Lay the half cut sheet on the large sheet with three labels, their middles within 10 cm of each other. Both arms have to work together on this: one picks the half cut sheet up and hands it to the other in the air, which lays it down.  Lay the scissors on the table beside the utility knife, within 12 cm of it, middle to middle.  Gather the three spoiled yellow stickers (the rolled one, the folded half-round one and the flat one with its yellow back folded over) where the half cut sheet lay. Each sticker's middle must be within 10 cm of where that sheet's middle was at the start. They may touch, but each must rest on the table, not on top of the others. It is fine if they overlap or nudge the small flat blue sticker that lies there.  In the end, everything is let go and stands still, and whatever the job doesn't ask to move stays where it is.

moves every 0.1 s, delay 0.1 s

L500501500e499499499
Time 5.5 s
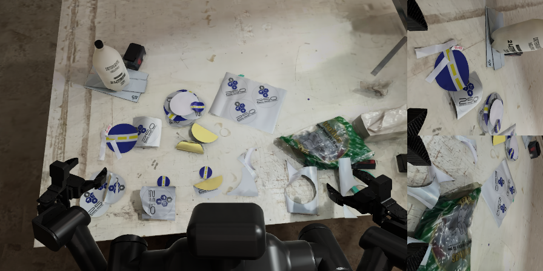C567 R615767321464559572590501544105e591744207 L397766335525558577595502468105e429756226

L501503498499501499500e495498497
L501506495497503498500e490495494
L500510493496504498500e484491491
L501513491494505497500e480488487
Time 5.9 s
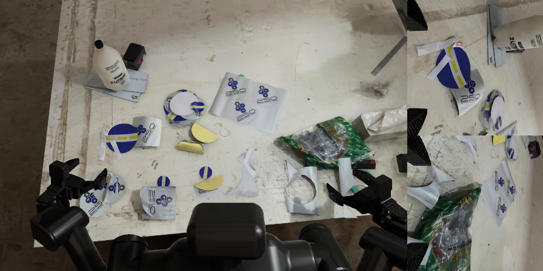C567 R615767321464559572590501544105e591744207 L397767334529559575594499465105e426755224

L502515487493505496500e476484486
L502516485492506496500e474481485
L502518482490506495500e471477485
L502517480489506494500e468473486
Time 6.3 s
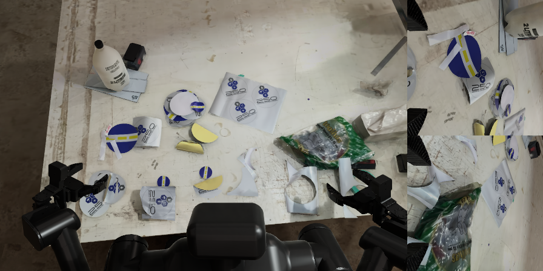C567 R615767321464559572590501544105e591744207 L399772329539564567590490458105e416748219

L503517477488506492500e467469488
L503515476487506492500e466465490
L503513475486505492500e466462494
L504511475485505491500e467460499
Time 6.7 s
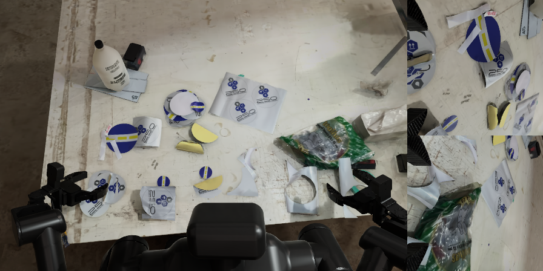C567 R615767321464559572590501544105e591744207 L401778321552568552584472453105e403735215

L504509476484504491500e468459504
L506506478484503491500e470458509
L508504479484502490500e473458513
L508502482483501490500e475459518
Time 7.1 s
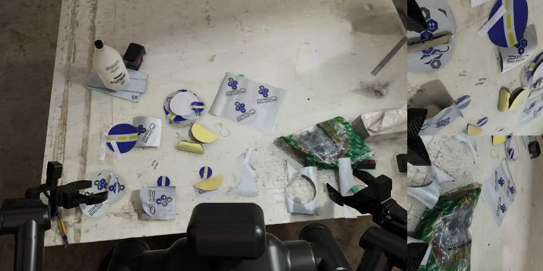C567 R615767321464559572590501544105e591744207 L405779312565568534575450456105e390719217

L510500486483500491500e478461524
L512498489484500491500e482464527
L514498492484500492500e485468530
L515498496484499492500e488471533
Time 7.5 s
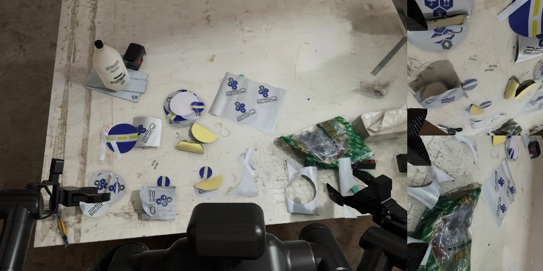C567 R615767321464559572590501544105e591744207 L411778308575564519566431470105e382704227

L517498499485499492500e492475535
L518499500486498493500e495480534
L519500502487498494500e497484533
L519501504488499495500e499488532
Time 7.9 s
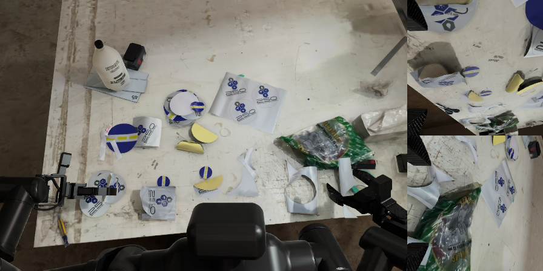C567 R615767321464559572590501544105e591744207 L419776308582557509558419486105e379694240

L518501504489499495500e501492530
L517501505491498496500e502494526
L515502505492498497500e502496522
L512501505494499497500e503497518
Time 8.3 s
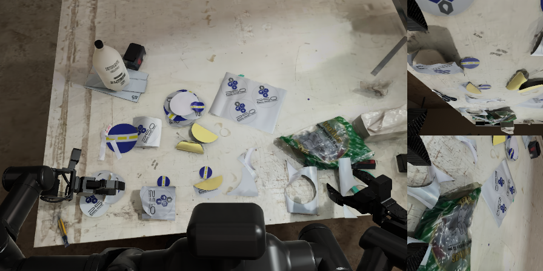C567 R615767321464559572590501544105e591744207 L426776311586552503552414499105e379691251

L509502502496500498500e502499513
L505502501497500499500e501499507
L502501501e501500503
hold
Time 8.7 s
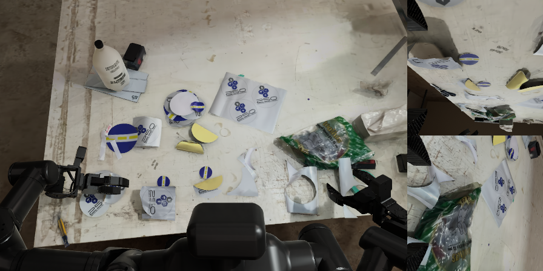C567 R615767321464559572590501544105e591744207 L430776312587549501549413504105e380690257

hold
hold
hold
R500500500500500500460 L503505500500500500460
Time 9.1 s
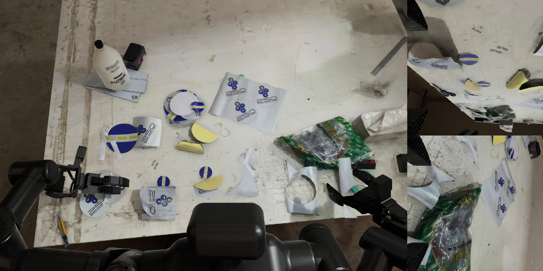C567 R615767321464559572590501544105e591744207 L430776312587549501549413504105e380690257

R500500500500500500460 L507510501500499500460
R500500500500500500463 L508513500500500500460
R500500500500500500479e508491493 L508513499500500500460
R500500500500500500495e509489491 L507510500500500500463
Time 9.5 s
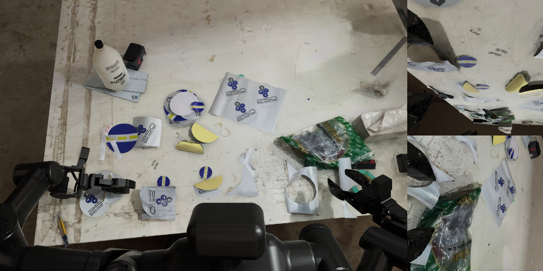C567 R615767321464558573590501544068e592744206 L432780313587550502550413504065e380691258

R501502498 L507509499499500500474
L508508500500501500485
L507508499500500500495
Re509489492 L507507499
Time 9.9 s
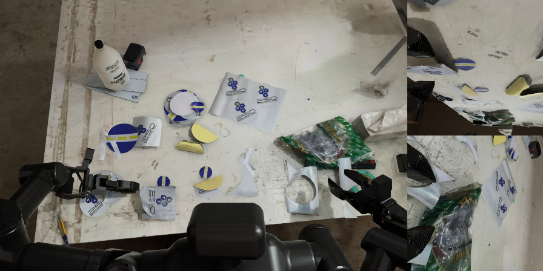C567 R615767321464559572590501544065e594742205 L435783313587550502550413504035e381692261

Re510487490 L507507498
R500502498 L507506499
L506505499
L504503499
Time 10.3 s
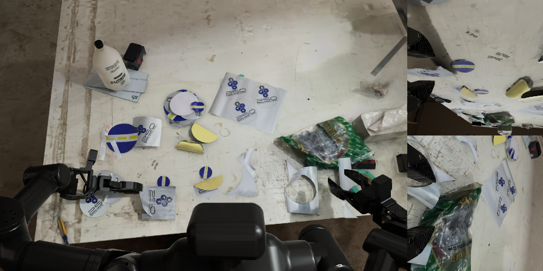C567 R615767321464559572590501544065e596739203 L437785313587550502550413504034e381692262

Re508489493 L504503499
Re509488492 L505503499
R501502498 L505503499
L505502499
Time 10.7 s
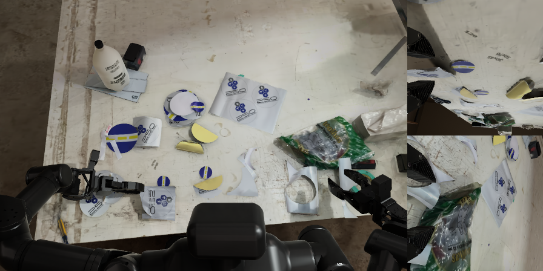C567 R615767321463559572590501545065e597737201 L438787313587550502550413504034e382692262

L505502499
L504502499
Re508489494 L504502499
Re509488494 L504502499
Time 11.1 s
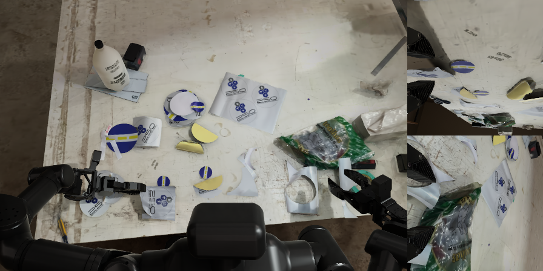C567 R615767321463558573590501544065e598737201 L440787313587550502550413504034e382693263

R500501498 L505502499
L505503500
L505503500
L504502499
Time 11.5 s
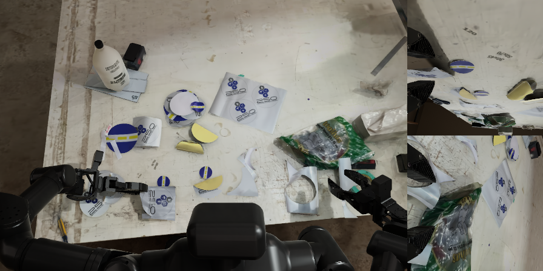C567 R615767320464559572590501544065e599734200 L441788313587550502550413504034e382693263

Re507490495 L504502499
Re508489495 L503501499
R501501499 L502501499
hold
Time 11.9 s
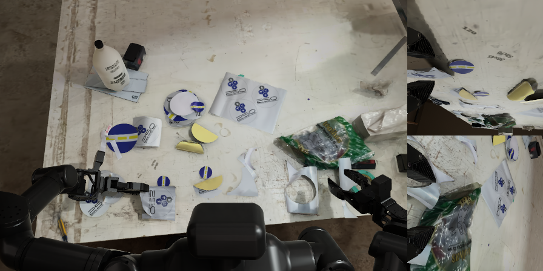C567 R615767321463559572590501545065e601732199 L442789313587550502550413504034e382693264

hold
hold
hold
hold
hold
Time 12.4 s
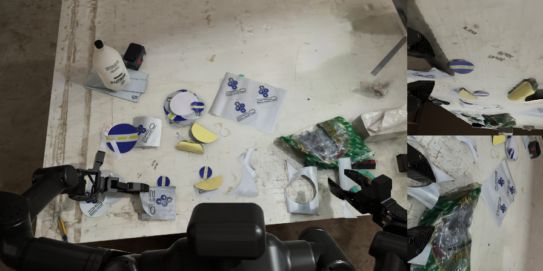C567 R615767321464559572590501544065e601732199 L442789313587550502550413504034e382693264

hold
hold
L500500500500501500466
L500500500500501500466
L499500500500500500475
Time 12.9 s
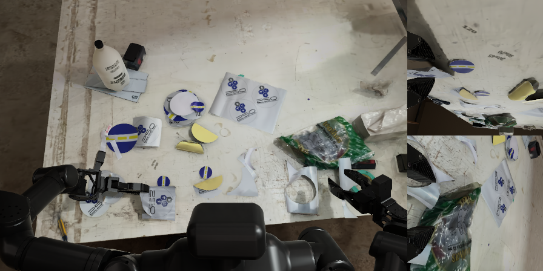C567 R615767321464559572590501544065e601732199 L443789313587550501549413504016e382693264

L499500500500500500493
L499500500500500500493
L500500500500500500493
L500482500
L500464500500501500493
L514456519501494500493
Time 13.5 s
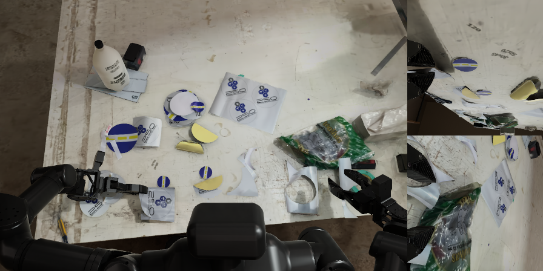C567 R615767321464559572590501544065e601732199 L442785311587550500550414505008e381692262

L529459534501488500493
L534460535501487500493
L533462535501486500493
L533461535501486500493
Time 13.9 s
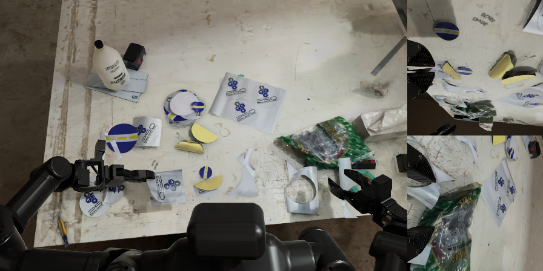C567 R615767321464559572590501544065e601732199 L453770324585551514550414514008e380690256

L534461534501486500493
L535461534501486500493
L535462532501487500493
L535461532501487500493
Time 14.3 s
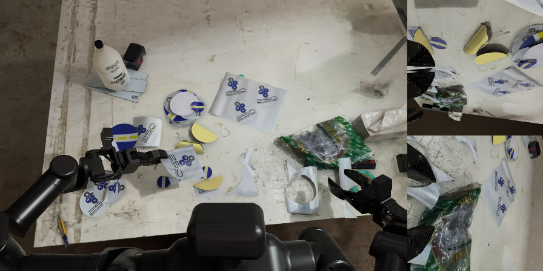C567 R615767321464559572590501544065e601732199 L466755339579552533546415524008e379689253

L535461532501487500493
L523476517501493500493
L510491503
hold
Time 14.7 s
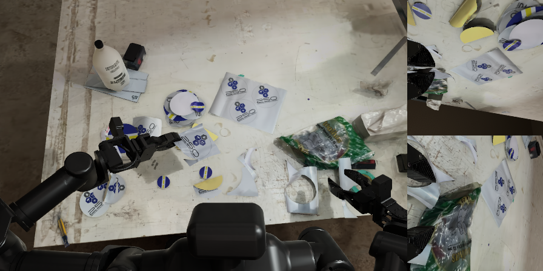C567 R615767321464559572590501544065e601732199 L476744348573552544543415530008e380687256

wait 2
R497501501500500501500e499501500
R487502506502500505500e498503502
R472502513504500511500e496506503
R459502518505500516500e495510506
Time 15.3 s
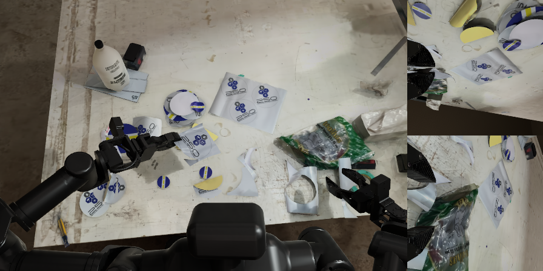C567 R612767322461555574590504544065e601732199 L476744348573552544543415530008e380687256

R448501523505500520500e493513508
R438499525505500524500e492515510
R431494526505500528500e490516511
R426491526503501531500e488518512
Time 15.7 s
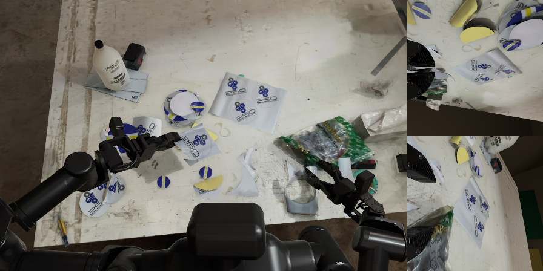C567 R590766332448535578585528544065e598737202 L476744348573552544543415530008e380687256

R424487524500501533500e487518513
R422484521498501535500e486518514
R422483518495500536500e485517514
R422483513491499536500e484517515
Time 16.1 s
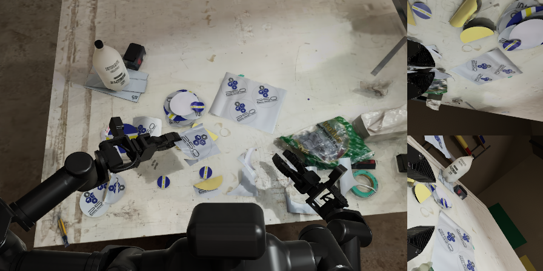C567 R561760342440508580564565541065e593744207 L476744348573552544543415530008e380687256

R423483509488497535500e484516515
R423483504486495533500e484515515
R425485499484493530500e485513514
R427485493484491528500e485512513
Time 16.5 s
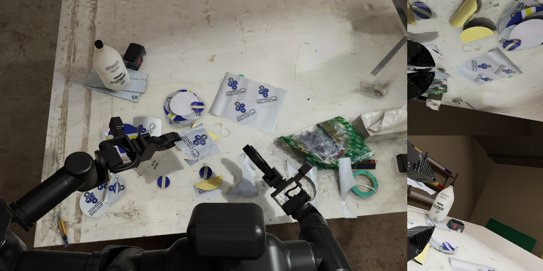C567 R531754345438493578523594526065e587750213 L476744348573552544543415530008e380687256

R431486488484490524500e486510512
R436488485484489521500e488509511
R444488484486489517500e490507510
R454490484489490513500e491506509
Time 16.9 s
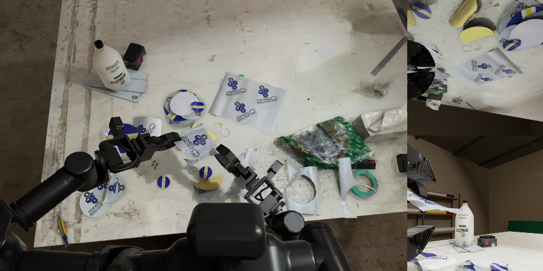C567 R505750340430490571488599503065e583753217 L476744348573552544543415530008e380687256

R466490487493492509500e493504506
R480494492496495505500e496503504
R491496497499498503500e498501502
R497498499
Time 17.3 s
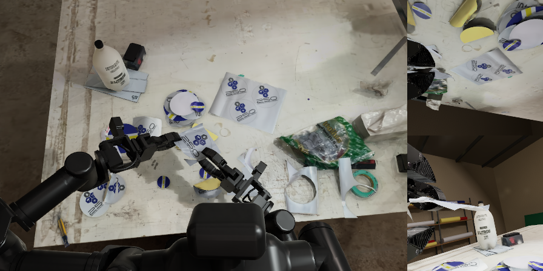C567 R494747336425488565478597492065e580755219 L476744348573552544543415530008e380687256

R499498500
R499498500
R499498500
R499498500
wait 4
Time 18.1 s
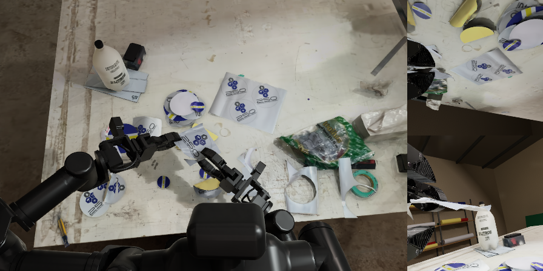C567 R493747336425487565477597492065e580755219 L476744348573552544543415530008e380687256

R500500500500500500460
R500500500500500499460
R500500500500500499460
R500499500500500500463
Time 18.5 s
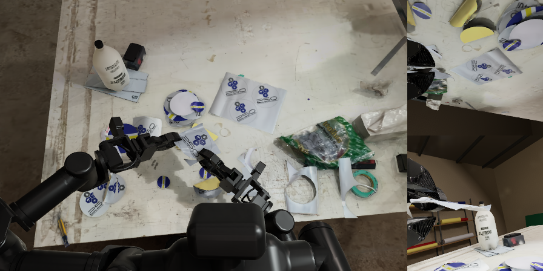C567 R493747336425488565477597492032e580755219 L476744348573552544543415530008e380687256

R500500500500500500474
R500500500500500500488
R500500500500500500495
R500500500500500500495
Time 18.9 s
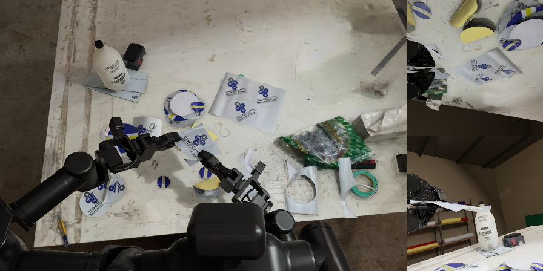C567 R493747336425488565477597492007e580755219 L476744348573552544543415530008e380687256

R500500500500500500495
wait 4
L500500500500500500540
L500500500500500500540
L500500500500500500536
L500500500500500500517
L500500500500500500506
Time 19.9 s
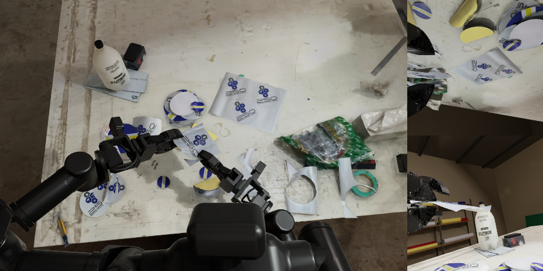C567 R493747336425488565477597492007e580755219 L476744348573552544543415530045e380687256

hold
hold
hold
hold
L487485492500500500536
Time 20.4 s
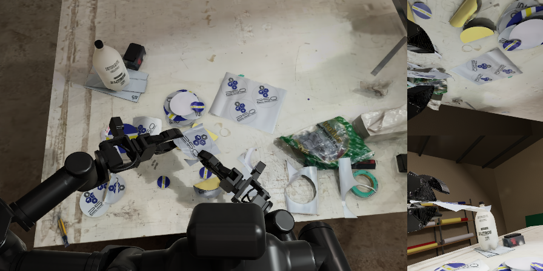C567 R493747336425488565477597492007e580755219 L476744348573552544543415530049e380687255

L474469484500500500536
L480476492501499499527
L494490499501500499510
hold
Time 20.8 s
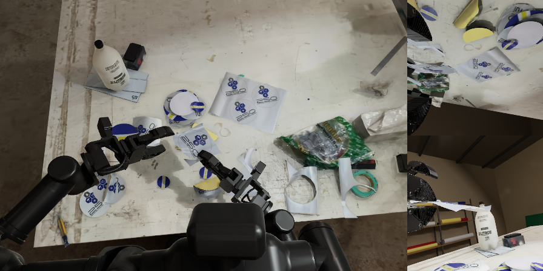C567 R493747336425488565477597492007e580755219 L470736344573552544543415530083e379689247

hold
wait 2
R503507509499501498495e500502505
R510524531496505493495e501507519
R524543562493511486495e503512536
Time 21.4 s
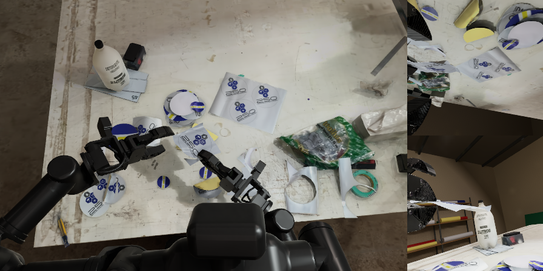C567 R494749339426491567480597491007e580756222 L470736344574552543542415530084e379689247

R538553585491516481495e504514553
R555552600489520480495e505512564
R569542604488522480495e505507570
R578528598489523482495e505501569
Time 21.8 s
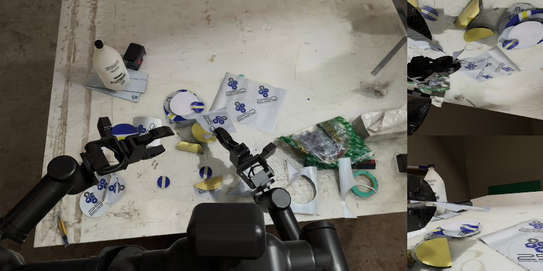C567 R513772373446520582501597477007e582760241 L470736344574552543542415530084e379689247

R577512583491523487495e504495561
R565503562493519491495e503493548
R540498537496511495495e502494530
R517497515499504498495e501497513
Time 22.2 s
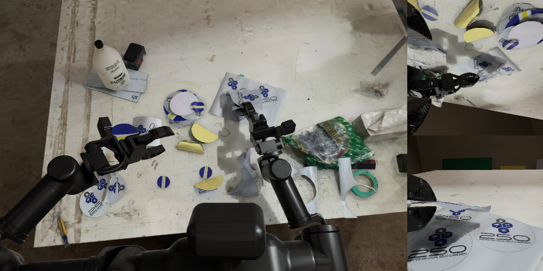C567 R541778402476538589509592463007e583759263 L470736344574552543542415530084e379689247

R505499503
R502501500
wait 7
R500506500
R500512500
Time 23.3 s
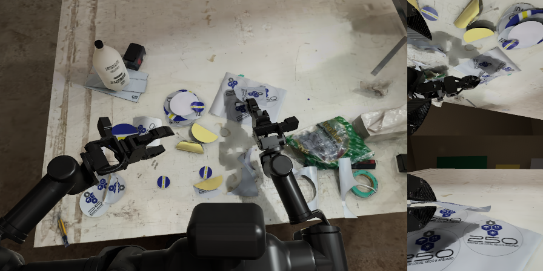C567 R544777405478539590509592462007e583758265 L470736344574552543542415530084e379689247

R500516499
R499516499500500499495e508497503
R498516499e510497504
R499516500
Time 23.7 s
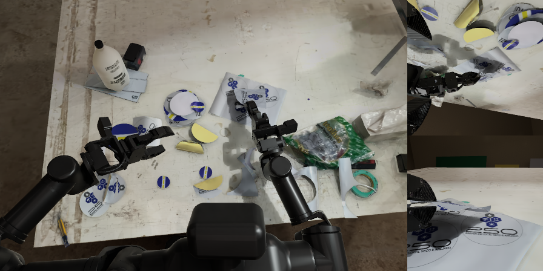C567 R544783405479539590509592462007e584758265 L470736344574552543542415530084e379689247

R498509501
R499504500499500500527
R498501500499500500527
R498500500500500501522
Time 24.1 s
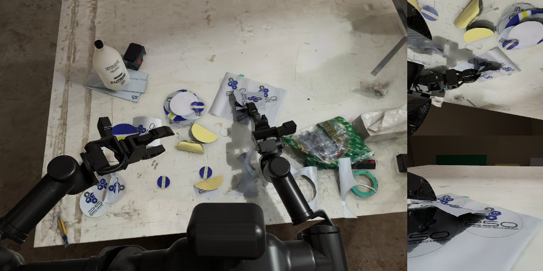C567 R544786405479539590510592462017e586758266 L470736344574552543542415530084e379689247

R499499500500500501508
hold
hold
hold
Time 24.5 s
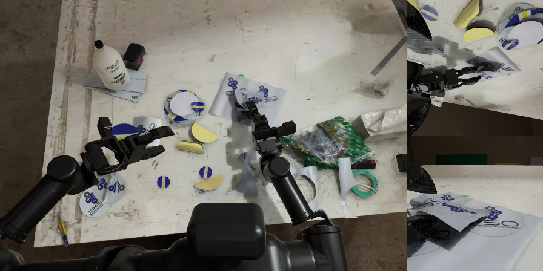C567 R544787405479539589510592462032e586758266 L470736344574552543542415530084e379689247

hold
R501498495
R502497489
R504499485e514498490
R505499485e515497490
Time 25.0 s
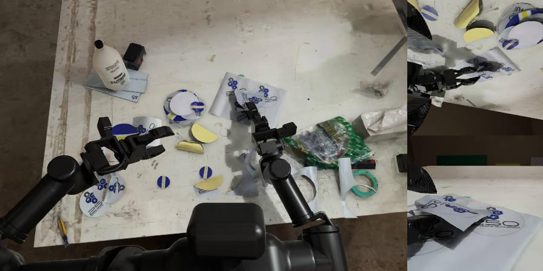C567 R544785402479539589509592462032e587758264 L470736344574552543542415530084e379689247

R503498485
R502498484
R504499486
R505489486
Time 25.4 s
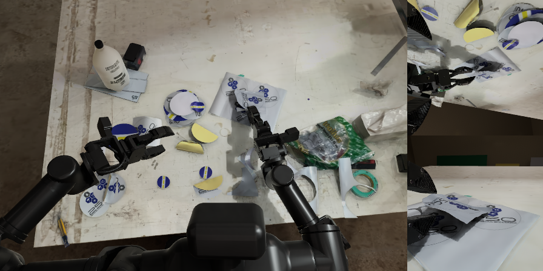C567 R545784396478539589509592462032e591757259 L470736344574552543542415530084e379689247

R505479486
R519471483502500495540
R534471480503500491540
R542471478503501490540
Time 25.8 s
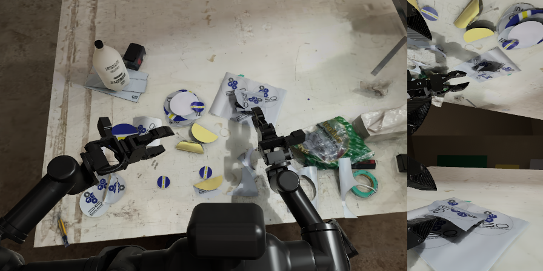C567 R551776390480539590513592463051e597755254 L470736344574552543542415530084e379689247

R540471478503500490540
R539471478504500490534
R539472478504500490523
R539473477503500490511
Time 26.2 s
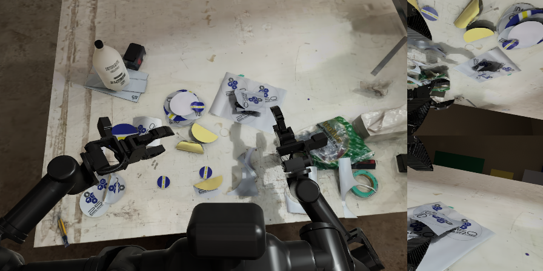C567 R567764382485537592526591467099e611748245 L470736344574552543542415530084e379689247

R540472477503500490500
R540471477503500489500
R539472477502499489500
R523484486501499494500
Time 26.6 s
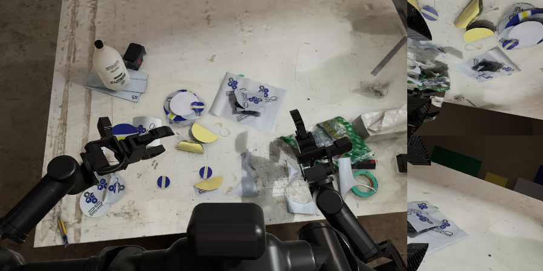C567 R583752373491535593538588471106e622736235 L470736344574552543542415530084e379689247

R508496495
hold
hold
hold
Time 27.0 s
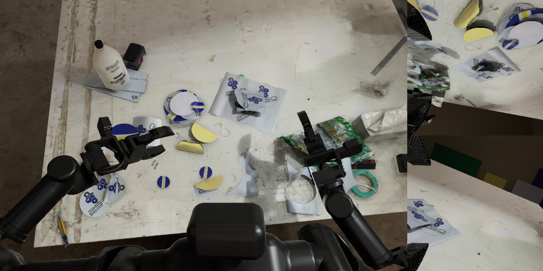C567 R587749370491534594541587472106e625731231 L470736344574552543542415530084e379689248

L502502499500501501500e500499502
L507507497500504504500e501496509
L514514492501509508500e502493519
L520521487502515512500e504489528
L524527483502519515500e507487537
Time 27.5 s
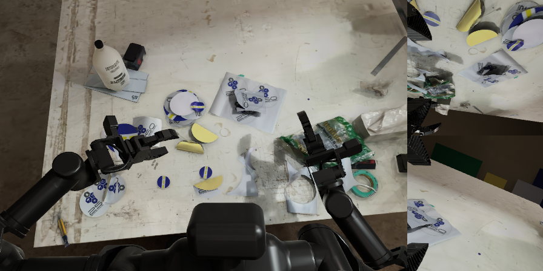C567 R587749370491534593541587472106e625731231 L474740342573557537552418525084e380687253

L526533479501523517500e511486544
L527538475502526518500e517486550
L525541473503529520500e522486553
L522543471503531521500e529487555
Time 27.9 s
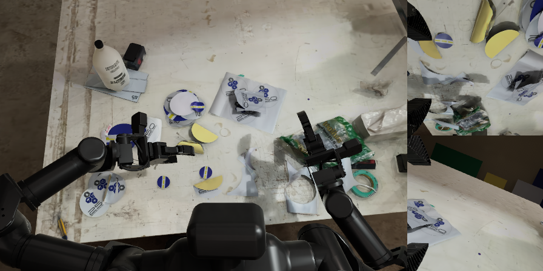C567 R586749370491534593541587472106e625731231 L484754333565574515575434500084e385681271

L519543472504532521500e535489555
L514543473505533520500e541492553
L512540475506534520500e546495550
L510537479506533519500e550498546
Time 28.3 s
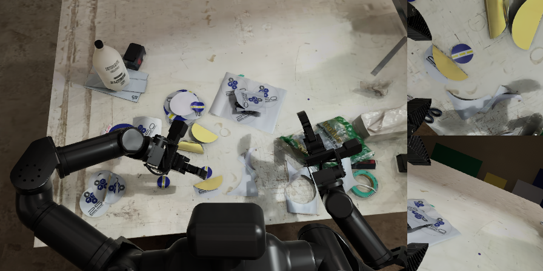C567 R586749370491534593541587472106e625731231 L491771322542591496581460458084e400677293

L510534483507533517500e553500541
L509530488507531515500e552503534
L511525490507528513500e551505528
L512521494507525511500e547505521
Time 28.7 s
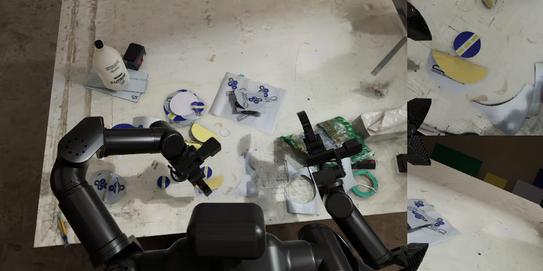C567 R586749370491534593541587472106e625731231 L494784316515599492560485421084e421677308

L512517495506522509500e543505516
L511513498506518507500e535505511
L508509499504513505500e525505507
L505505499502507503500e515503504
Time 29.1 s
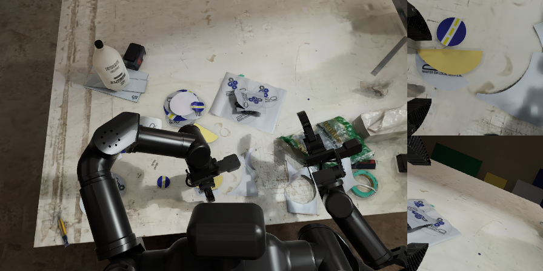C567 R586749370491534593541587472106e625731231 L498790314502600499535498407084e436678315

L503502499501503501500e506502501
hold
hold
hold
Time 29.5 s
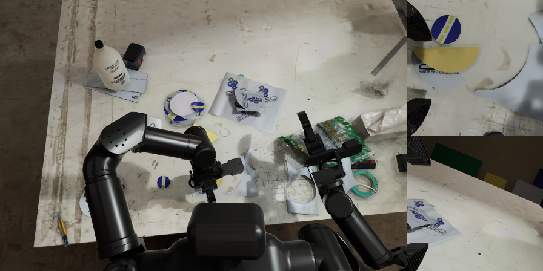C567 R586749370491534593541587472106e625731231 L499791314500600500531500405084e440679316

hold
L501501501500500500460
L502501503500500500460
L502501505500500500460
L502501505500500500460
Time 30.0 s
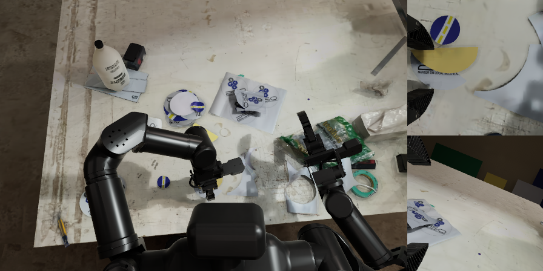C567 R586749370491534593541587472106e625731231 L500791315500600500531500405053e440679316

L503501504500500500460e498511501
L503501504500500500464e497513500
L504501504499499499479
L503501505500499499494
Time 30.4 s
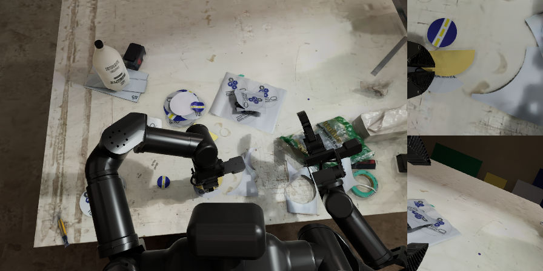C567 R586749370491534593541587472106e625731231 L501792317500600500531500405003e440682316

L502501504
L502501504
L503500504
L503500504e501510501
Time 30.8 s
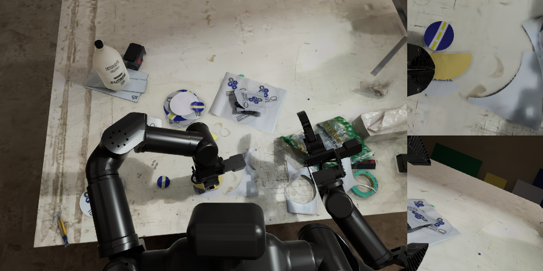C567 R586749370491534593541587472106e625731231 L501792318500600500531500405000e440683316

L503501504e500512500
L503502503
L501502502
L500504501
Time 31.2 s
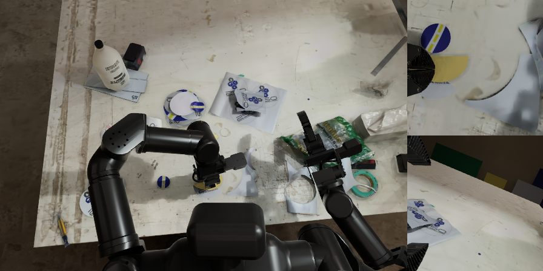C567 R586749370491534593541587472106e625731231 L502792320500600500531500405000e440686316

L500505500
L500505499
L501505499e499513500
L500505500e499514499
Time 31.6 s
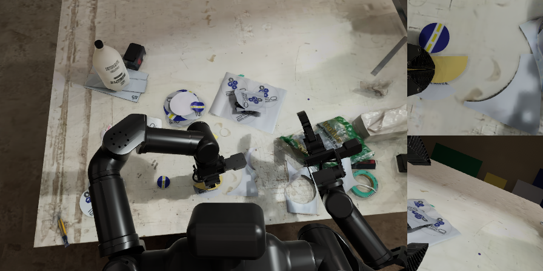C567 R586749370491534593541587472106e625731231 L502794320500600501531501405000e440687316

L501506500
L500505501
L500505500
L500503499
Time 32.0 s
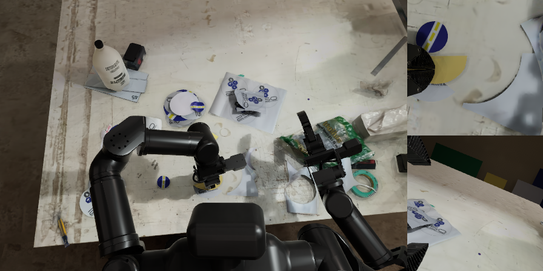C567 R586749370491534593541587472106e625731231 L502796320500600501531500405000e440691316

L500503499
L500504500e500510499
L500505500e500512499
L501504500
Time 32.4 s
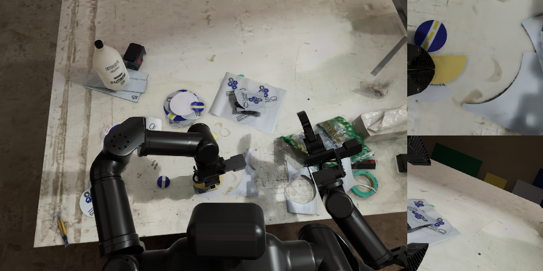C567 R586749370491534593541587472106e625731231 L502797320500600500531500405000e440693316

L501504500
L500504501
L500504500
L500500500
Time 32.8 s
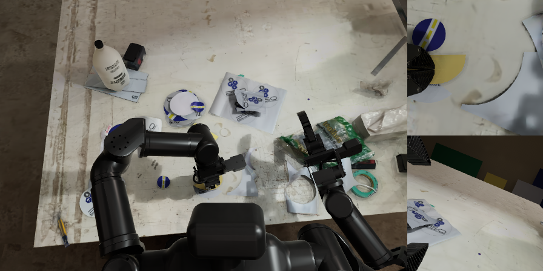C567 R586749370491534593541587472106e625731231 L502798320500600500531500405000e440694316

hold
L500499500
L500499500
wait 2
L500502500
L500504498
L501505496
L501504494
L502503493
L502502491
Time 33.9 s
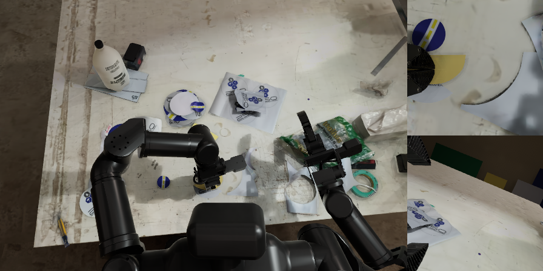C567 R586749370491534593541587472106e625731231 L503798320500600502532501405000e440695316

L501501491e499508499
L501502491e499509499
L502502492
L502502492
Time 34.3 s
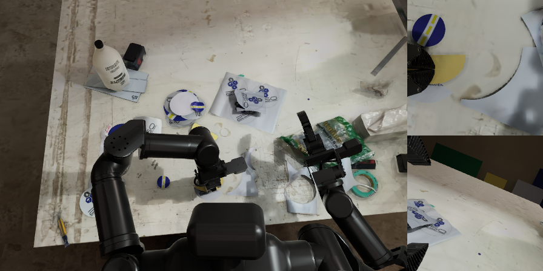C567 R586749370491534593541587472106e625731231 L503798318500600501532501405000e439696315

L502502491
L501503491
L501503492
L500503493
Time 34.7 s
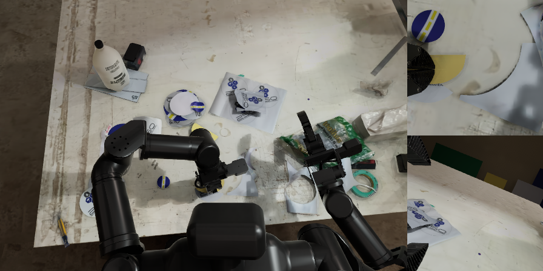C567 R586749370491534593541587472106e625731231 L504798316501600502532501405000e439697315

L500502494
L499502495
L499502495e500506499
L500500500500500500500
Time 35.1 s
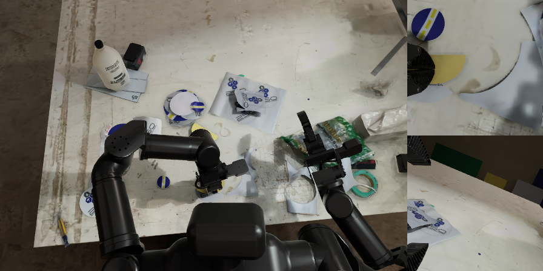C567 R586749370491534593541587472106e625731231 L504798316501600501532501405000e440697315

hold
hold
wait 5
L500494499
L500488499499501501500
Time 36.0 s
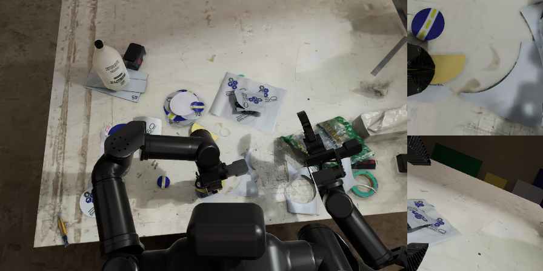C567 R586749370491534593541587472106e625731231 L504798316501600501532501405000e439697315

L500478501499501501540
L501472502500500500540
L501481504501500500540
L501493502501501500540
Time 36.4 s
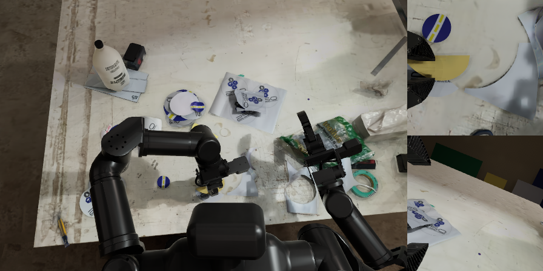C567 R586749370491534593541587472106e625731231 L504790315500600500532500405031e439693316

L501499500500501500540
L501499500500501500536
L501499500501500500522
L501499500501500500510
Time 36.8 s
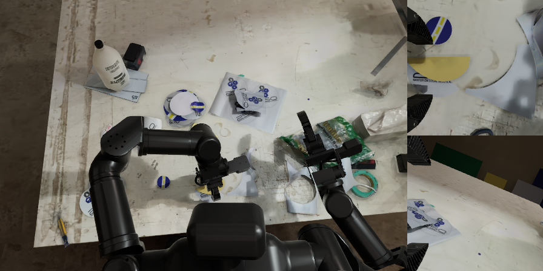C567 R586749370491534593541587472106e625731231 L504789316500600500531500405078e439691316

hold
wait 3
L500502499
L501503498
L502504497
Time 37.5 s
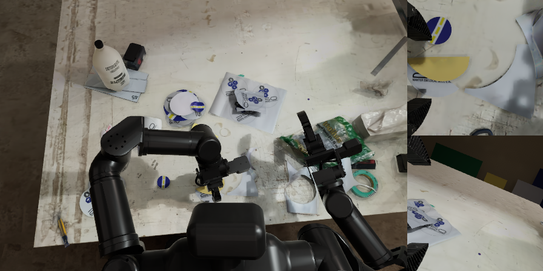C567 R586749370491534593541587472106e625731231 L504789315500600500531500405084e440691316

L502504497
L501504496
L501504497
L501505496500499499500
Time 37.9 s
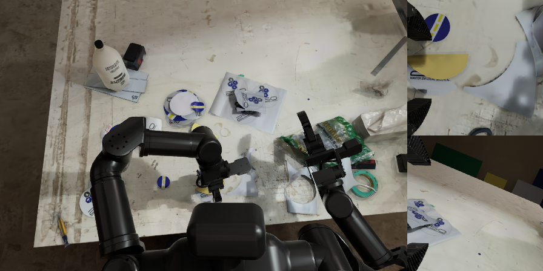C567 R586749370491534593541587472106e625731231 L505791314500600500531501405084e440692316

L502505497
L500504497
L501504497
L501504497
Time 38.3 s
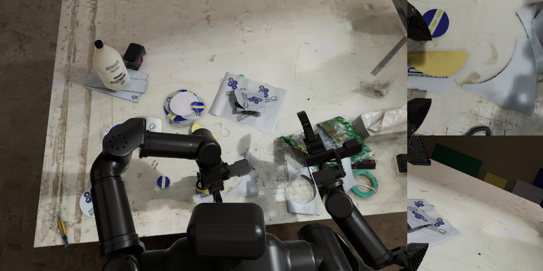C567 R586749370491534593541587472106e625731231 L505792313500600501532500405084e440694316

L501504496e500511499
L502504497e500511499
L502505497
L501505500
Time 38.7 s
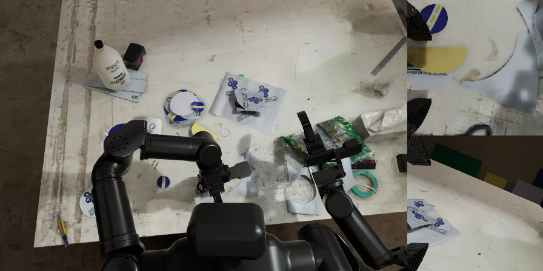C567 R586749370491534593541587472106e625731231 L506794312500600501532500405084e440696315

L500505501
L500505500
L500505500
L500505500
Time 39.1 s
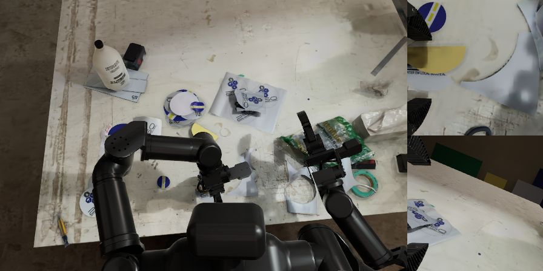C567 R586749370491534593541587472106e625731231 L506795312500600501532501405084e440698315

L500506500
L500506500
L500506499
L501505499e500510498
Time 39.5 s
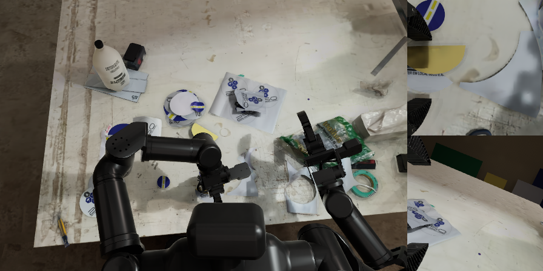C567 R586749370491534593541587472106e625731231 L506797312500600501532501405084e440699315

L500505500e500510498
L501505500
L500505501
L500505500
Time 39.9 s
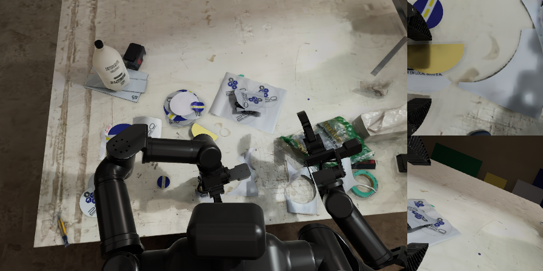C567 R586749370491534593541587472106e625731231 L506799312500600501532501405084e440702314

L500505500
L500505500
L500505500
L500505500
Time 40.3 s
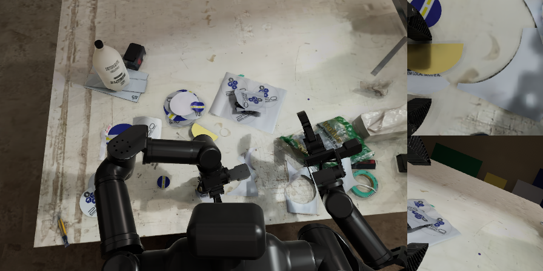C567 R586749370491534593541587472106e625731231 L506801312500600501532501405084e440703314

L500505499
L500504499
L500500500
hold
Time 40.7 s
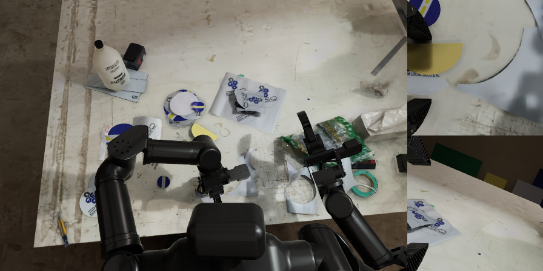C567 R586749370491534593541587472106e625731231 L506802312500600501532501405085e440703314

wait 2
L500498499
L501497499
L501497501500499500460
L500499501500500500460
L500500501500500500460
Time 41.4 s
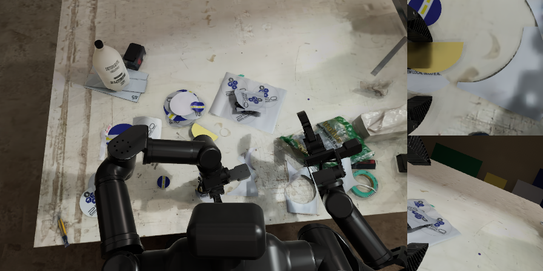C567 R586749370491534593541587472106e625731231 L506800312500600500532500405074e440703314

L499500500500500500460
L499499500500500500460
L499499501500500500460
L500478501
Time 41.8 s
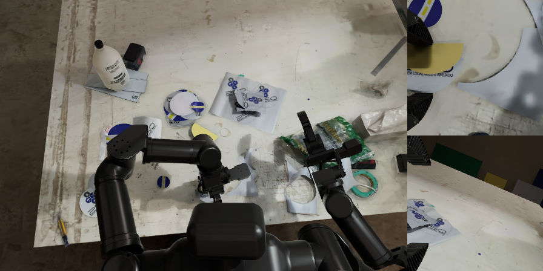C567 R586749370491534593541587472106e625731231 L506800312500600500532500405070e440702314

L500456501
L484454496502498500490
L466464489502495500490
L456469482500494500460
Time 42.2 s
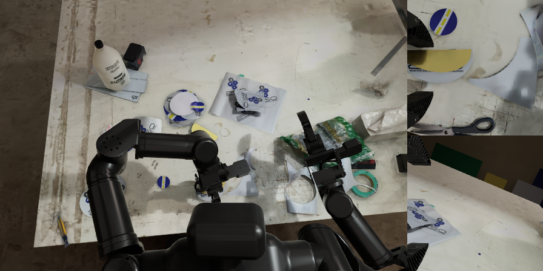C567 R586749370491534593541587472106e625731231 L502786310500600500535500406057e434693314

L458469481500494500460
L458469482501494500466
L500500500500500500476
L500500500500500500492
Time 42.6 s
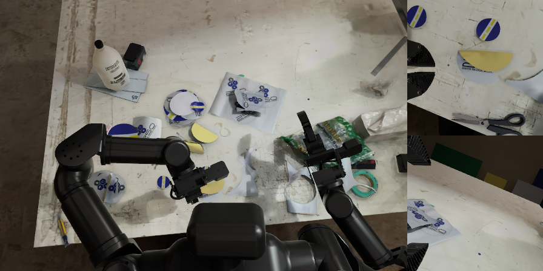C567 R586749370491534593541587472106e625731231 L487775303500600500542500409004e417685308

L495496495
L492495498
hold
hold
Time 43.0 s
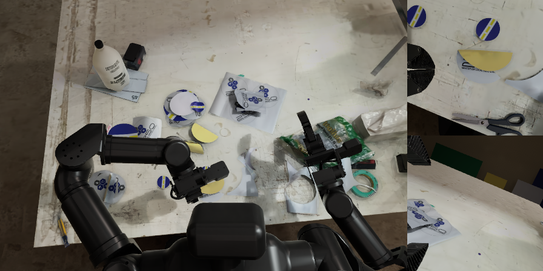C567 R586749370491534593541587472106e625731231 L487775303500600499542499409000e417685308

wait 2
L503504502500500500540
L508508505500501500540
L511510506500501500540
L511510505500501500540
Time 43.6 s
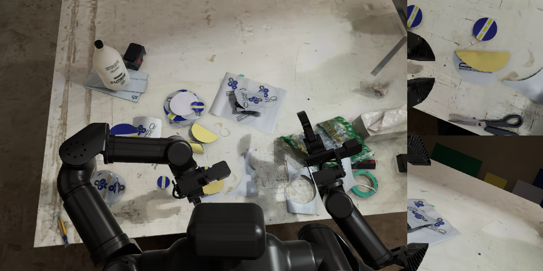C567 R586749370491534593541587472106e625731231 L488777304500600499542499409031e419686309

L511510505500501500540
L511510505500501500537
L507507503500501500522
L507507503500501500510
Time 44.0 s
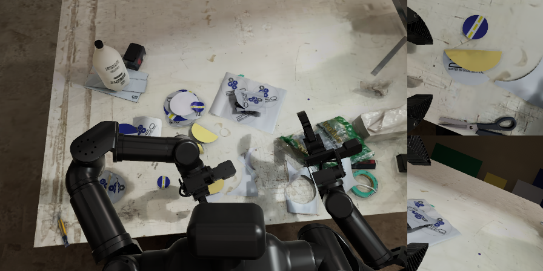C567 R586749370491534593541587472106e625731231 L492780306500600500541500409078e424689311

L509508505
L511509505500501500500
L511509505
L510509504500502500500
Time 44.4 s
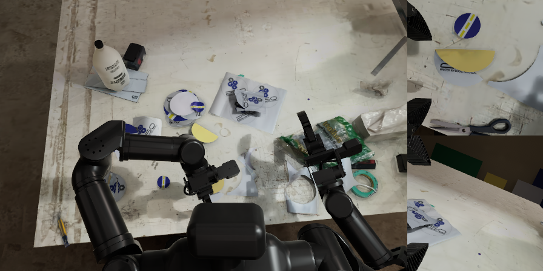C567 R586749370491534593541587472106e625731231 L496783308500600500540500408084e428691312

L509509504
L509508504
L508507504
L507506503
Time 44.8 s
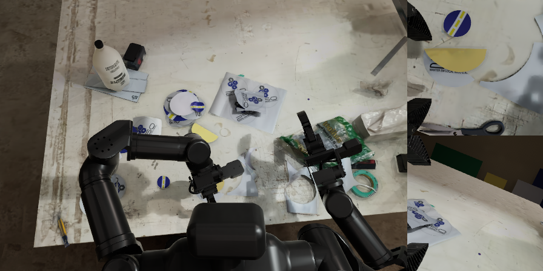C567 R586749370491534593541587472106e625731231 L499787309500600500538500408084e432693314

L506505503500501500500
L506505503
L505504502
L505504502
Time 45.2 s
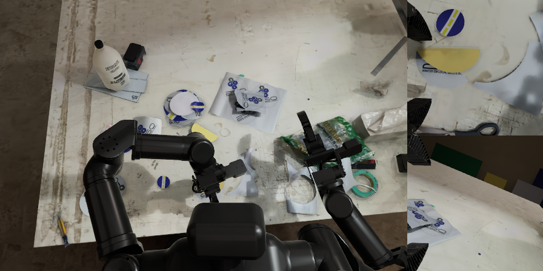C567 R586749370491534593541587472106e625731231 L501788310500600500537500407084e434694314

L504504502
L504504502500501500500
L504503502
L504503501
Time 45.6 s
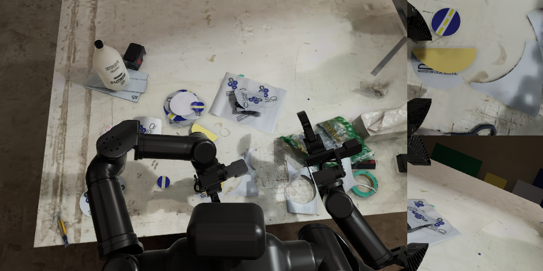C567 R586749370491534593541587472106e625731231 L503790311499600500537500407084e436695315

L504503502
L504504502
L504504502e502508499
L504503501500501499500e502509499
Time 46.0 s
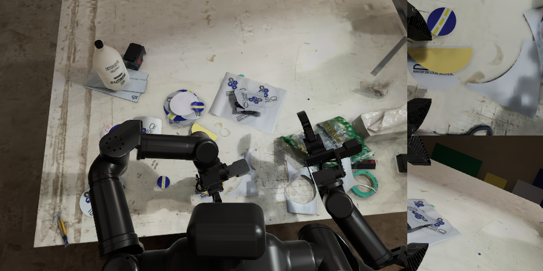C567 R586749370491534593541587472106e625731231 L504791312499600500537500407084e437696315

L505503501
L504503502
L503503501
L502502500
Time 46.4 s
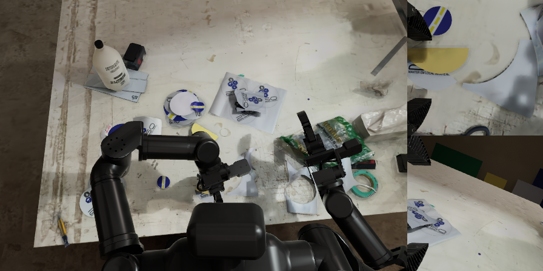C567 R586749370491534593541587472106e625731231 L505792312500600500536500407084e438698315

hold
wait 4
L501503500
L501507500
L500508500
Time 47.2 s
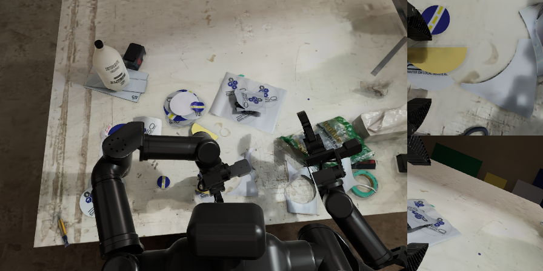C567 R586749370491534593541587472106e625731231 L506793312500600500536500407084e439699315

L499508500
L499507499
L500507499
L500506499500501501500
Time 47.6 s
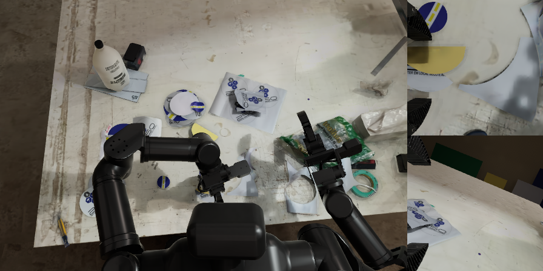C567 R586749370491534593541587472106e625731231 L506796313500600500536500407084e439701314

L500505499
L499505499
L499505500
L499505500
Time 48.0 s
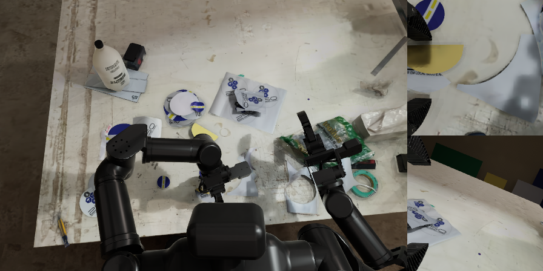C567 R586749370491534593541587472106e625731231 L506798313500600501535501406084e440702314

L499505499
L499506499
L500505499
L500505499
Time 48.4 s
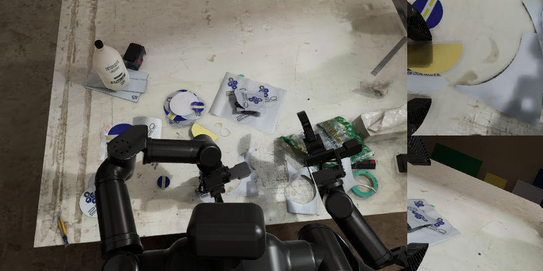C567 R586749370491534593541587472106e625731231 L506800312500600500535501406084e440704314

L499505500
L499505500
L499503499
hold
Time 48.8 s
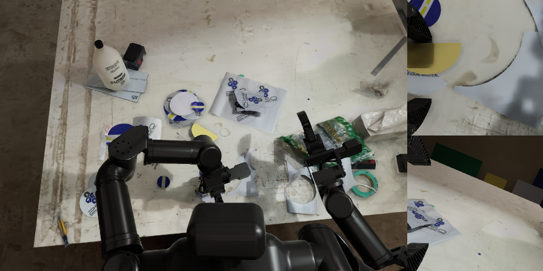C567 R586749370491534593541587472106e625731231 L506801313500600500535501406084e440705314

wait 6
L499501499499500500500
L499502499498500499500
L499502499
hold
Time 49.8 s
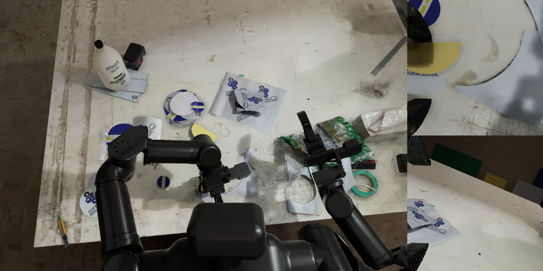C567 R586749370491534593541587472106e625731231 L506802312501600499535499406085e440705314

hold
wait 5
L499500500500500501494
L499499500500500501494
L499498500500500500494
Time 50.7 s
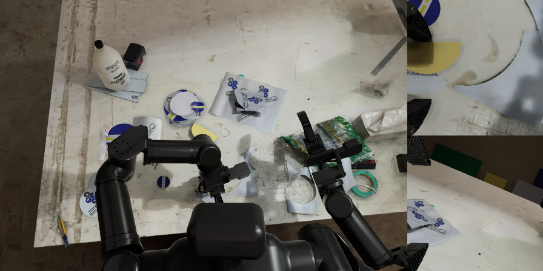C567 R586749370491534593541587472106e625731231 L506802312500600499535499406085e440705314

L499498499500500500488
L499498499500500500488
L500499498499500500488
L500500498499500500488
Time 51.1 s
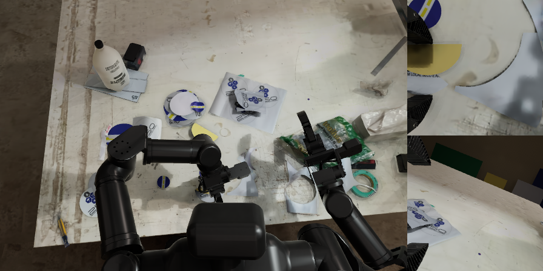C567 R586749370491534593541587472106e625731231 L506801313500600500535500406075e440704314

L499501498499500500488
L500502497499500500488
L500502497499500500488
L499502497499500500494
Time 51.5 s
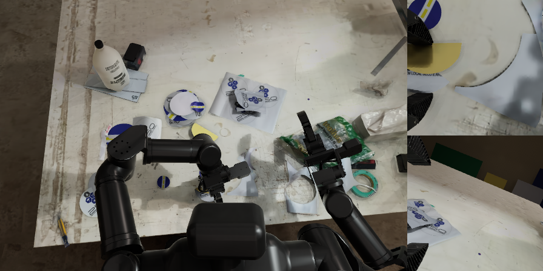C567 R586749370491534593541587472106e625731231 L506800313500600500535500406071e440704314

L499502497499500500494
L500500497499500500494
L499497497499500500504
L499478497
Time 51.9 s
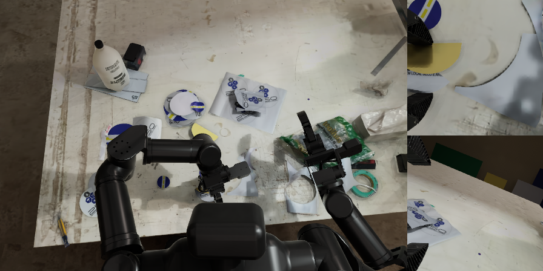C567 R586749370491534593541587472106e625731231 L506800313500600500535500406071e440703314

L499459500
L484457497501497500500
L467464488501495500500
L457468482501494501500
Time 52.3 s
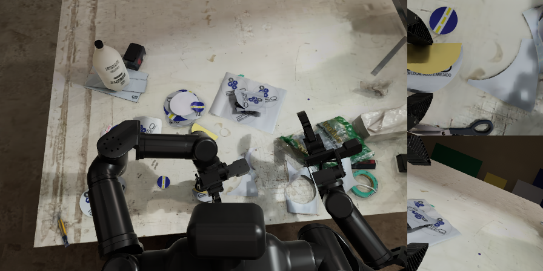C567 R586749370491534593541587472106e625731231 L502787310500600499538499407071e434695314

L458468481501494500500
L459468481501494500500
L459468481500494500500
L476481489500497500500
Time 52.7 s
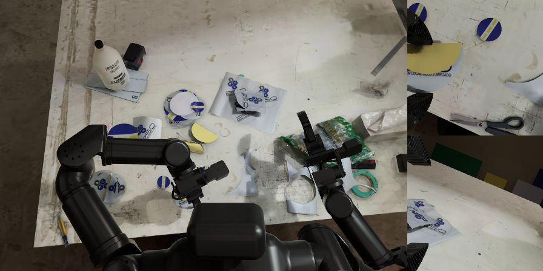C567 R586749370491534593541587472106e625731231 L485774302500600499546499411071e416687307

L492493499
hold
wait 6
L495503500e496499497
L480512500502498502500e488496491
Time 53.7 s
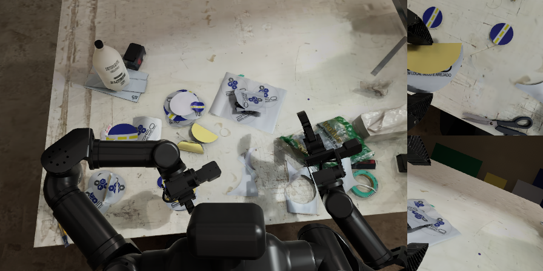C567 R586749370491534593541587472106e625731231 L480771300500600499548499412071e409683303

L461521498503497504500e479492483
L449527491502496505500e472490475
L444529485501496504500e469491469
L448528476499497501500e468493464
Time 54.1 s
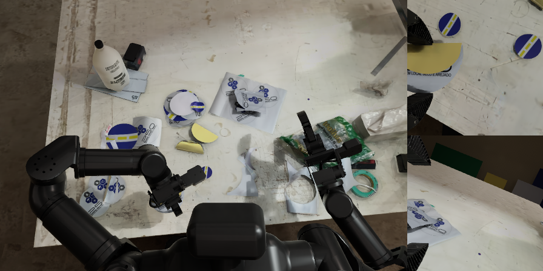C567 R586749370491534593541587472106e625731231 L465780299496600503551504414071e401681295

L459524470499497499500e470495462
L472518469498497497500e475498465
L484513472498498496500e481500471
L493508482499499497500e489501481
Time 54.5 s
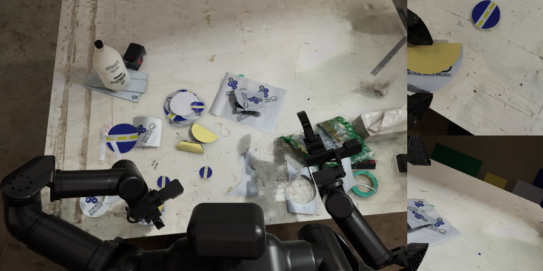C567 R586749370491534593541587472106e625731231 L450789289498600501555502416071e390679282

L498503490e496501493
L500501498
hold
hold
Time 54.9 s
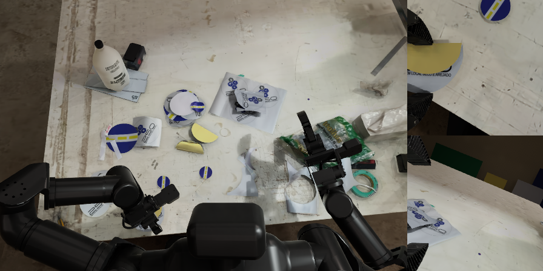C567 R586749370491534593541587472106e625731231 L449791285500600500556500417071e388679278

hold
L500506500
L500512499
L500515498
L500515498
L500515498
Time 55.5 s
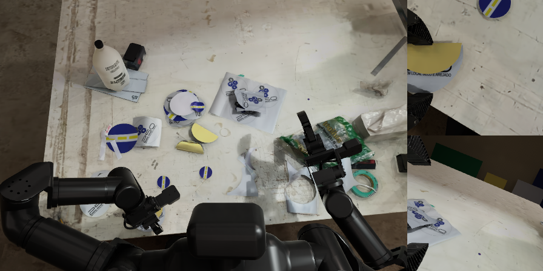C567 R586749370491534593541587472106e625731231 L449795286500600501555501417071e389681280

L500516498
L500510498
L499504498499500500514
L500501500500500500509
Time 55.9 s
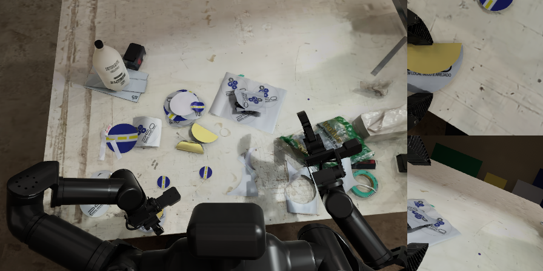C567 R586749370491534593541587472106e625731231 L449799285500600500555500417071e390684281

L499500500500500500507
hold
hold
hold
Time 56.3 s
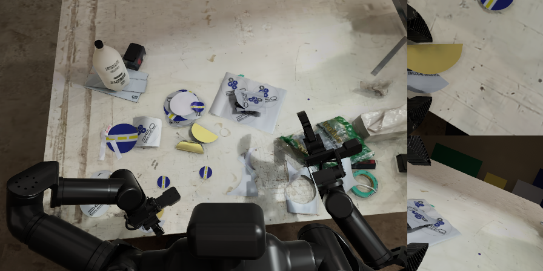C567 R586749370491534593541587472106e625731231 L449800285500600500555500417079e390683281

hold
L500479500
L500458500
L508458521502497500494
L514467537502493500494
L515471545502491500489
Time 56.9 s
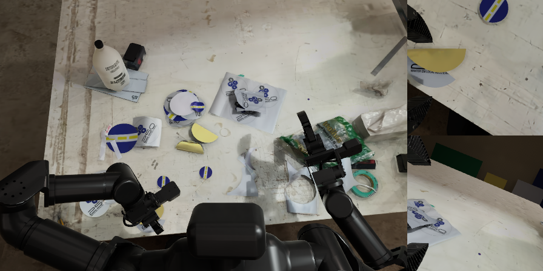C567 R586749370491534593541587472106e625731231 L451786288500600498558499419077e389676279

L515472544502490500492
L509483528502494500495
L502494512
hold
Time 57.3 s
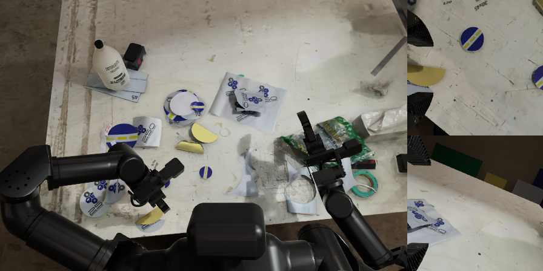C567 R586749370491534593541587472106e625731231 L455778301500600500566500425068e395669285

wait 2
L501501503e502500502
L503503510501501499500e503500504
L507506519502502497500e505500507
L511508529504502495500e507500509
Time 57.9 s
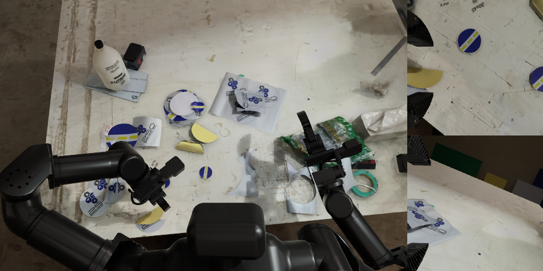C567 R586749370491534593541587472106e625731231 L456779304501600501565500424068e396669286

L513510538505503495500e509501511
L515511543506505494500e511502514
L519511548506507493500e512503515
L520509550506510493500e514504516
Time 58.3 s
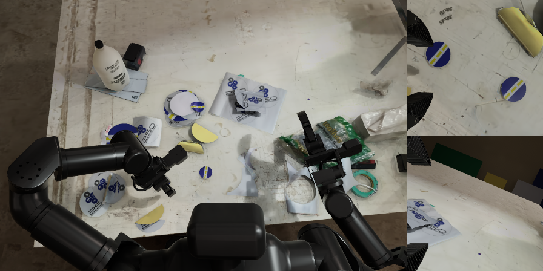C567 R586749370491534593541587472106e625731231 L462783319510599508560500420068e399669291

L522508551506512493500e516504517
L523507549505514493500e517505517
L523506545505516495500e518507518
L522505541504518496500e519508517
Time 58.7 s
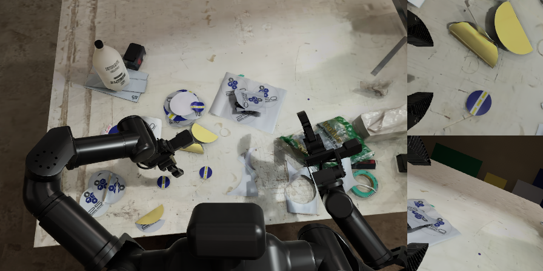C567 R586749370491534593541587472106e625731231 L471785340522597513544502410068e406671298

L521505535502519498500e519509517
L516505530501520500500e519510516
L515505524500520501500e519510515
L510505519500519503500e518510513
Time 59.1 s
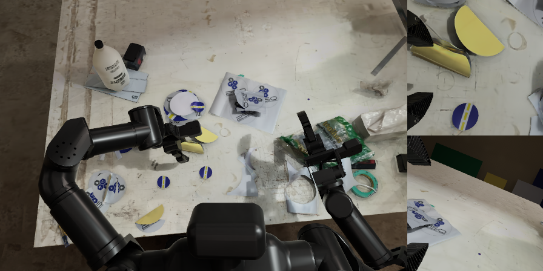C567 R586749370491534593541587472106e625731231 L479787353528596508516504401068e413674304

L507505515499517504500e517509512
L504505512498515505500e516509510
L501505510498514506500e514509509
L500504507499511505500e511507507
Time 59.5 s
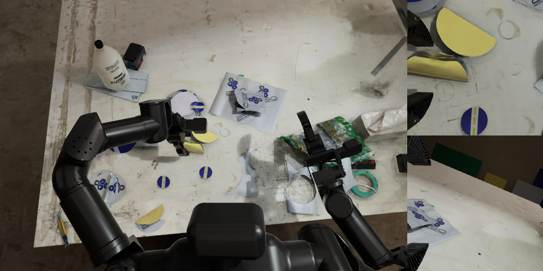C567 R586749370491534593541587472106e625731231 L480789359522598500492502400068e420677308

L500503504499507504500e508505504
L500502502499504502500e505503503
Le502501501
hold
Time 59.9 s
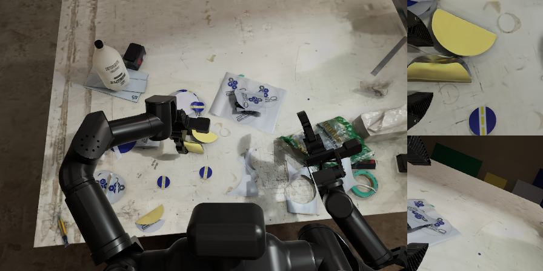C567 R586749370491534593541587472106e625731231 L480789361518598497483500402068e423679310

hold
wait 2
L500506499
L499512499
L498516499500501500500
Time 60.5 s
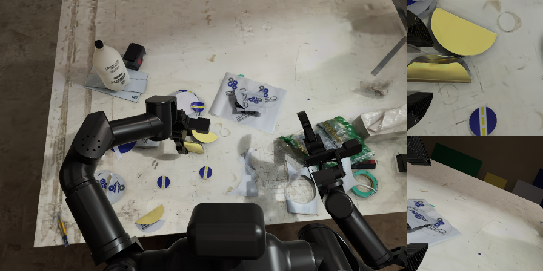C567 R586749370491534593541587472106e625731231 L480791361517598497482500402068e423680310

L499516499
L499515499
L499515499500501501500
L499510500
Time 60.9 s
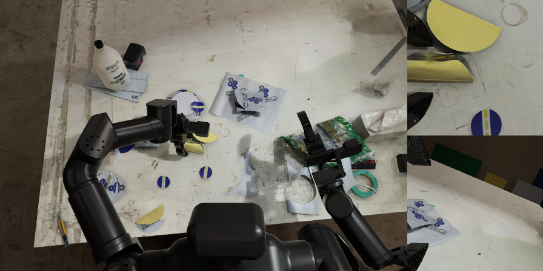C567 R586749370491534593541587472106e625731231 L480797360517598497481500402068e424683311

L500504500500500500460
L500501501500500500460
L500500501500500500460
L500500500500500500460
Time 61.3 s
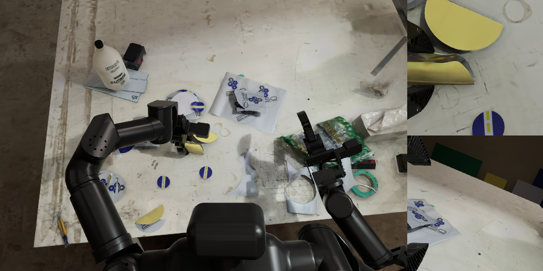C567 R586749370491534593541587472106e625731231 L480799360517599496481500402046e425685311

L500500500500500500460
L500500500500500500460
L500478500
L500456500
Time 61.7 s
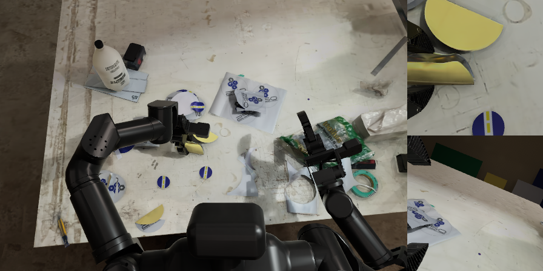C567 R586749370491534593541587472106e625731231 L479798360516599496480499402046e424684311

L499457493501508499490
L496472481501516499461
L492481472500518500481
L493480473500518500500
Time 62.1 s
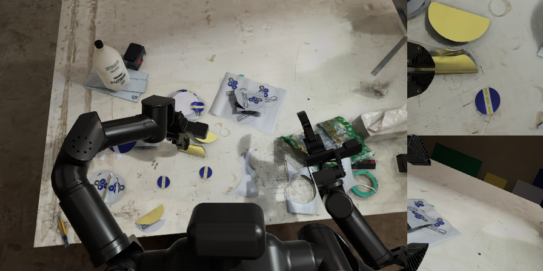C567 R586749370491534593541587472106e625731231 L478784355516598494466500406002e419675308

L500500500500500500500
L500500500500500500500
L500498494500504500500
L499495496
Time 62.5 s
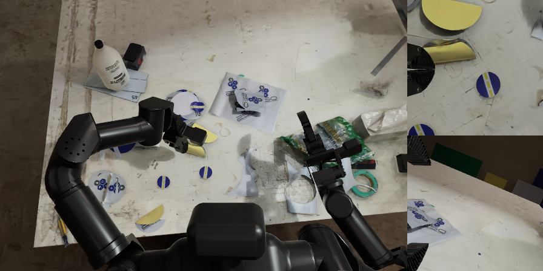C567 R586749370491534593541587472106e625731231 L477782351516598492458500409000e417672306

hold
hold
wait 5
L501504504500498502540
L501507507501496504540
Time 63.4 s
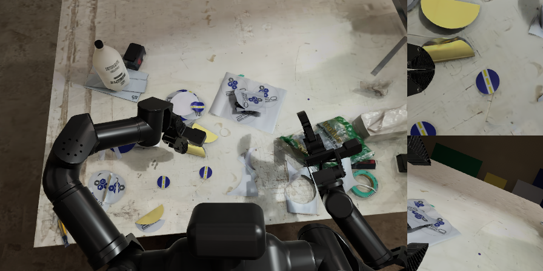C567 R586749370491534593541587472106e625731231 L477781351515599493458500409003e416672305

L503508506501495504540
L503508505501495503536
L503507505501496503524
L502506504501497503514
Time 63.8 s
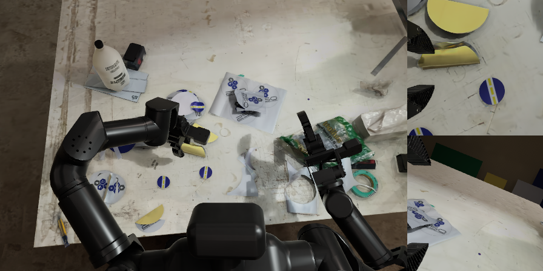C567 R586749370491534593541587472106e625731231 L477784354510599496464500407052e420672308

L502505503500497502505
L502505503500497501500
L502504503501497501500
L502504502500498502500
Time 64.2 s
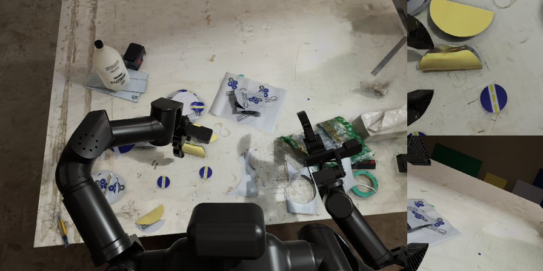C567 R586749370491534593541587472106e625731231 L477786355507600497468500405061e423673309

L502504502500498502500
L502504502500498501500
L502504502500498501500
L502504503500497502500
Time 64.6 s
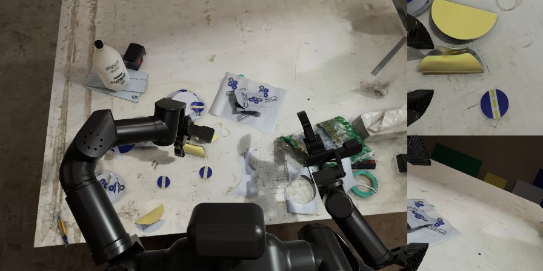C567 R586749370491534593541587472106e625731231 L478788356505600498470500405061e425674311

L503504503501497502500
L503504502
L502504501500498501500
L501504502500497502500
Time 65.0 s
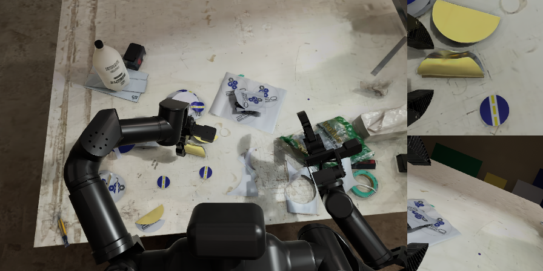C567 R586749370491534593541587472106e625731231 L478789358502600500473500404061e428675312

L502504503
L503503502500498501500
L502502500
L502501499
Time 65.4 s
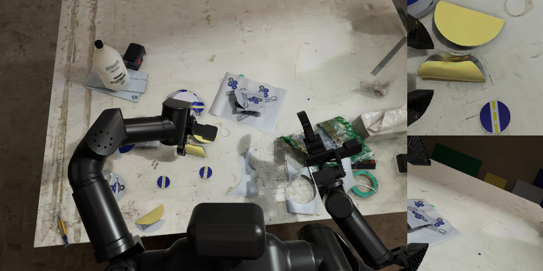C567 R586749370491534593541587472106e625731231 L478790359500600500476500403061e430676313

hold
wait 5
L501502500
L501504500
L501505500
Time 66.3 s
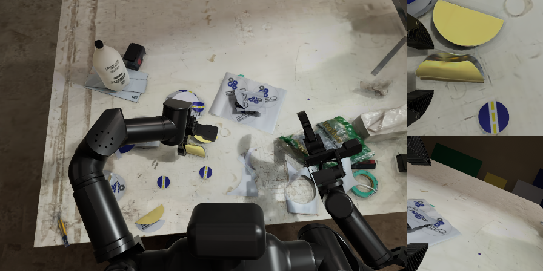C567 R586749370491534593541587472106e625731231 L478791359500600500477500403061e430677313

L500505500500501500500
L500505501
L499505501
L499505501
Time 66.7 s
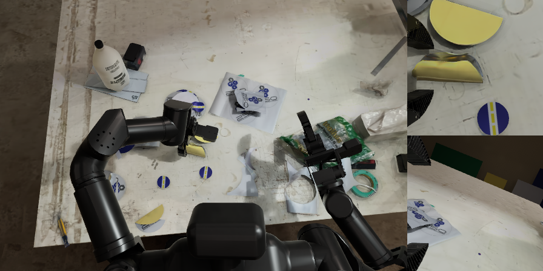C567 R586749370491534593541587472106e625731231 L479793359500600500476500403061e431678313

L499505501
L500505501500501500500
L500505500
L499505500e497508500
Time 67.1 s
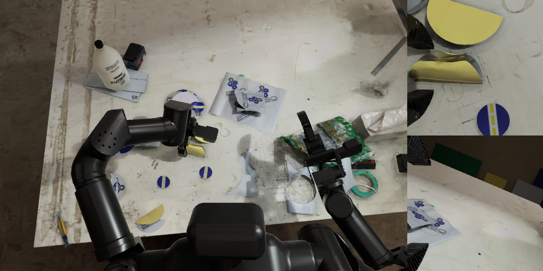C567 R586749370491534593541587472106e625731231 L479795359501600500476500403061e431679313

L499505501e497508500
L500505500500501500500
L499505500
L499505500
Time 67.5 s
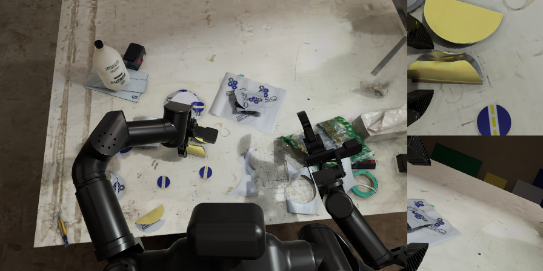C567 R586749370491534593541587472106e625731231 L479796359500600500475500403061e431682313

L499505501
L500505501
L499505500
L499505500
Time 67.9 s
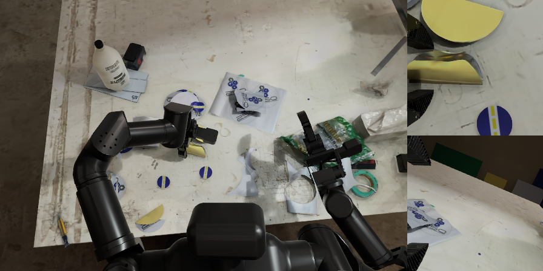C567 R586749370491534593541587472106e625731231 L479798359500600499475500403061e431683314

L499504501
L500504501
L500504501
L499504500e497507499
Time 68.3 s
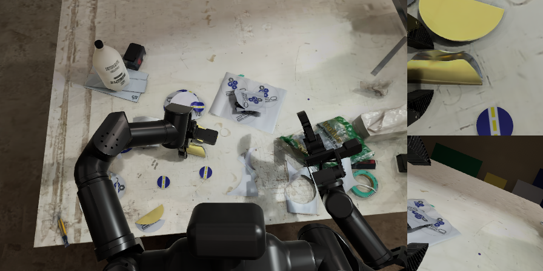C567 R586749370491534593541587472106e625731231 L479800359500600499475500403061e431684314

L499505500e496507499
L500500500
hold
hold
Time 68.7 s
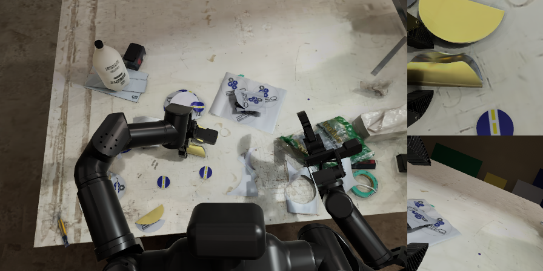C567 R586749370491534593541587472106e625731231 L479800360500600500475500403062e431685314

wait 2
L500499499500500500491
L499497498501501500491
L498498492501501500493
L496499489
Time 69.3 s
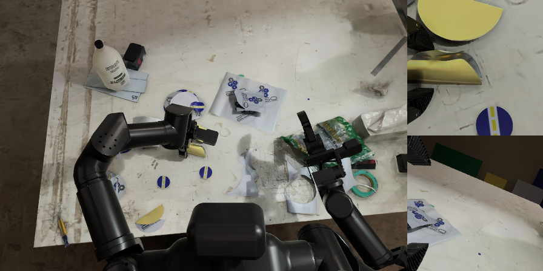C567 R586749370491534593541587472106e625731231 L479799358500600500474500403055e430685313

L496500489
L496499491
L497499491
L497499492
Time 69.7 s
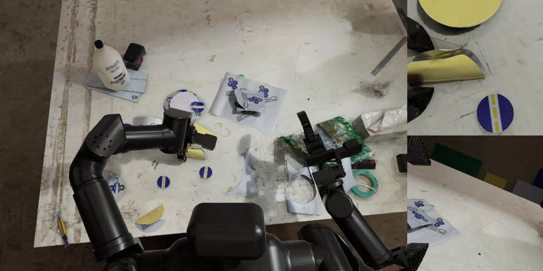C567 R586749370491534593541587472106e625731231 L478799354500600501473501404054e427684312

L498500494
L498500498500499500512
L499499500500499500512
L502499501500498500509
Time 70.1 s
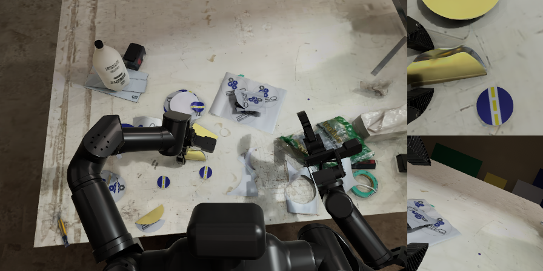C567 R586749370491534593541587472106e625731231 L477799352500600500474500404059e426683312

L505500501500496500500
L508500500500496500500
L507500500500497500500
L506500500501497500500
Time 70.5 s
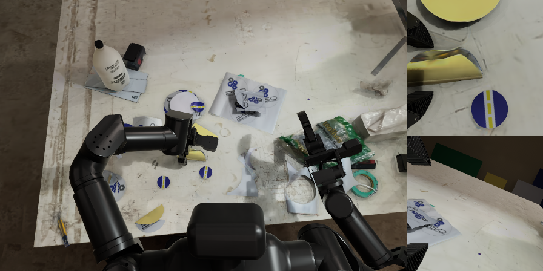C567 R586749370491534593541587472106e625731231 L479799352500600500478500402065e428684313

L505500500501497500500
L505500499500498500500
L505500500500498500500
L504501500500497500500
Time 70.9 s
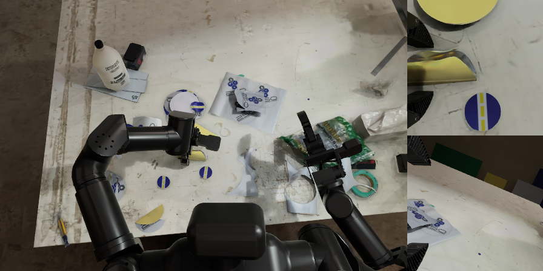C567 R586749370491534593541587472106e625731231 L481799352499600500481500402065e429685313

L505501500500497499500
L505500500500497499500
L505500500500496500500
L505500500500497500500
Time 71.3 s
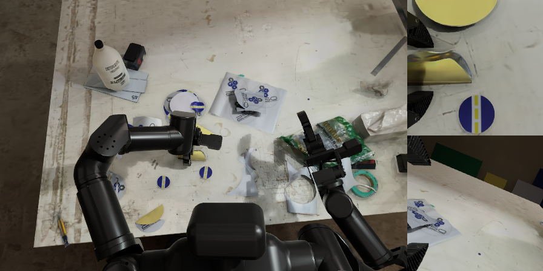C567 R586749370491534593541587472106e625731231 L482800352500600500486500401065e430686314

L506500500500497500500
L504500500
L503500500e499506500
Le497505499
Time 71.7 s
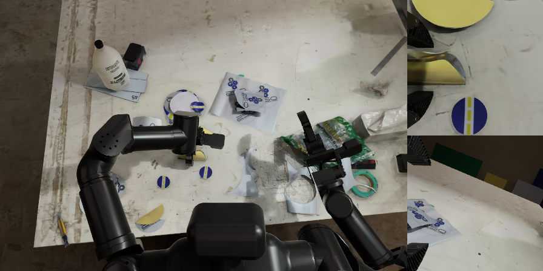C567 R586749370491534593541587472106e625731231 L484800352500600500489500401065e432687314

hold
hold
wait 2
L500499500500499500494
L500499500500499500494
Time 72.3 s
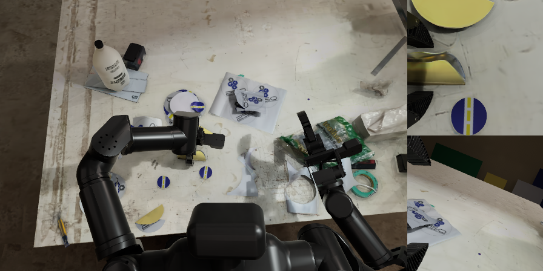C567 R586749370491534593541587472106e625731231 L484800352500600500489500401064e431688314

L500500500500500500488
L500500500500500500488
L500500500500500500488
L500500500500500500488
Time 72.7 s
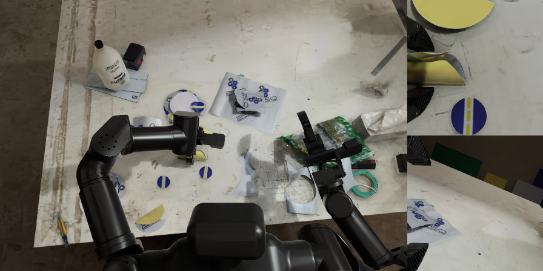C567 R586749370491534593541587472106e625731231 L484799352500600500489500401052e431688314

L500500500500500500488
L500500500500500500488
L500500500500500500494
L500498499500500500494
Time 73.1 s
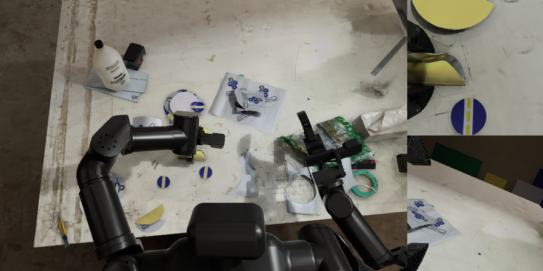C567 R586749370491534593541587472106e625731231 L484799352500600500489500401047e431688314

L500495500500500500494
L500476501500500500504
L500458501
L497464500501508499500
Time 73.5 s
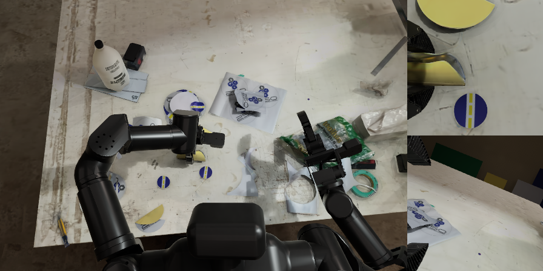C567 R586749370491534593541587472106e625731231 L484794351499600499489499401047e430685313

L493480495501516499500
L487490490501518501500
L487489490501519501500
L488489490500519500500
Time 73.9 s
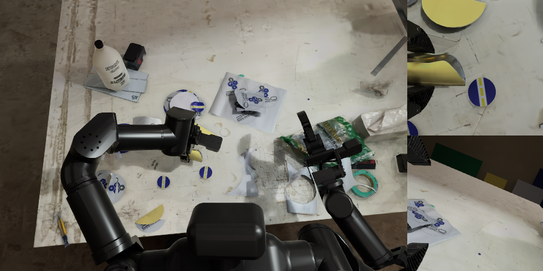C567 R586749370491534593541587472106e625731231 L481786348500600500468500405047e424676310

L487489491500518500500
L491493495500510501500
L496497499500503501500
hold
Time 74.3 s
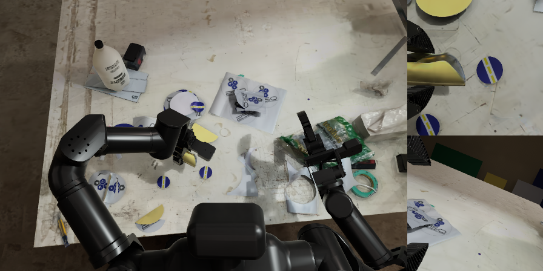C567 R586749370491534593541587472106e625731231 L478783345500600500451500413047e420671307

hold
hold
L500499501501501499500e498500499
L500499500501504498500e493501496
L498499499501507496500e486503493
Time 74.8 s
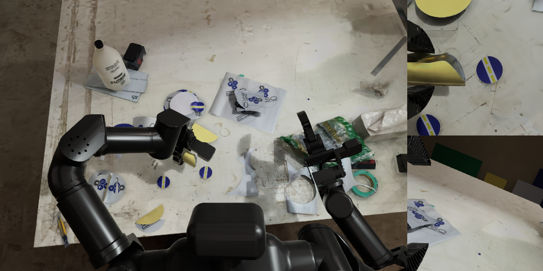C567 R586749370491534593541587472106e625731231 L478782345501600501449501414047e419671307

L497499496501510495500e480505489
L493499493501514495500e475507485
L491500487501517494500e471509482
L486501482501518495500e468510477
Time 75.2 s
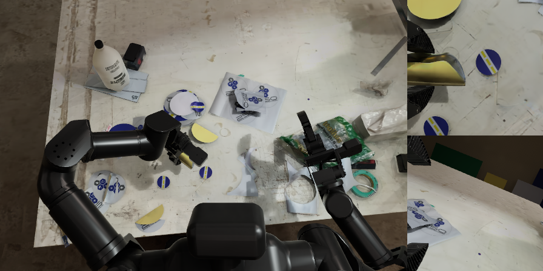C567 R586749370491534593541587472106e625731231 L476781344508600502435507425047e411673302

L481503476501520496500e468512474
L477504472501522498500e468512471
L471506467501522500500e470513469
L469508465501522501500e472513467
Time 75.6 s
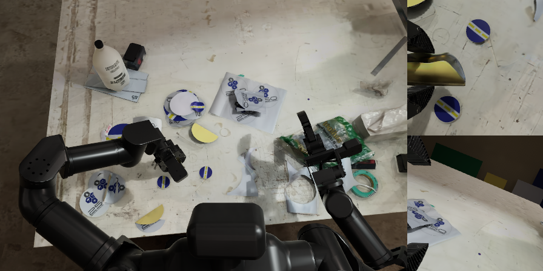C567 R586749370491534593541587472106e625731231 L468782335512599502415511449047e398677291

L466510463500521503500e475513467
L464511463500519504500e478512467
L465510465501518505500e481511468
L468509470501515505500e485510472
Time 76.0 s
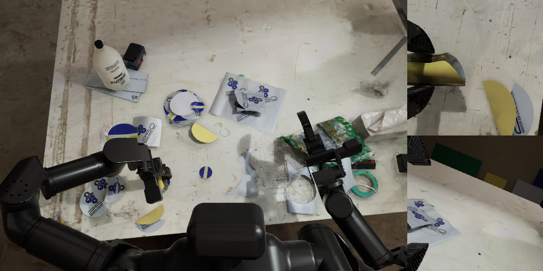C567 R586749370491534593541587472106e625731231 L453786321507600500403507477047e388682279

L474508475500512504500e489508477
L479506482500509504500e493507483
L488503489500505503500e496504490
L497501495e498502496
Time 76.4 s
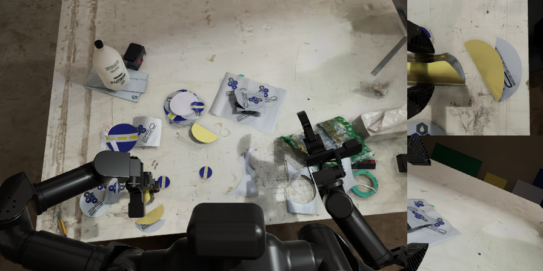C567 R586749370491534593541587472106e625731231 L443789312500600500400500493047e384685270

L500500498
hold
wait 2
L500506499
L500512499
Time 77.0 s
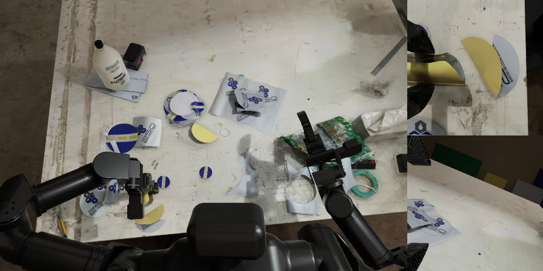C567 R586749370491534593541587472106e625731231 L442789311500600500400500493047e384685269

L500516499
L500516499499501499500
L500516499
L499516499
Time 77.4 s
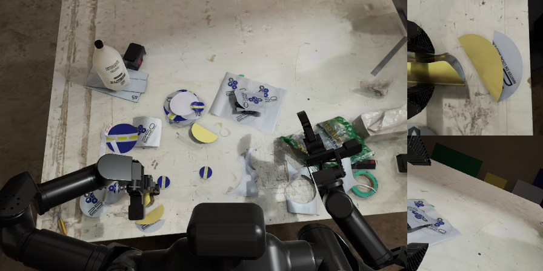C567 R586749370491534593541587472106e625731231 L442795311501600500400501494047e384687271

L500510498
L500504499500499500514
L500501500500500500510
L500500499500500500507
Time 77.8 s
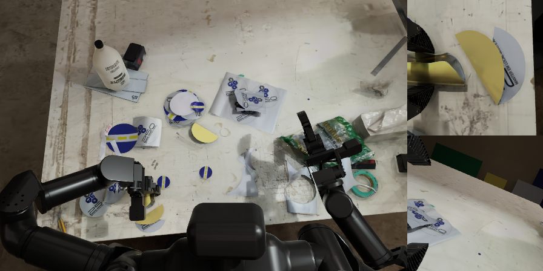C567 R586749370491534593541587472106e625731231 L442798311500600500400500494052e385687273

hold
hold
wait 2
L500479500
L500458500
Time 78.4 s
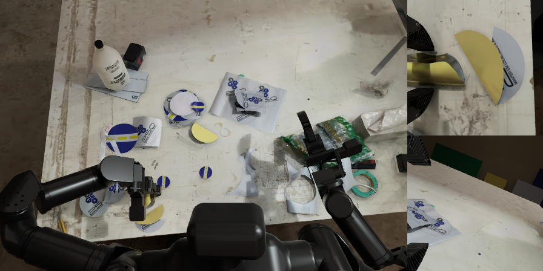C567 R586749370491534593541587472106e625731231 L442797310500600500400500494056e385687273

L515455518500498499525
L527464533499495498525
L530468539499495499520
L529468538499495499507
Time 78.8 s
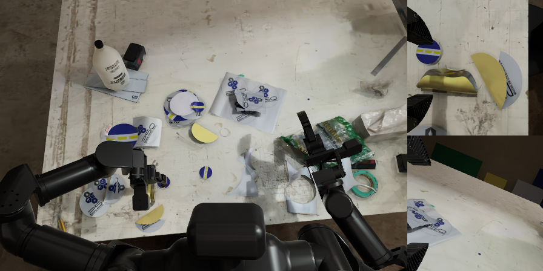C567 R586749370491534593541587472106e625731231 L449782317502600497401501489077e387681276

L530468538499495499500
L530468538500494499500
L518481524500496499500
L505493509
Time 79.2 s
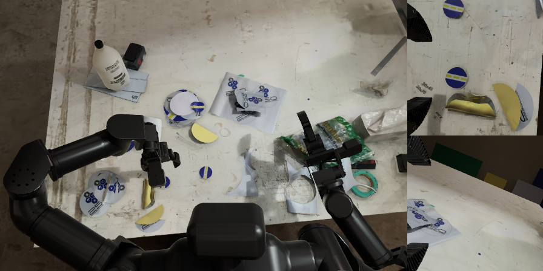C567 R586749370491534593541587472106e625731231 L460770331504600495402503482081e395675288

hold
hold
hold
L501500503e502501502
L503502513500497500500e505503507
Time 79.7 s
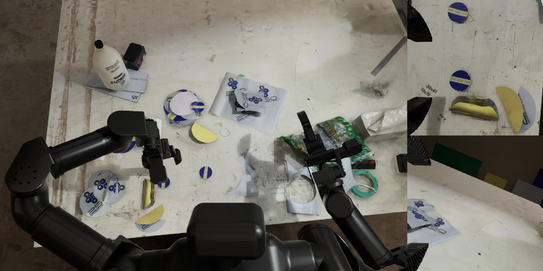C567 R586749370491534593541587472106e625731231 L461769332504600495402503481081e397675289

L507504526500492500500e511506514
L511505536500488500500e517510520
L516507543500486499500e522514524
L523510547499484498500e526520527
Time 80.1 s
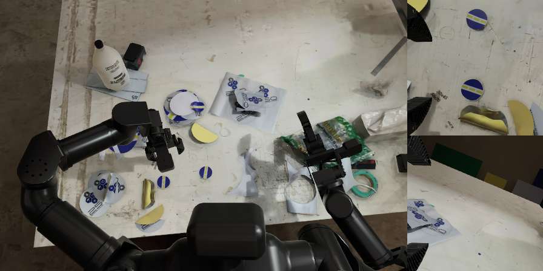C567 R586749370491534593541587472106e625731231 L464771343504600496405503469081e402678295

L528512548497481496500e531525528
L534515545496480494500e533529526
L536518540494479494500e535533523
L538521531492479493500e536535519
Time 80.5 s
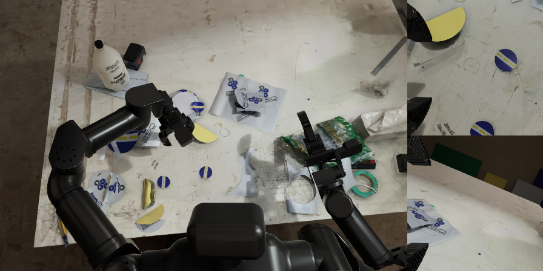C567 R586749370491534593541587472106e625731231 L475775362511599494417506444081e414687305

L538523524491479491500e535535514
L535524516489479491500e533533510
L531523509489481492500e531530506
L526521504490485493500e526526503
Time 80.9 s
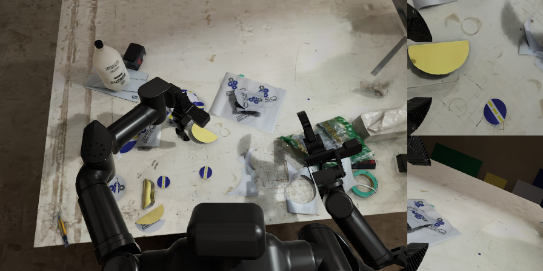C567 R586749370491534593541587472106e625731231 L490784371526596486438505422081e427700311

L520516500492489495500e520520501
L512510499495493497500e512512500
L506504499498497498500e505505500
L502501500
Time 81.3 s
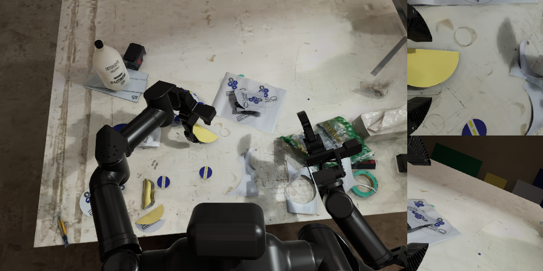C567 R586749370491534593541587472106e625731231 L496790371533592481449500414081e434707312

hold
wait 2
L501504500
L502507500499501500500
L502508500
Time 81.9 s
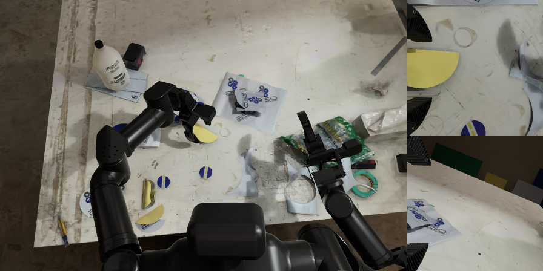C567 R586749370491534593541587472106e625731231 L497790372534592481450500414081e435708312

L501508500
L499507499
L500507499500501501500
L500506500
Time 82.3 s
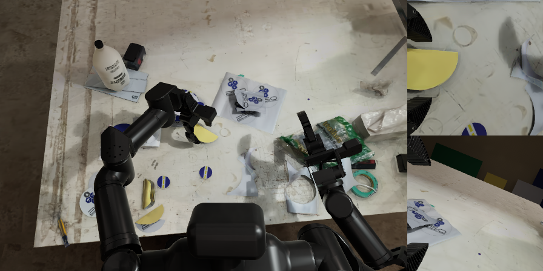C567 R586749370491534593541587472106e625731231 L497793372534592480449500414081e437709312

L500506500500502500500
L499506500
L499506499
L500505499
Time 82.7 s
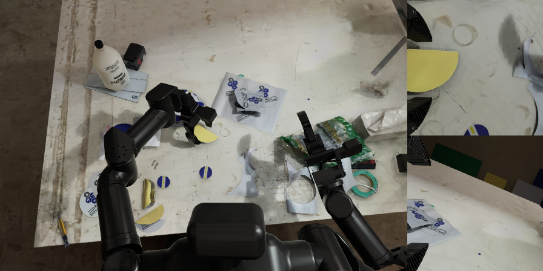C567 R586749370491534593541587472106e625731231 L498795372534592479448500415081e440711312

L500505499
L500505500
L500506500
L501506500500501501500
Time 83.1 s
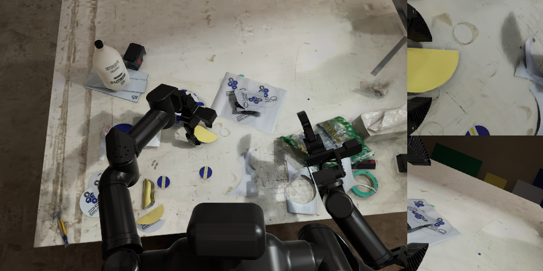C567 R586749370491534593541587472106e625731231 L498797372534592479448500415081e441711312

L500506499
L500504499
L499502500500501500494
L500501500500501500494
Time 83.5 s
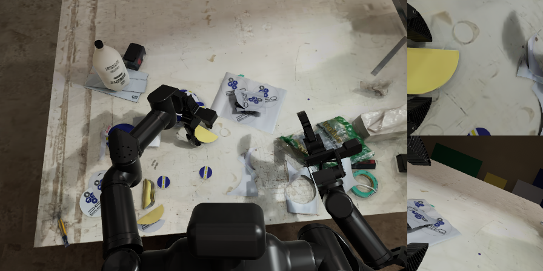C567 R586749370491534593541587472106e625731231 L498798372533592479447500415081e442712312

L499501499500501500488
L499500499500501500488
L499500500500500501488
L499500500500500501488
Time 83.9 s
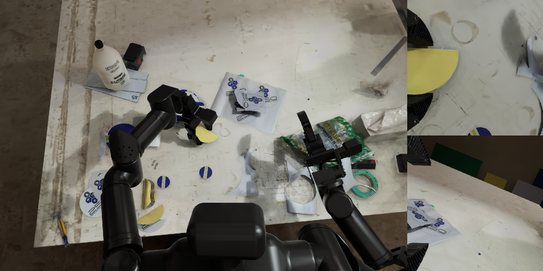C567 R586749370491534593541587472106e625731231 L498799372533592478446500416068e443712312

L500500500500500500488
L500500500500500500488
L499501499500500500488
L499501499500500500488
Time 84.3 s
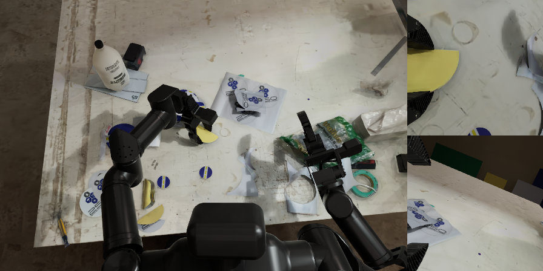C567 R586749370491534593541587472106e625731231 L498798372533592479446500416059e443712312

L499501500500500500494
L500501500500500500494
L500501500500500500494
L500501500500500500504
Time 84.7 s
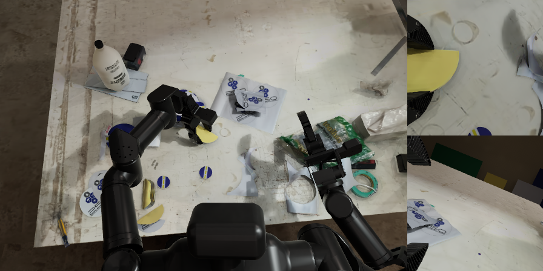C567 R586749370491534593541587472106e625731231 L498798372533592479446500416059e443712312

hold
hold
L500498499
L500496499
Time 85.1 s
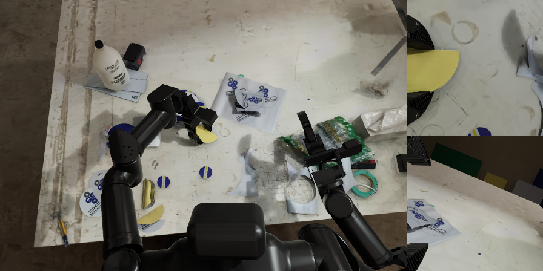C567 R586749370491534593541587472106e625731231 L498798372533592479446500416059e442712312

L500477500
L501458501
L494454486501508499500
L486461467501517499500
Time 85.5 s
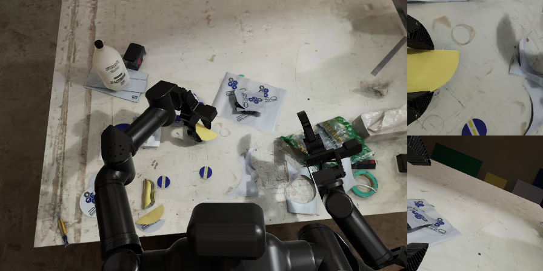C567 R586749370491534593541587472106e625731231 L497789370532592478445499416059e436708312

L480466459501520500500
L482467459501520500500
L482467459501519499500
L481467459501519499500
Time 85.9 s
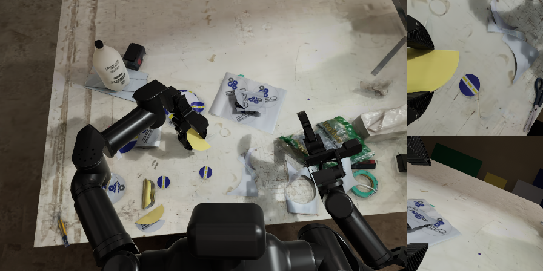C567 R586749370491534593541587472106e625731231 L489776354525592470425499434059e421701308

L489479476500512500500
L499492493500504500500
L502498499
L501498500
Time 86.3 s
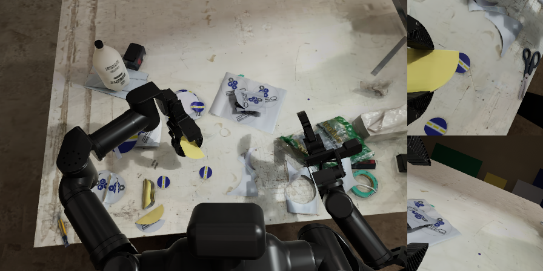C567 R586749370491534593541587472106e625731231 L485769346521592467417499444059e414697305

L501498500
L501498500
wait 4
L496505492501503500500e495503496
L484519471501512500500e485509488
L471536445500522501500e475517479
L462544424499528501500e470520471
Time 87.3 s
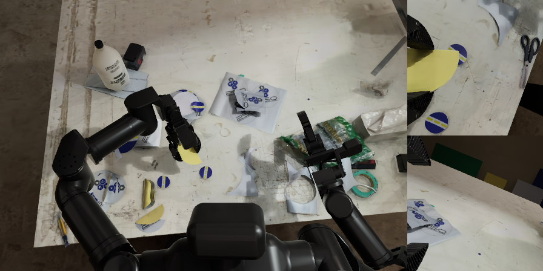C567 R586749370491534593541587472106e625731231 L481773338517593467411500455059e410699302

L461541415498530500500e469519467
L467530424498526499500e474515469
L479518448498517499500e484509479
L492507477499507499500e494504491
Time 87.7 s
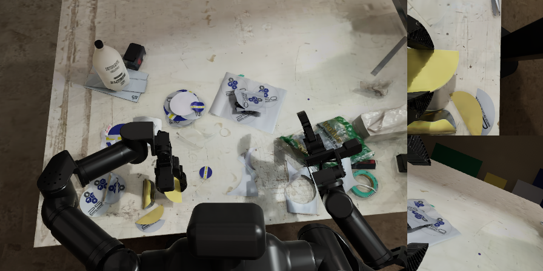C567 R586749370491534593541587472106e625731231 L467787309503592462400500492059e400705291

L499502495
hold
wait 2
L500507500
L500513500
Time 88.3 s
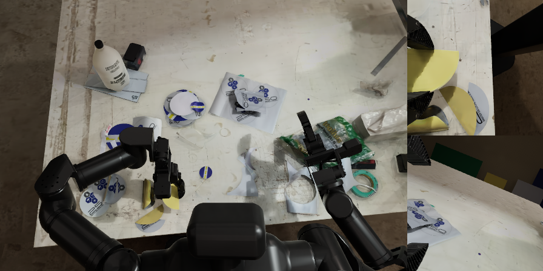C567 R586749370491534593541587472106e625731231 L466789306502592461400501496059e398706289

L499516499
L499516498
L500515498
L500515499
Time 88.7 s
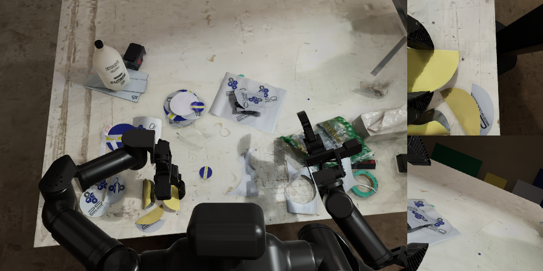C567 R586749370491534593541587472106e625731231 L466794306502592462400501495059e400709289

L499511499
L499505499499500501514
L500501499499500501513
L500501499500500501511
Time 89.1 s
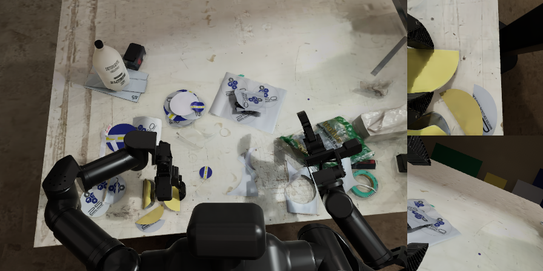C567 R586749370491534593541587472106e625731231 L466797306502592461400500496064e401710290

hold
hold
hold
hold
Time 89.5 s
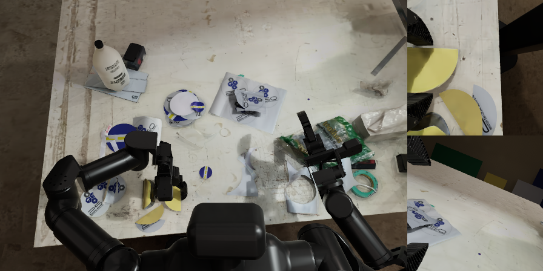C567 R586749370491534593541587472106e625731231 L466798306501592461400500496071e400710290

hold
L500479500
L500458500
L519455497502502498494
L536464490502505498494
L545468484502507498488e515486521
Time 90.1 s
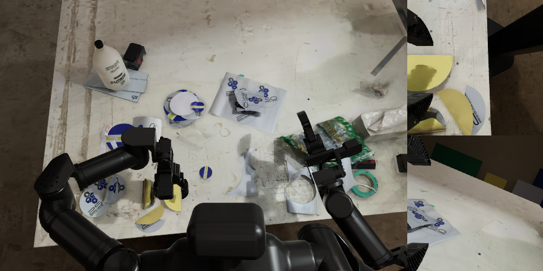C567 R586749370491534593541587472106e625731231 L470784304501592461400500497069e399705290

L545468485502507498488e519483524
L543468484502507499491
L543468484502507499500
L526480491502505499500
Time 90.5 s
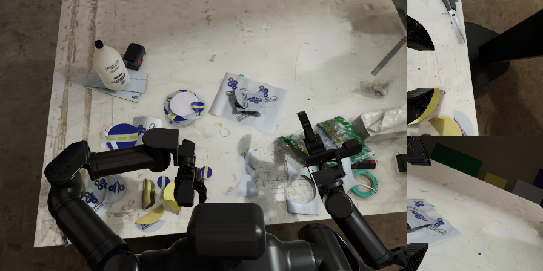C567 R586749370491534593541587472106e625731231 L488772297499593463400501505057e406701299

L508493498
hold
hold
L501501501501501499500e500500500
L504504501503504498500e503501502
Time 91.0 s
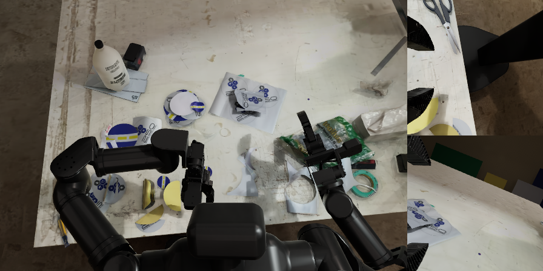C567 R586749370491534593541587472106e625731231 L492769296499593465400502509056e410700302

L509509501506508497500e506503504
L515513500509512495500e510505506
L519516498511515493500e511507506
L521517496512518492500e513508507
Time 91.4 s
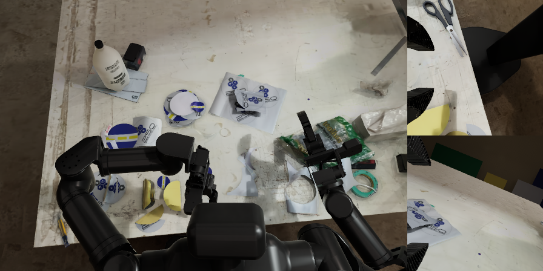C567 R586749370491534593541587472106e625731231 L496773297500597476403506522056e413701303

L524518493512521491500e516508508
L526517491513524491500e518509508
L527516489513525491500e519510508
L528515486512526491500e519510507
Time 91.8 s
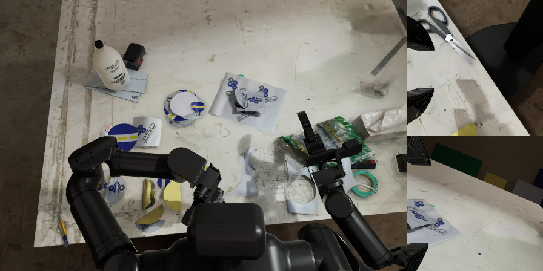C567 R586749370491534593541587472106e625731231 L506780296508599494415510552056e419704306

L527514485512526491500e519510506
L526512483511525491500e518509505
L523510482510524492500e517509505
L520508483509522494500e517508504
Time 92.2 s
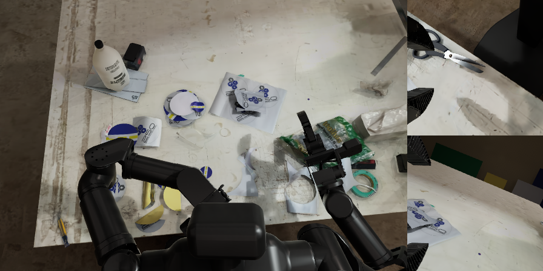C567 R586749370491534593541587472106e625731231 L517785291522597507441507580056e426708309

L517507484508519495500e515507503
L514506486506516496500e512506502
L510504489504512497500e509505501
L507502493502507498500e505503501
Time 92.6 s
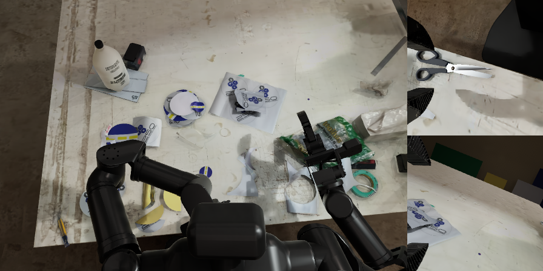C567 R586749370491534593541587472106e625731231 L523788286531594511463501593056e431710310

L503501496e502501500
L501500498
hold
hold
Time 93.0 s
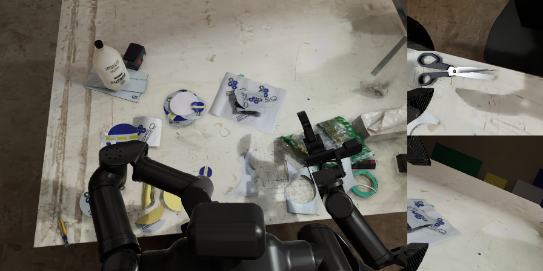C567 R586749370491534593541587472106e625731231 L524788285532594511467500594056e433711310

hold
L499504499499500502500
L498507499499500503500
L498509500499500504500
L498509500499500504500
L498508501499500504500
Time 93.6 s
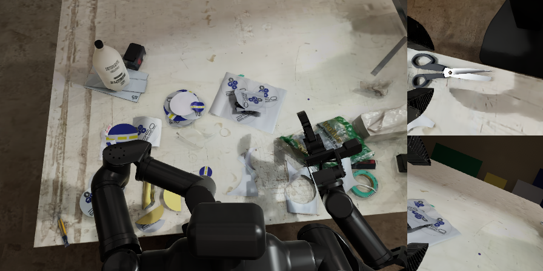C567 R586749370491534593541587472106e625731231 L524791285529595510468500595056e435711311

L498507501499500503500
L499505501499500502500
L499504501499500502500
L499504500499500503500
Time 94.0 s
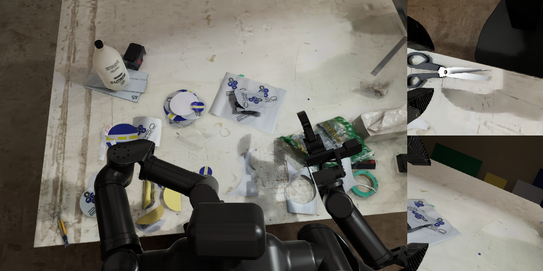C567 R586749370491534593541587472106e625731231 L524793285525596508468500595056e437711311

L498505501e504507498
L498505501500500503500e503508498
L499505501
L501504500499500502500
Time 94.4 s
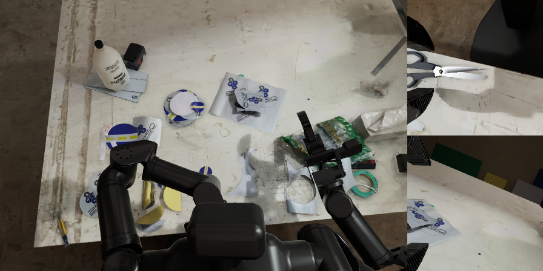C567 R586749370491534593541587472106e625731231 L523795285521597508468500595056e439713311

L499505501499500502500
L499505500499500503500
L498505500
L499505501499500502500e503507498
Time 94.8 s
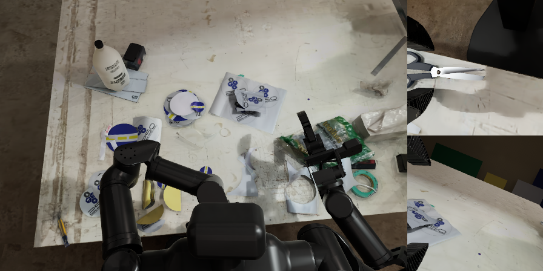C567 R586749370491534593541587472106e625731231 L523797285519598506468500595056e441714311

L499504501e502508497
L501502501499500501460
L500500500500500501460
L500500501500500500460
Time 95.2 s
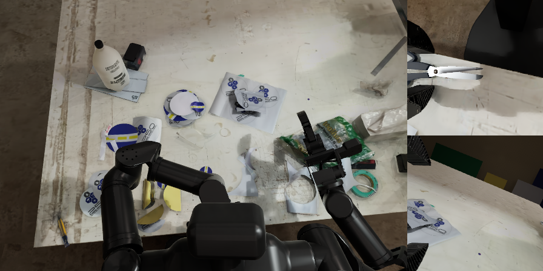C567 R586749370491534593541587472106e625731231 L522798285517598505469500595038e442715311

L500500501500500500471
L500500501500500500478
L500500501500500500478
L500500500500500500478
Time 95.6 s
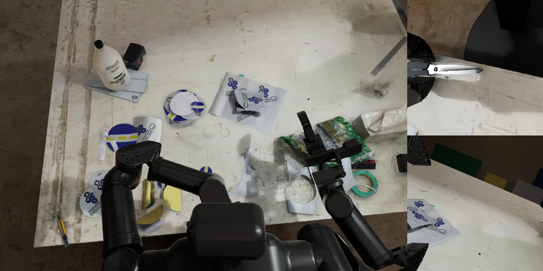C567 R586749370491534593541587472106e625731231 L523798285517598505469500595022e442715311

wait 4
L500497500
L500495500
L500476500
L500459500
L483458505501498499490
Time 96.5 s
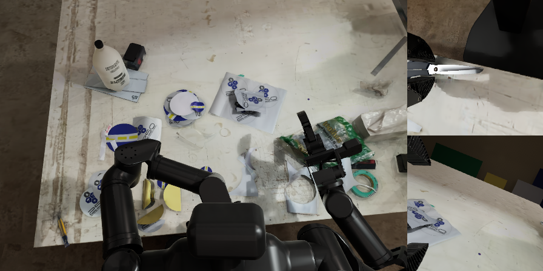C567 R586749370491534593541587472106e625731231 L522792284516599504469501595022e440712311

L464465507502496499490
L455469507501495500490e449482489
L456468505500496500490e450480485
L456468506500495499490
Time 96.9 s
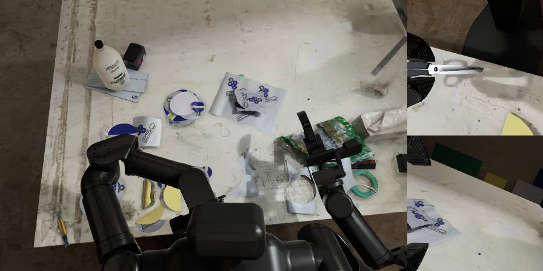C567 R586749370491534593541587472106e625731231 L508778286516599506464501593022e426703310

L455468507501495499490
L455468506501495500490
L456468506501496500490
L475481504
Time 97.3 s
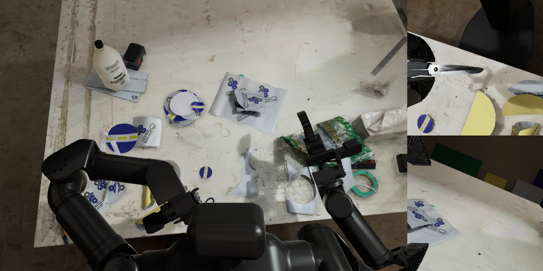C567 R586749370491534593541587472106e625731231 L489765288515599506457501590022e407694301

L493494503
hold
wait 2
L498501504500497500490e497500497
L492505517499491499490e489500489
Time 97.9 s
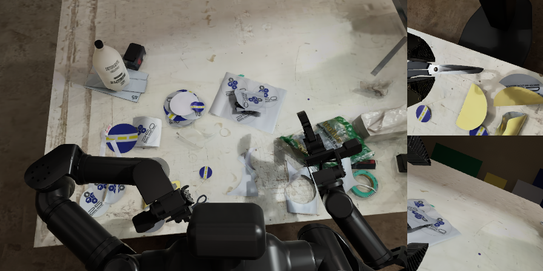C567 R586749370491534593541587472106e625731231 L485762289516598508456500590022e401690295

L480511535499482499490e480499478
L464516551499473499490e472499467
L445520560499467499490e468499457
L421523563499462499490e468499447
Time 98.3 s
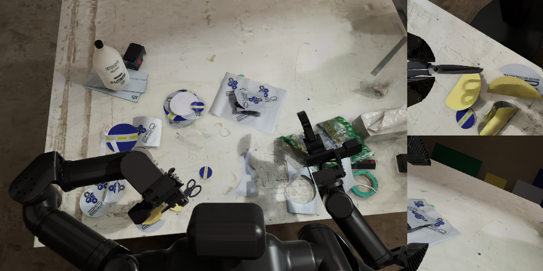C567 R586749370491534593541587472106e625731231 L475767305515598511432503574022e393690285

L397526557499459500490e469499439
L375527542499457501490e474499434
L362527519500457501490e480499430
L356526494500458502490e487499429
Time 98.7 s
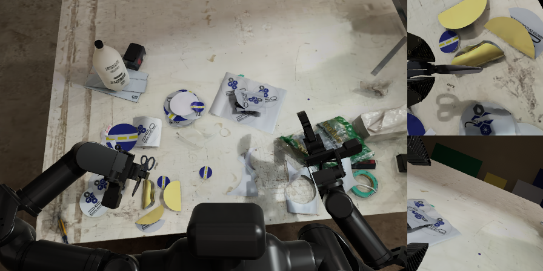C567 R586749370491534593541587472106e625731231 L432777326508598517403504525022e382690261

L362524470499461502490e494499435
L376520454498466502490e500500442
L400516447499472501490e503501452
L428511453499479501490e504501463
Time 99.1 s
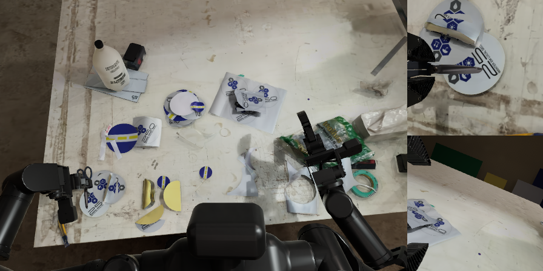C567 R586749370491534593541587472106e625731231 L379786314497598518403501474022e379689236

L457507468499487501490e503500479
L485503487500495500490e501500492
L497501497
hold
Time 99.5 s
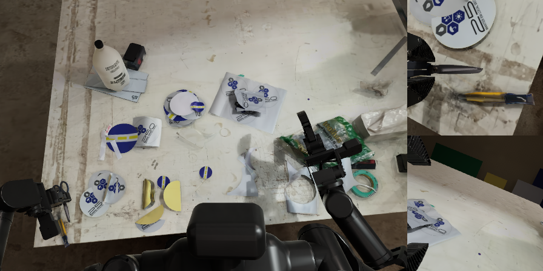C567 R586749370491534593541587472106e625731231 L364788303493598516409500459022e380690227

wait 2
L501505497
L502510494
L503514491
L503514491
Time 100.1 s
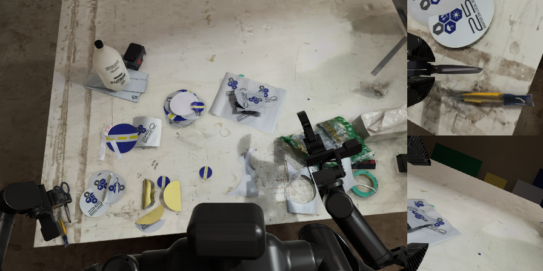C567 R586749370491534593541587472106e625731231 L364790302493598517409500459022e380690226

L503514491
L503514490
L503514490
L503508493
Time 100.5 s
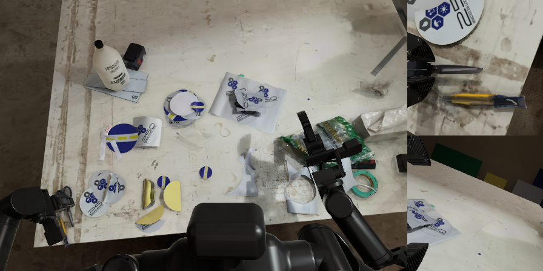C567 R586749370491534593541587472106e625731231 L365796299493598517409500459022e380690225

L502503497499500500518
L500501500499500501518
L501501500499500500516
L501501499500500500507
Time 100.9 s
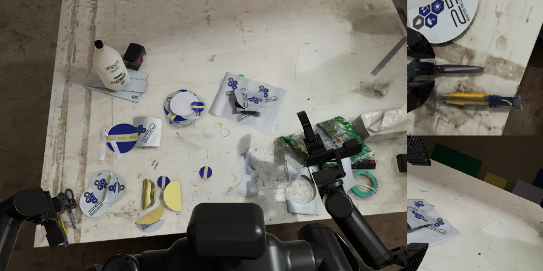C567 R586749370491534593541587472106e625731231 L365797298492598516409500459035e380690225

hold
hold
hold
hold
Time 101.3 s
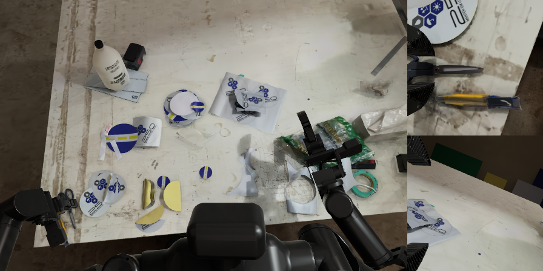C567 R586749370491534593541587472106e625731231 L365797298492598516409500459039e381690224

L500479500
L500458500
L499444505501500500540
L499442505501500500540
L497464505502500500531
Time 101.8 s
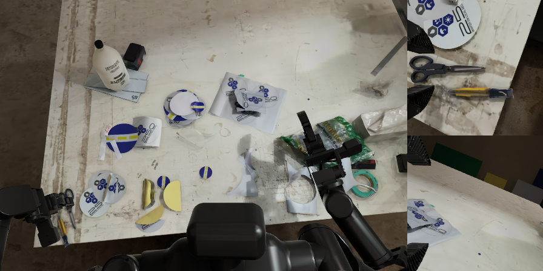C567 R586749370491534593541587472106e625731231 L366781297493599514409499459057e381689221

L496487504502500500513
L499498501
hold
hold
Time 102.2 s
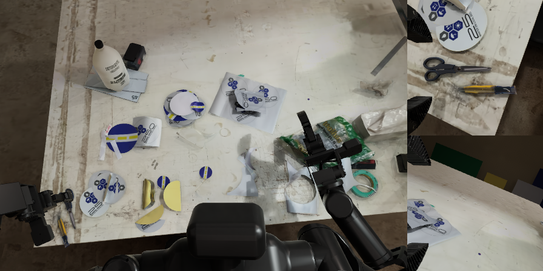C567 R586749370491534593541587472106e625731231 L365775298493599515409500460079e381688221

hold
hold
hold
hold
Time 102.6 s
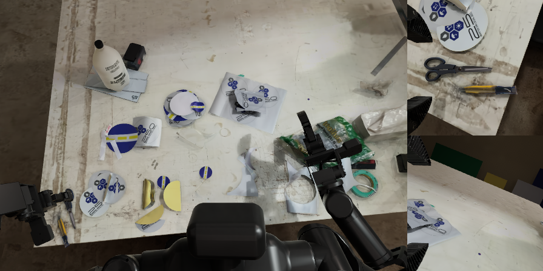C567 R586749370491534593541587472106e625731231 L365775298493599516409500460079e381688221

hold
hold
hold
hold
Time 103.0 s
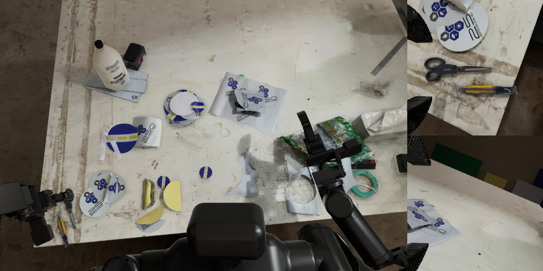C567 R586749370491534593541587472106e625731231 L365775298493599516409500460079e381688221

hold
hold
hold
hold
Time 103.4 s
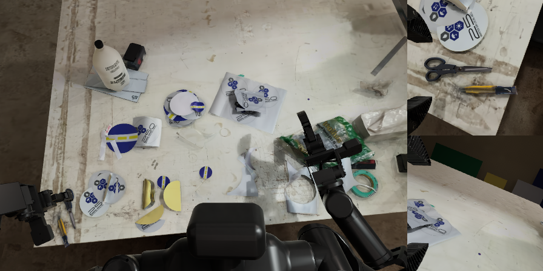C567 R586749370491534593541587472106e625731231 L365775298493599516409500460079e381688221

done
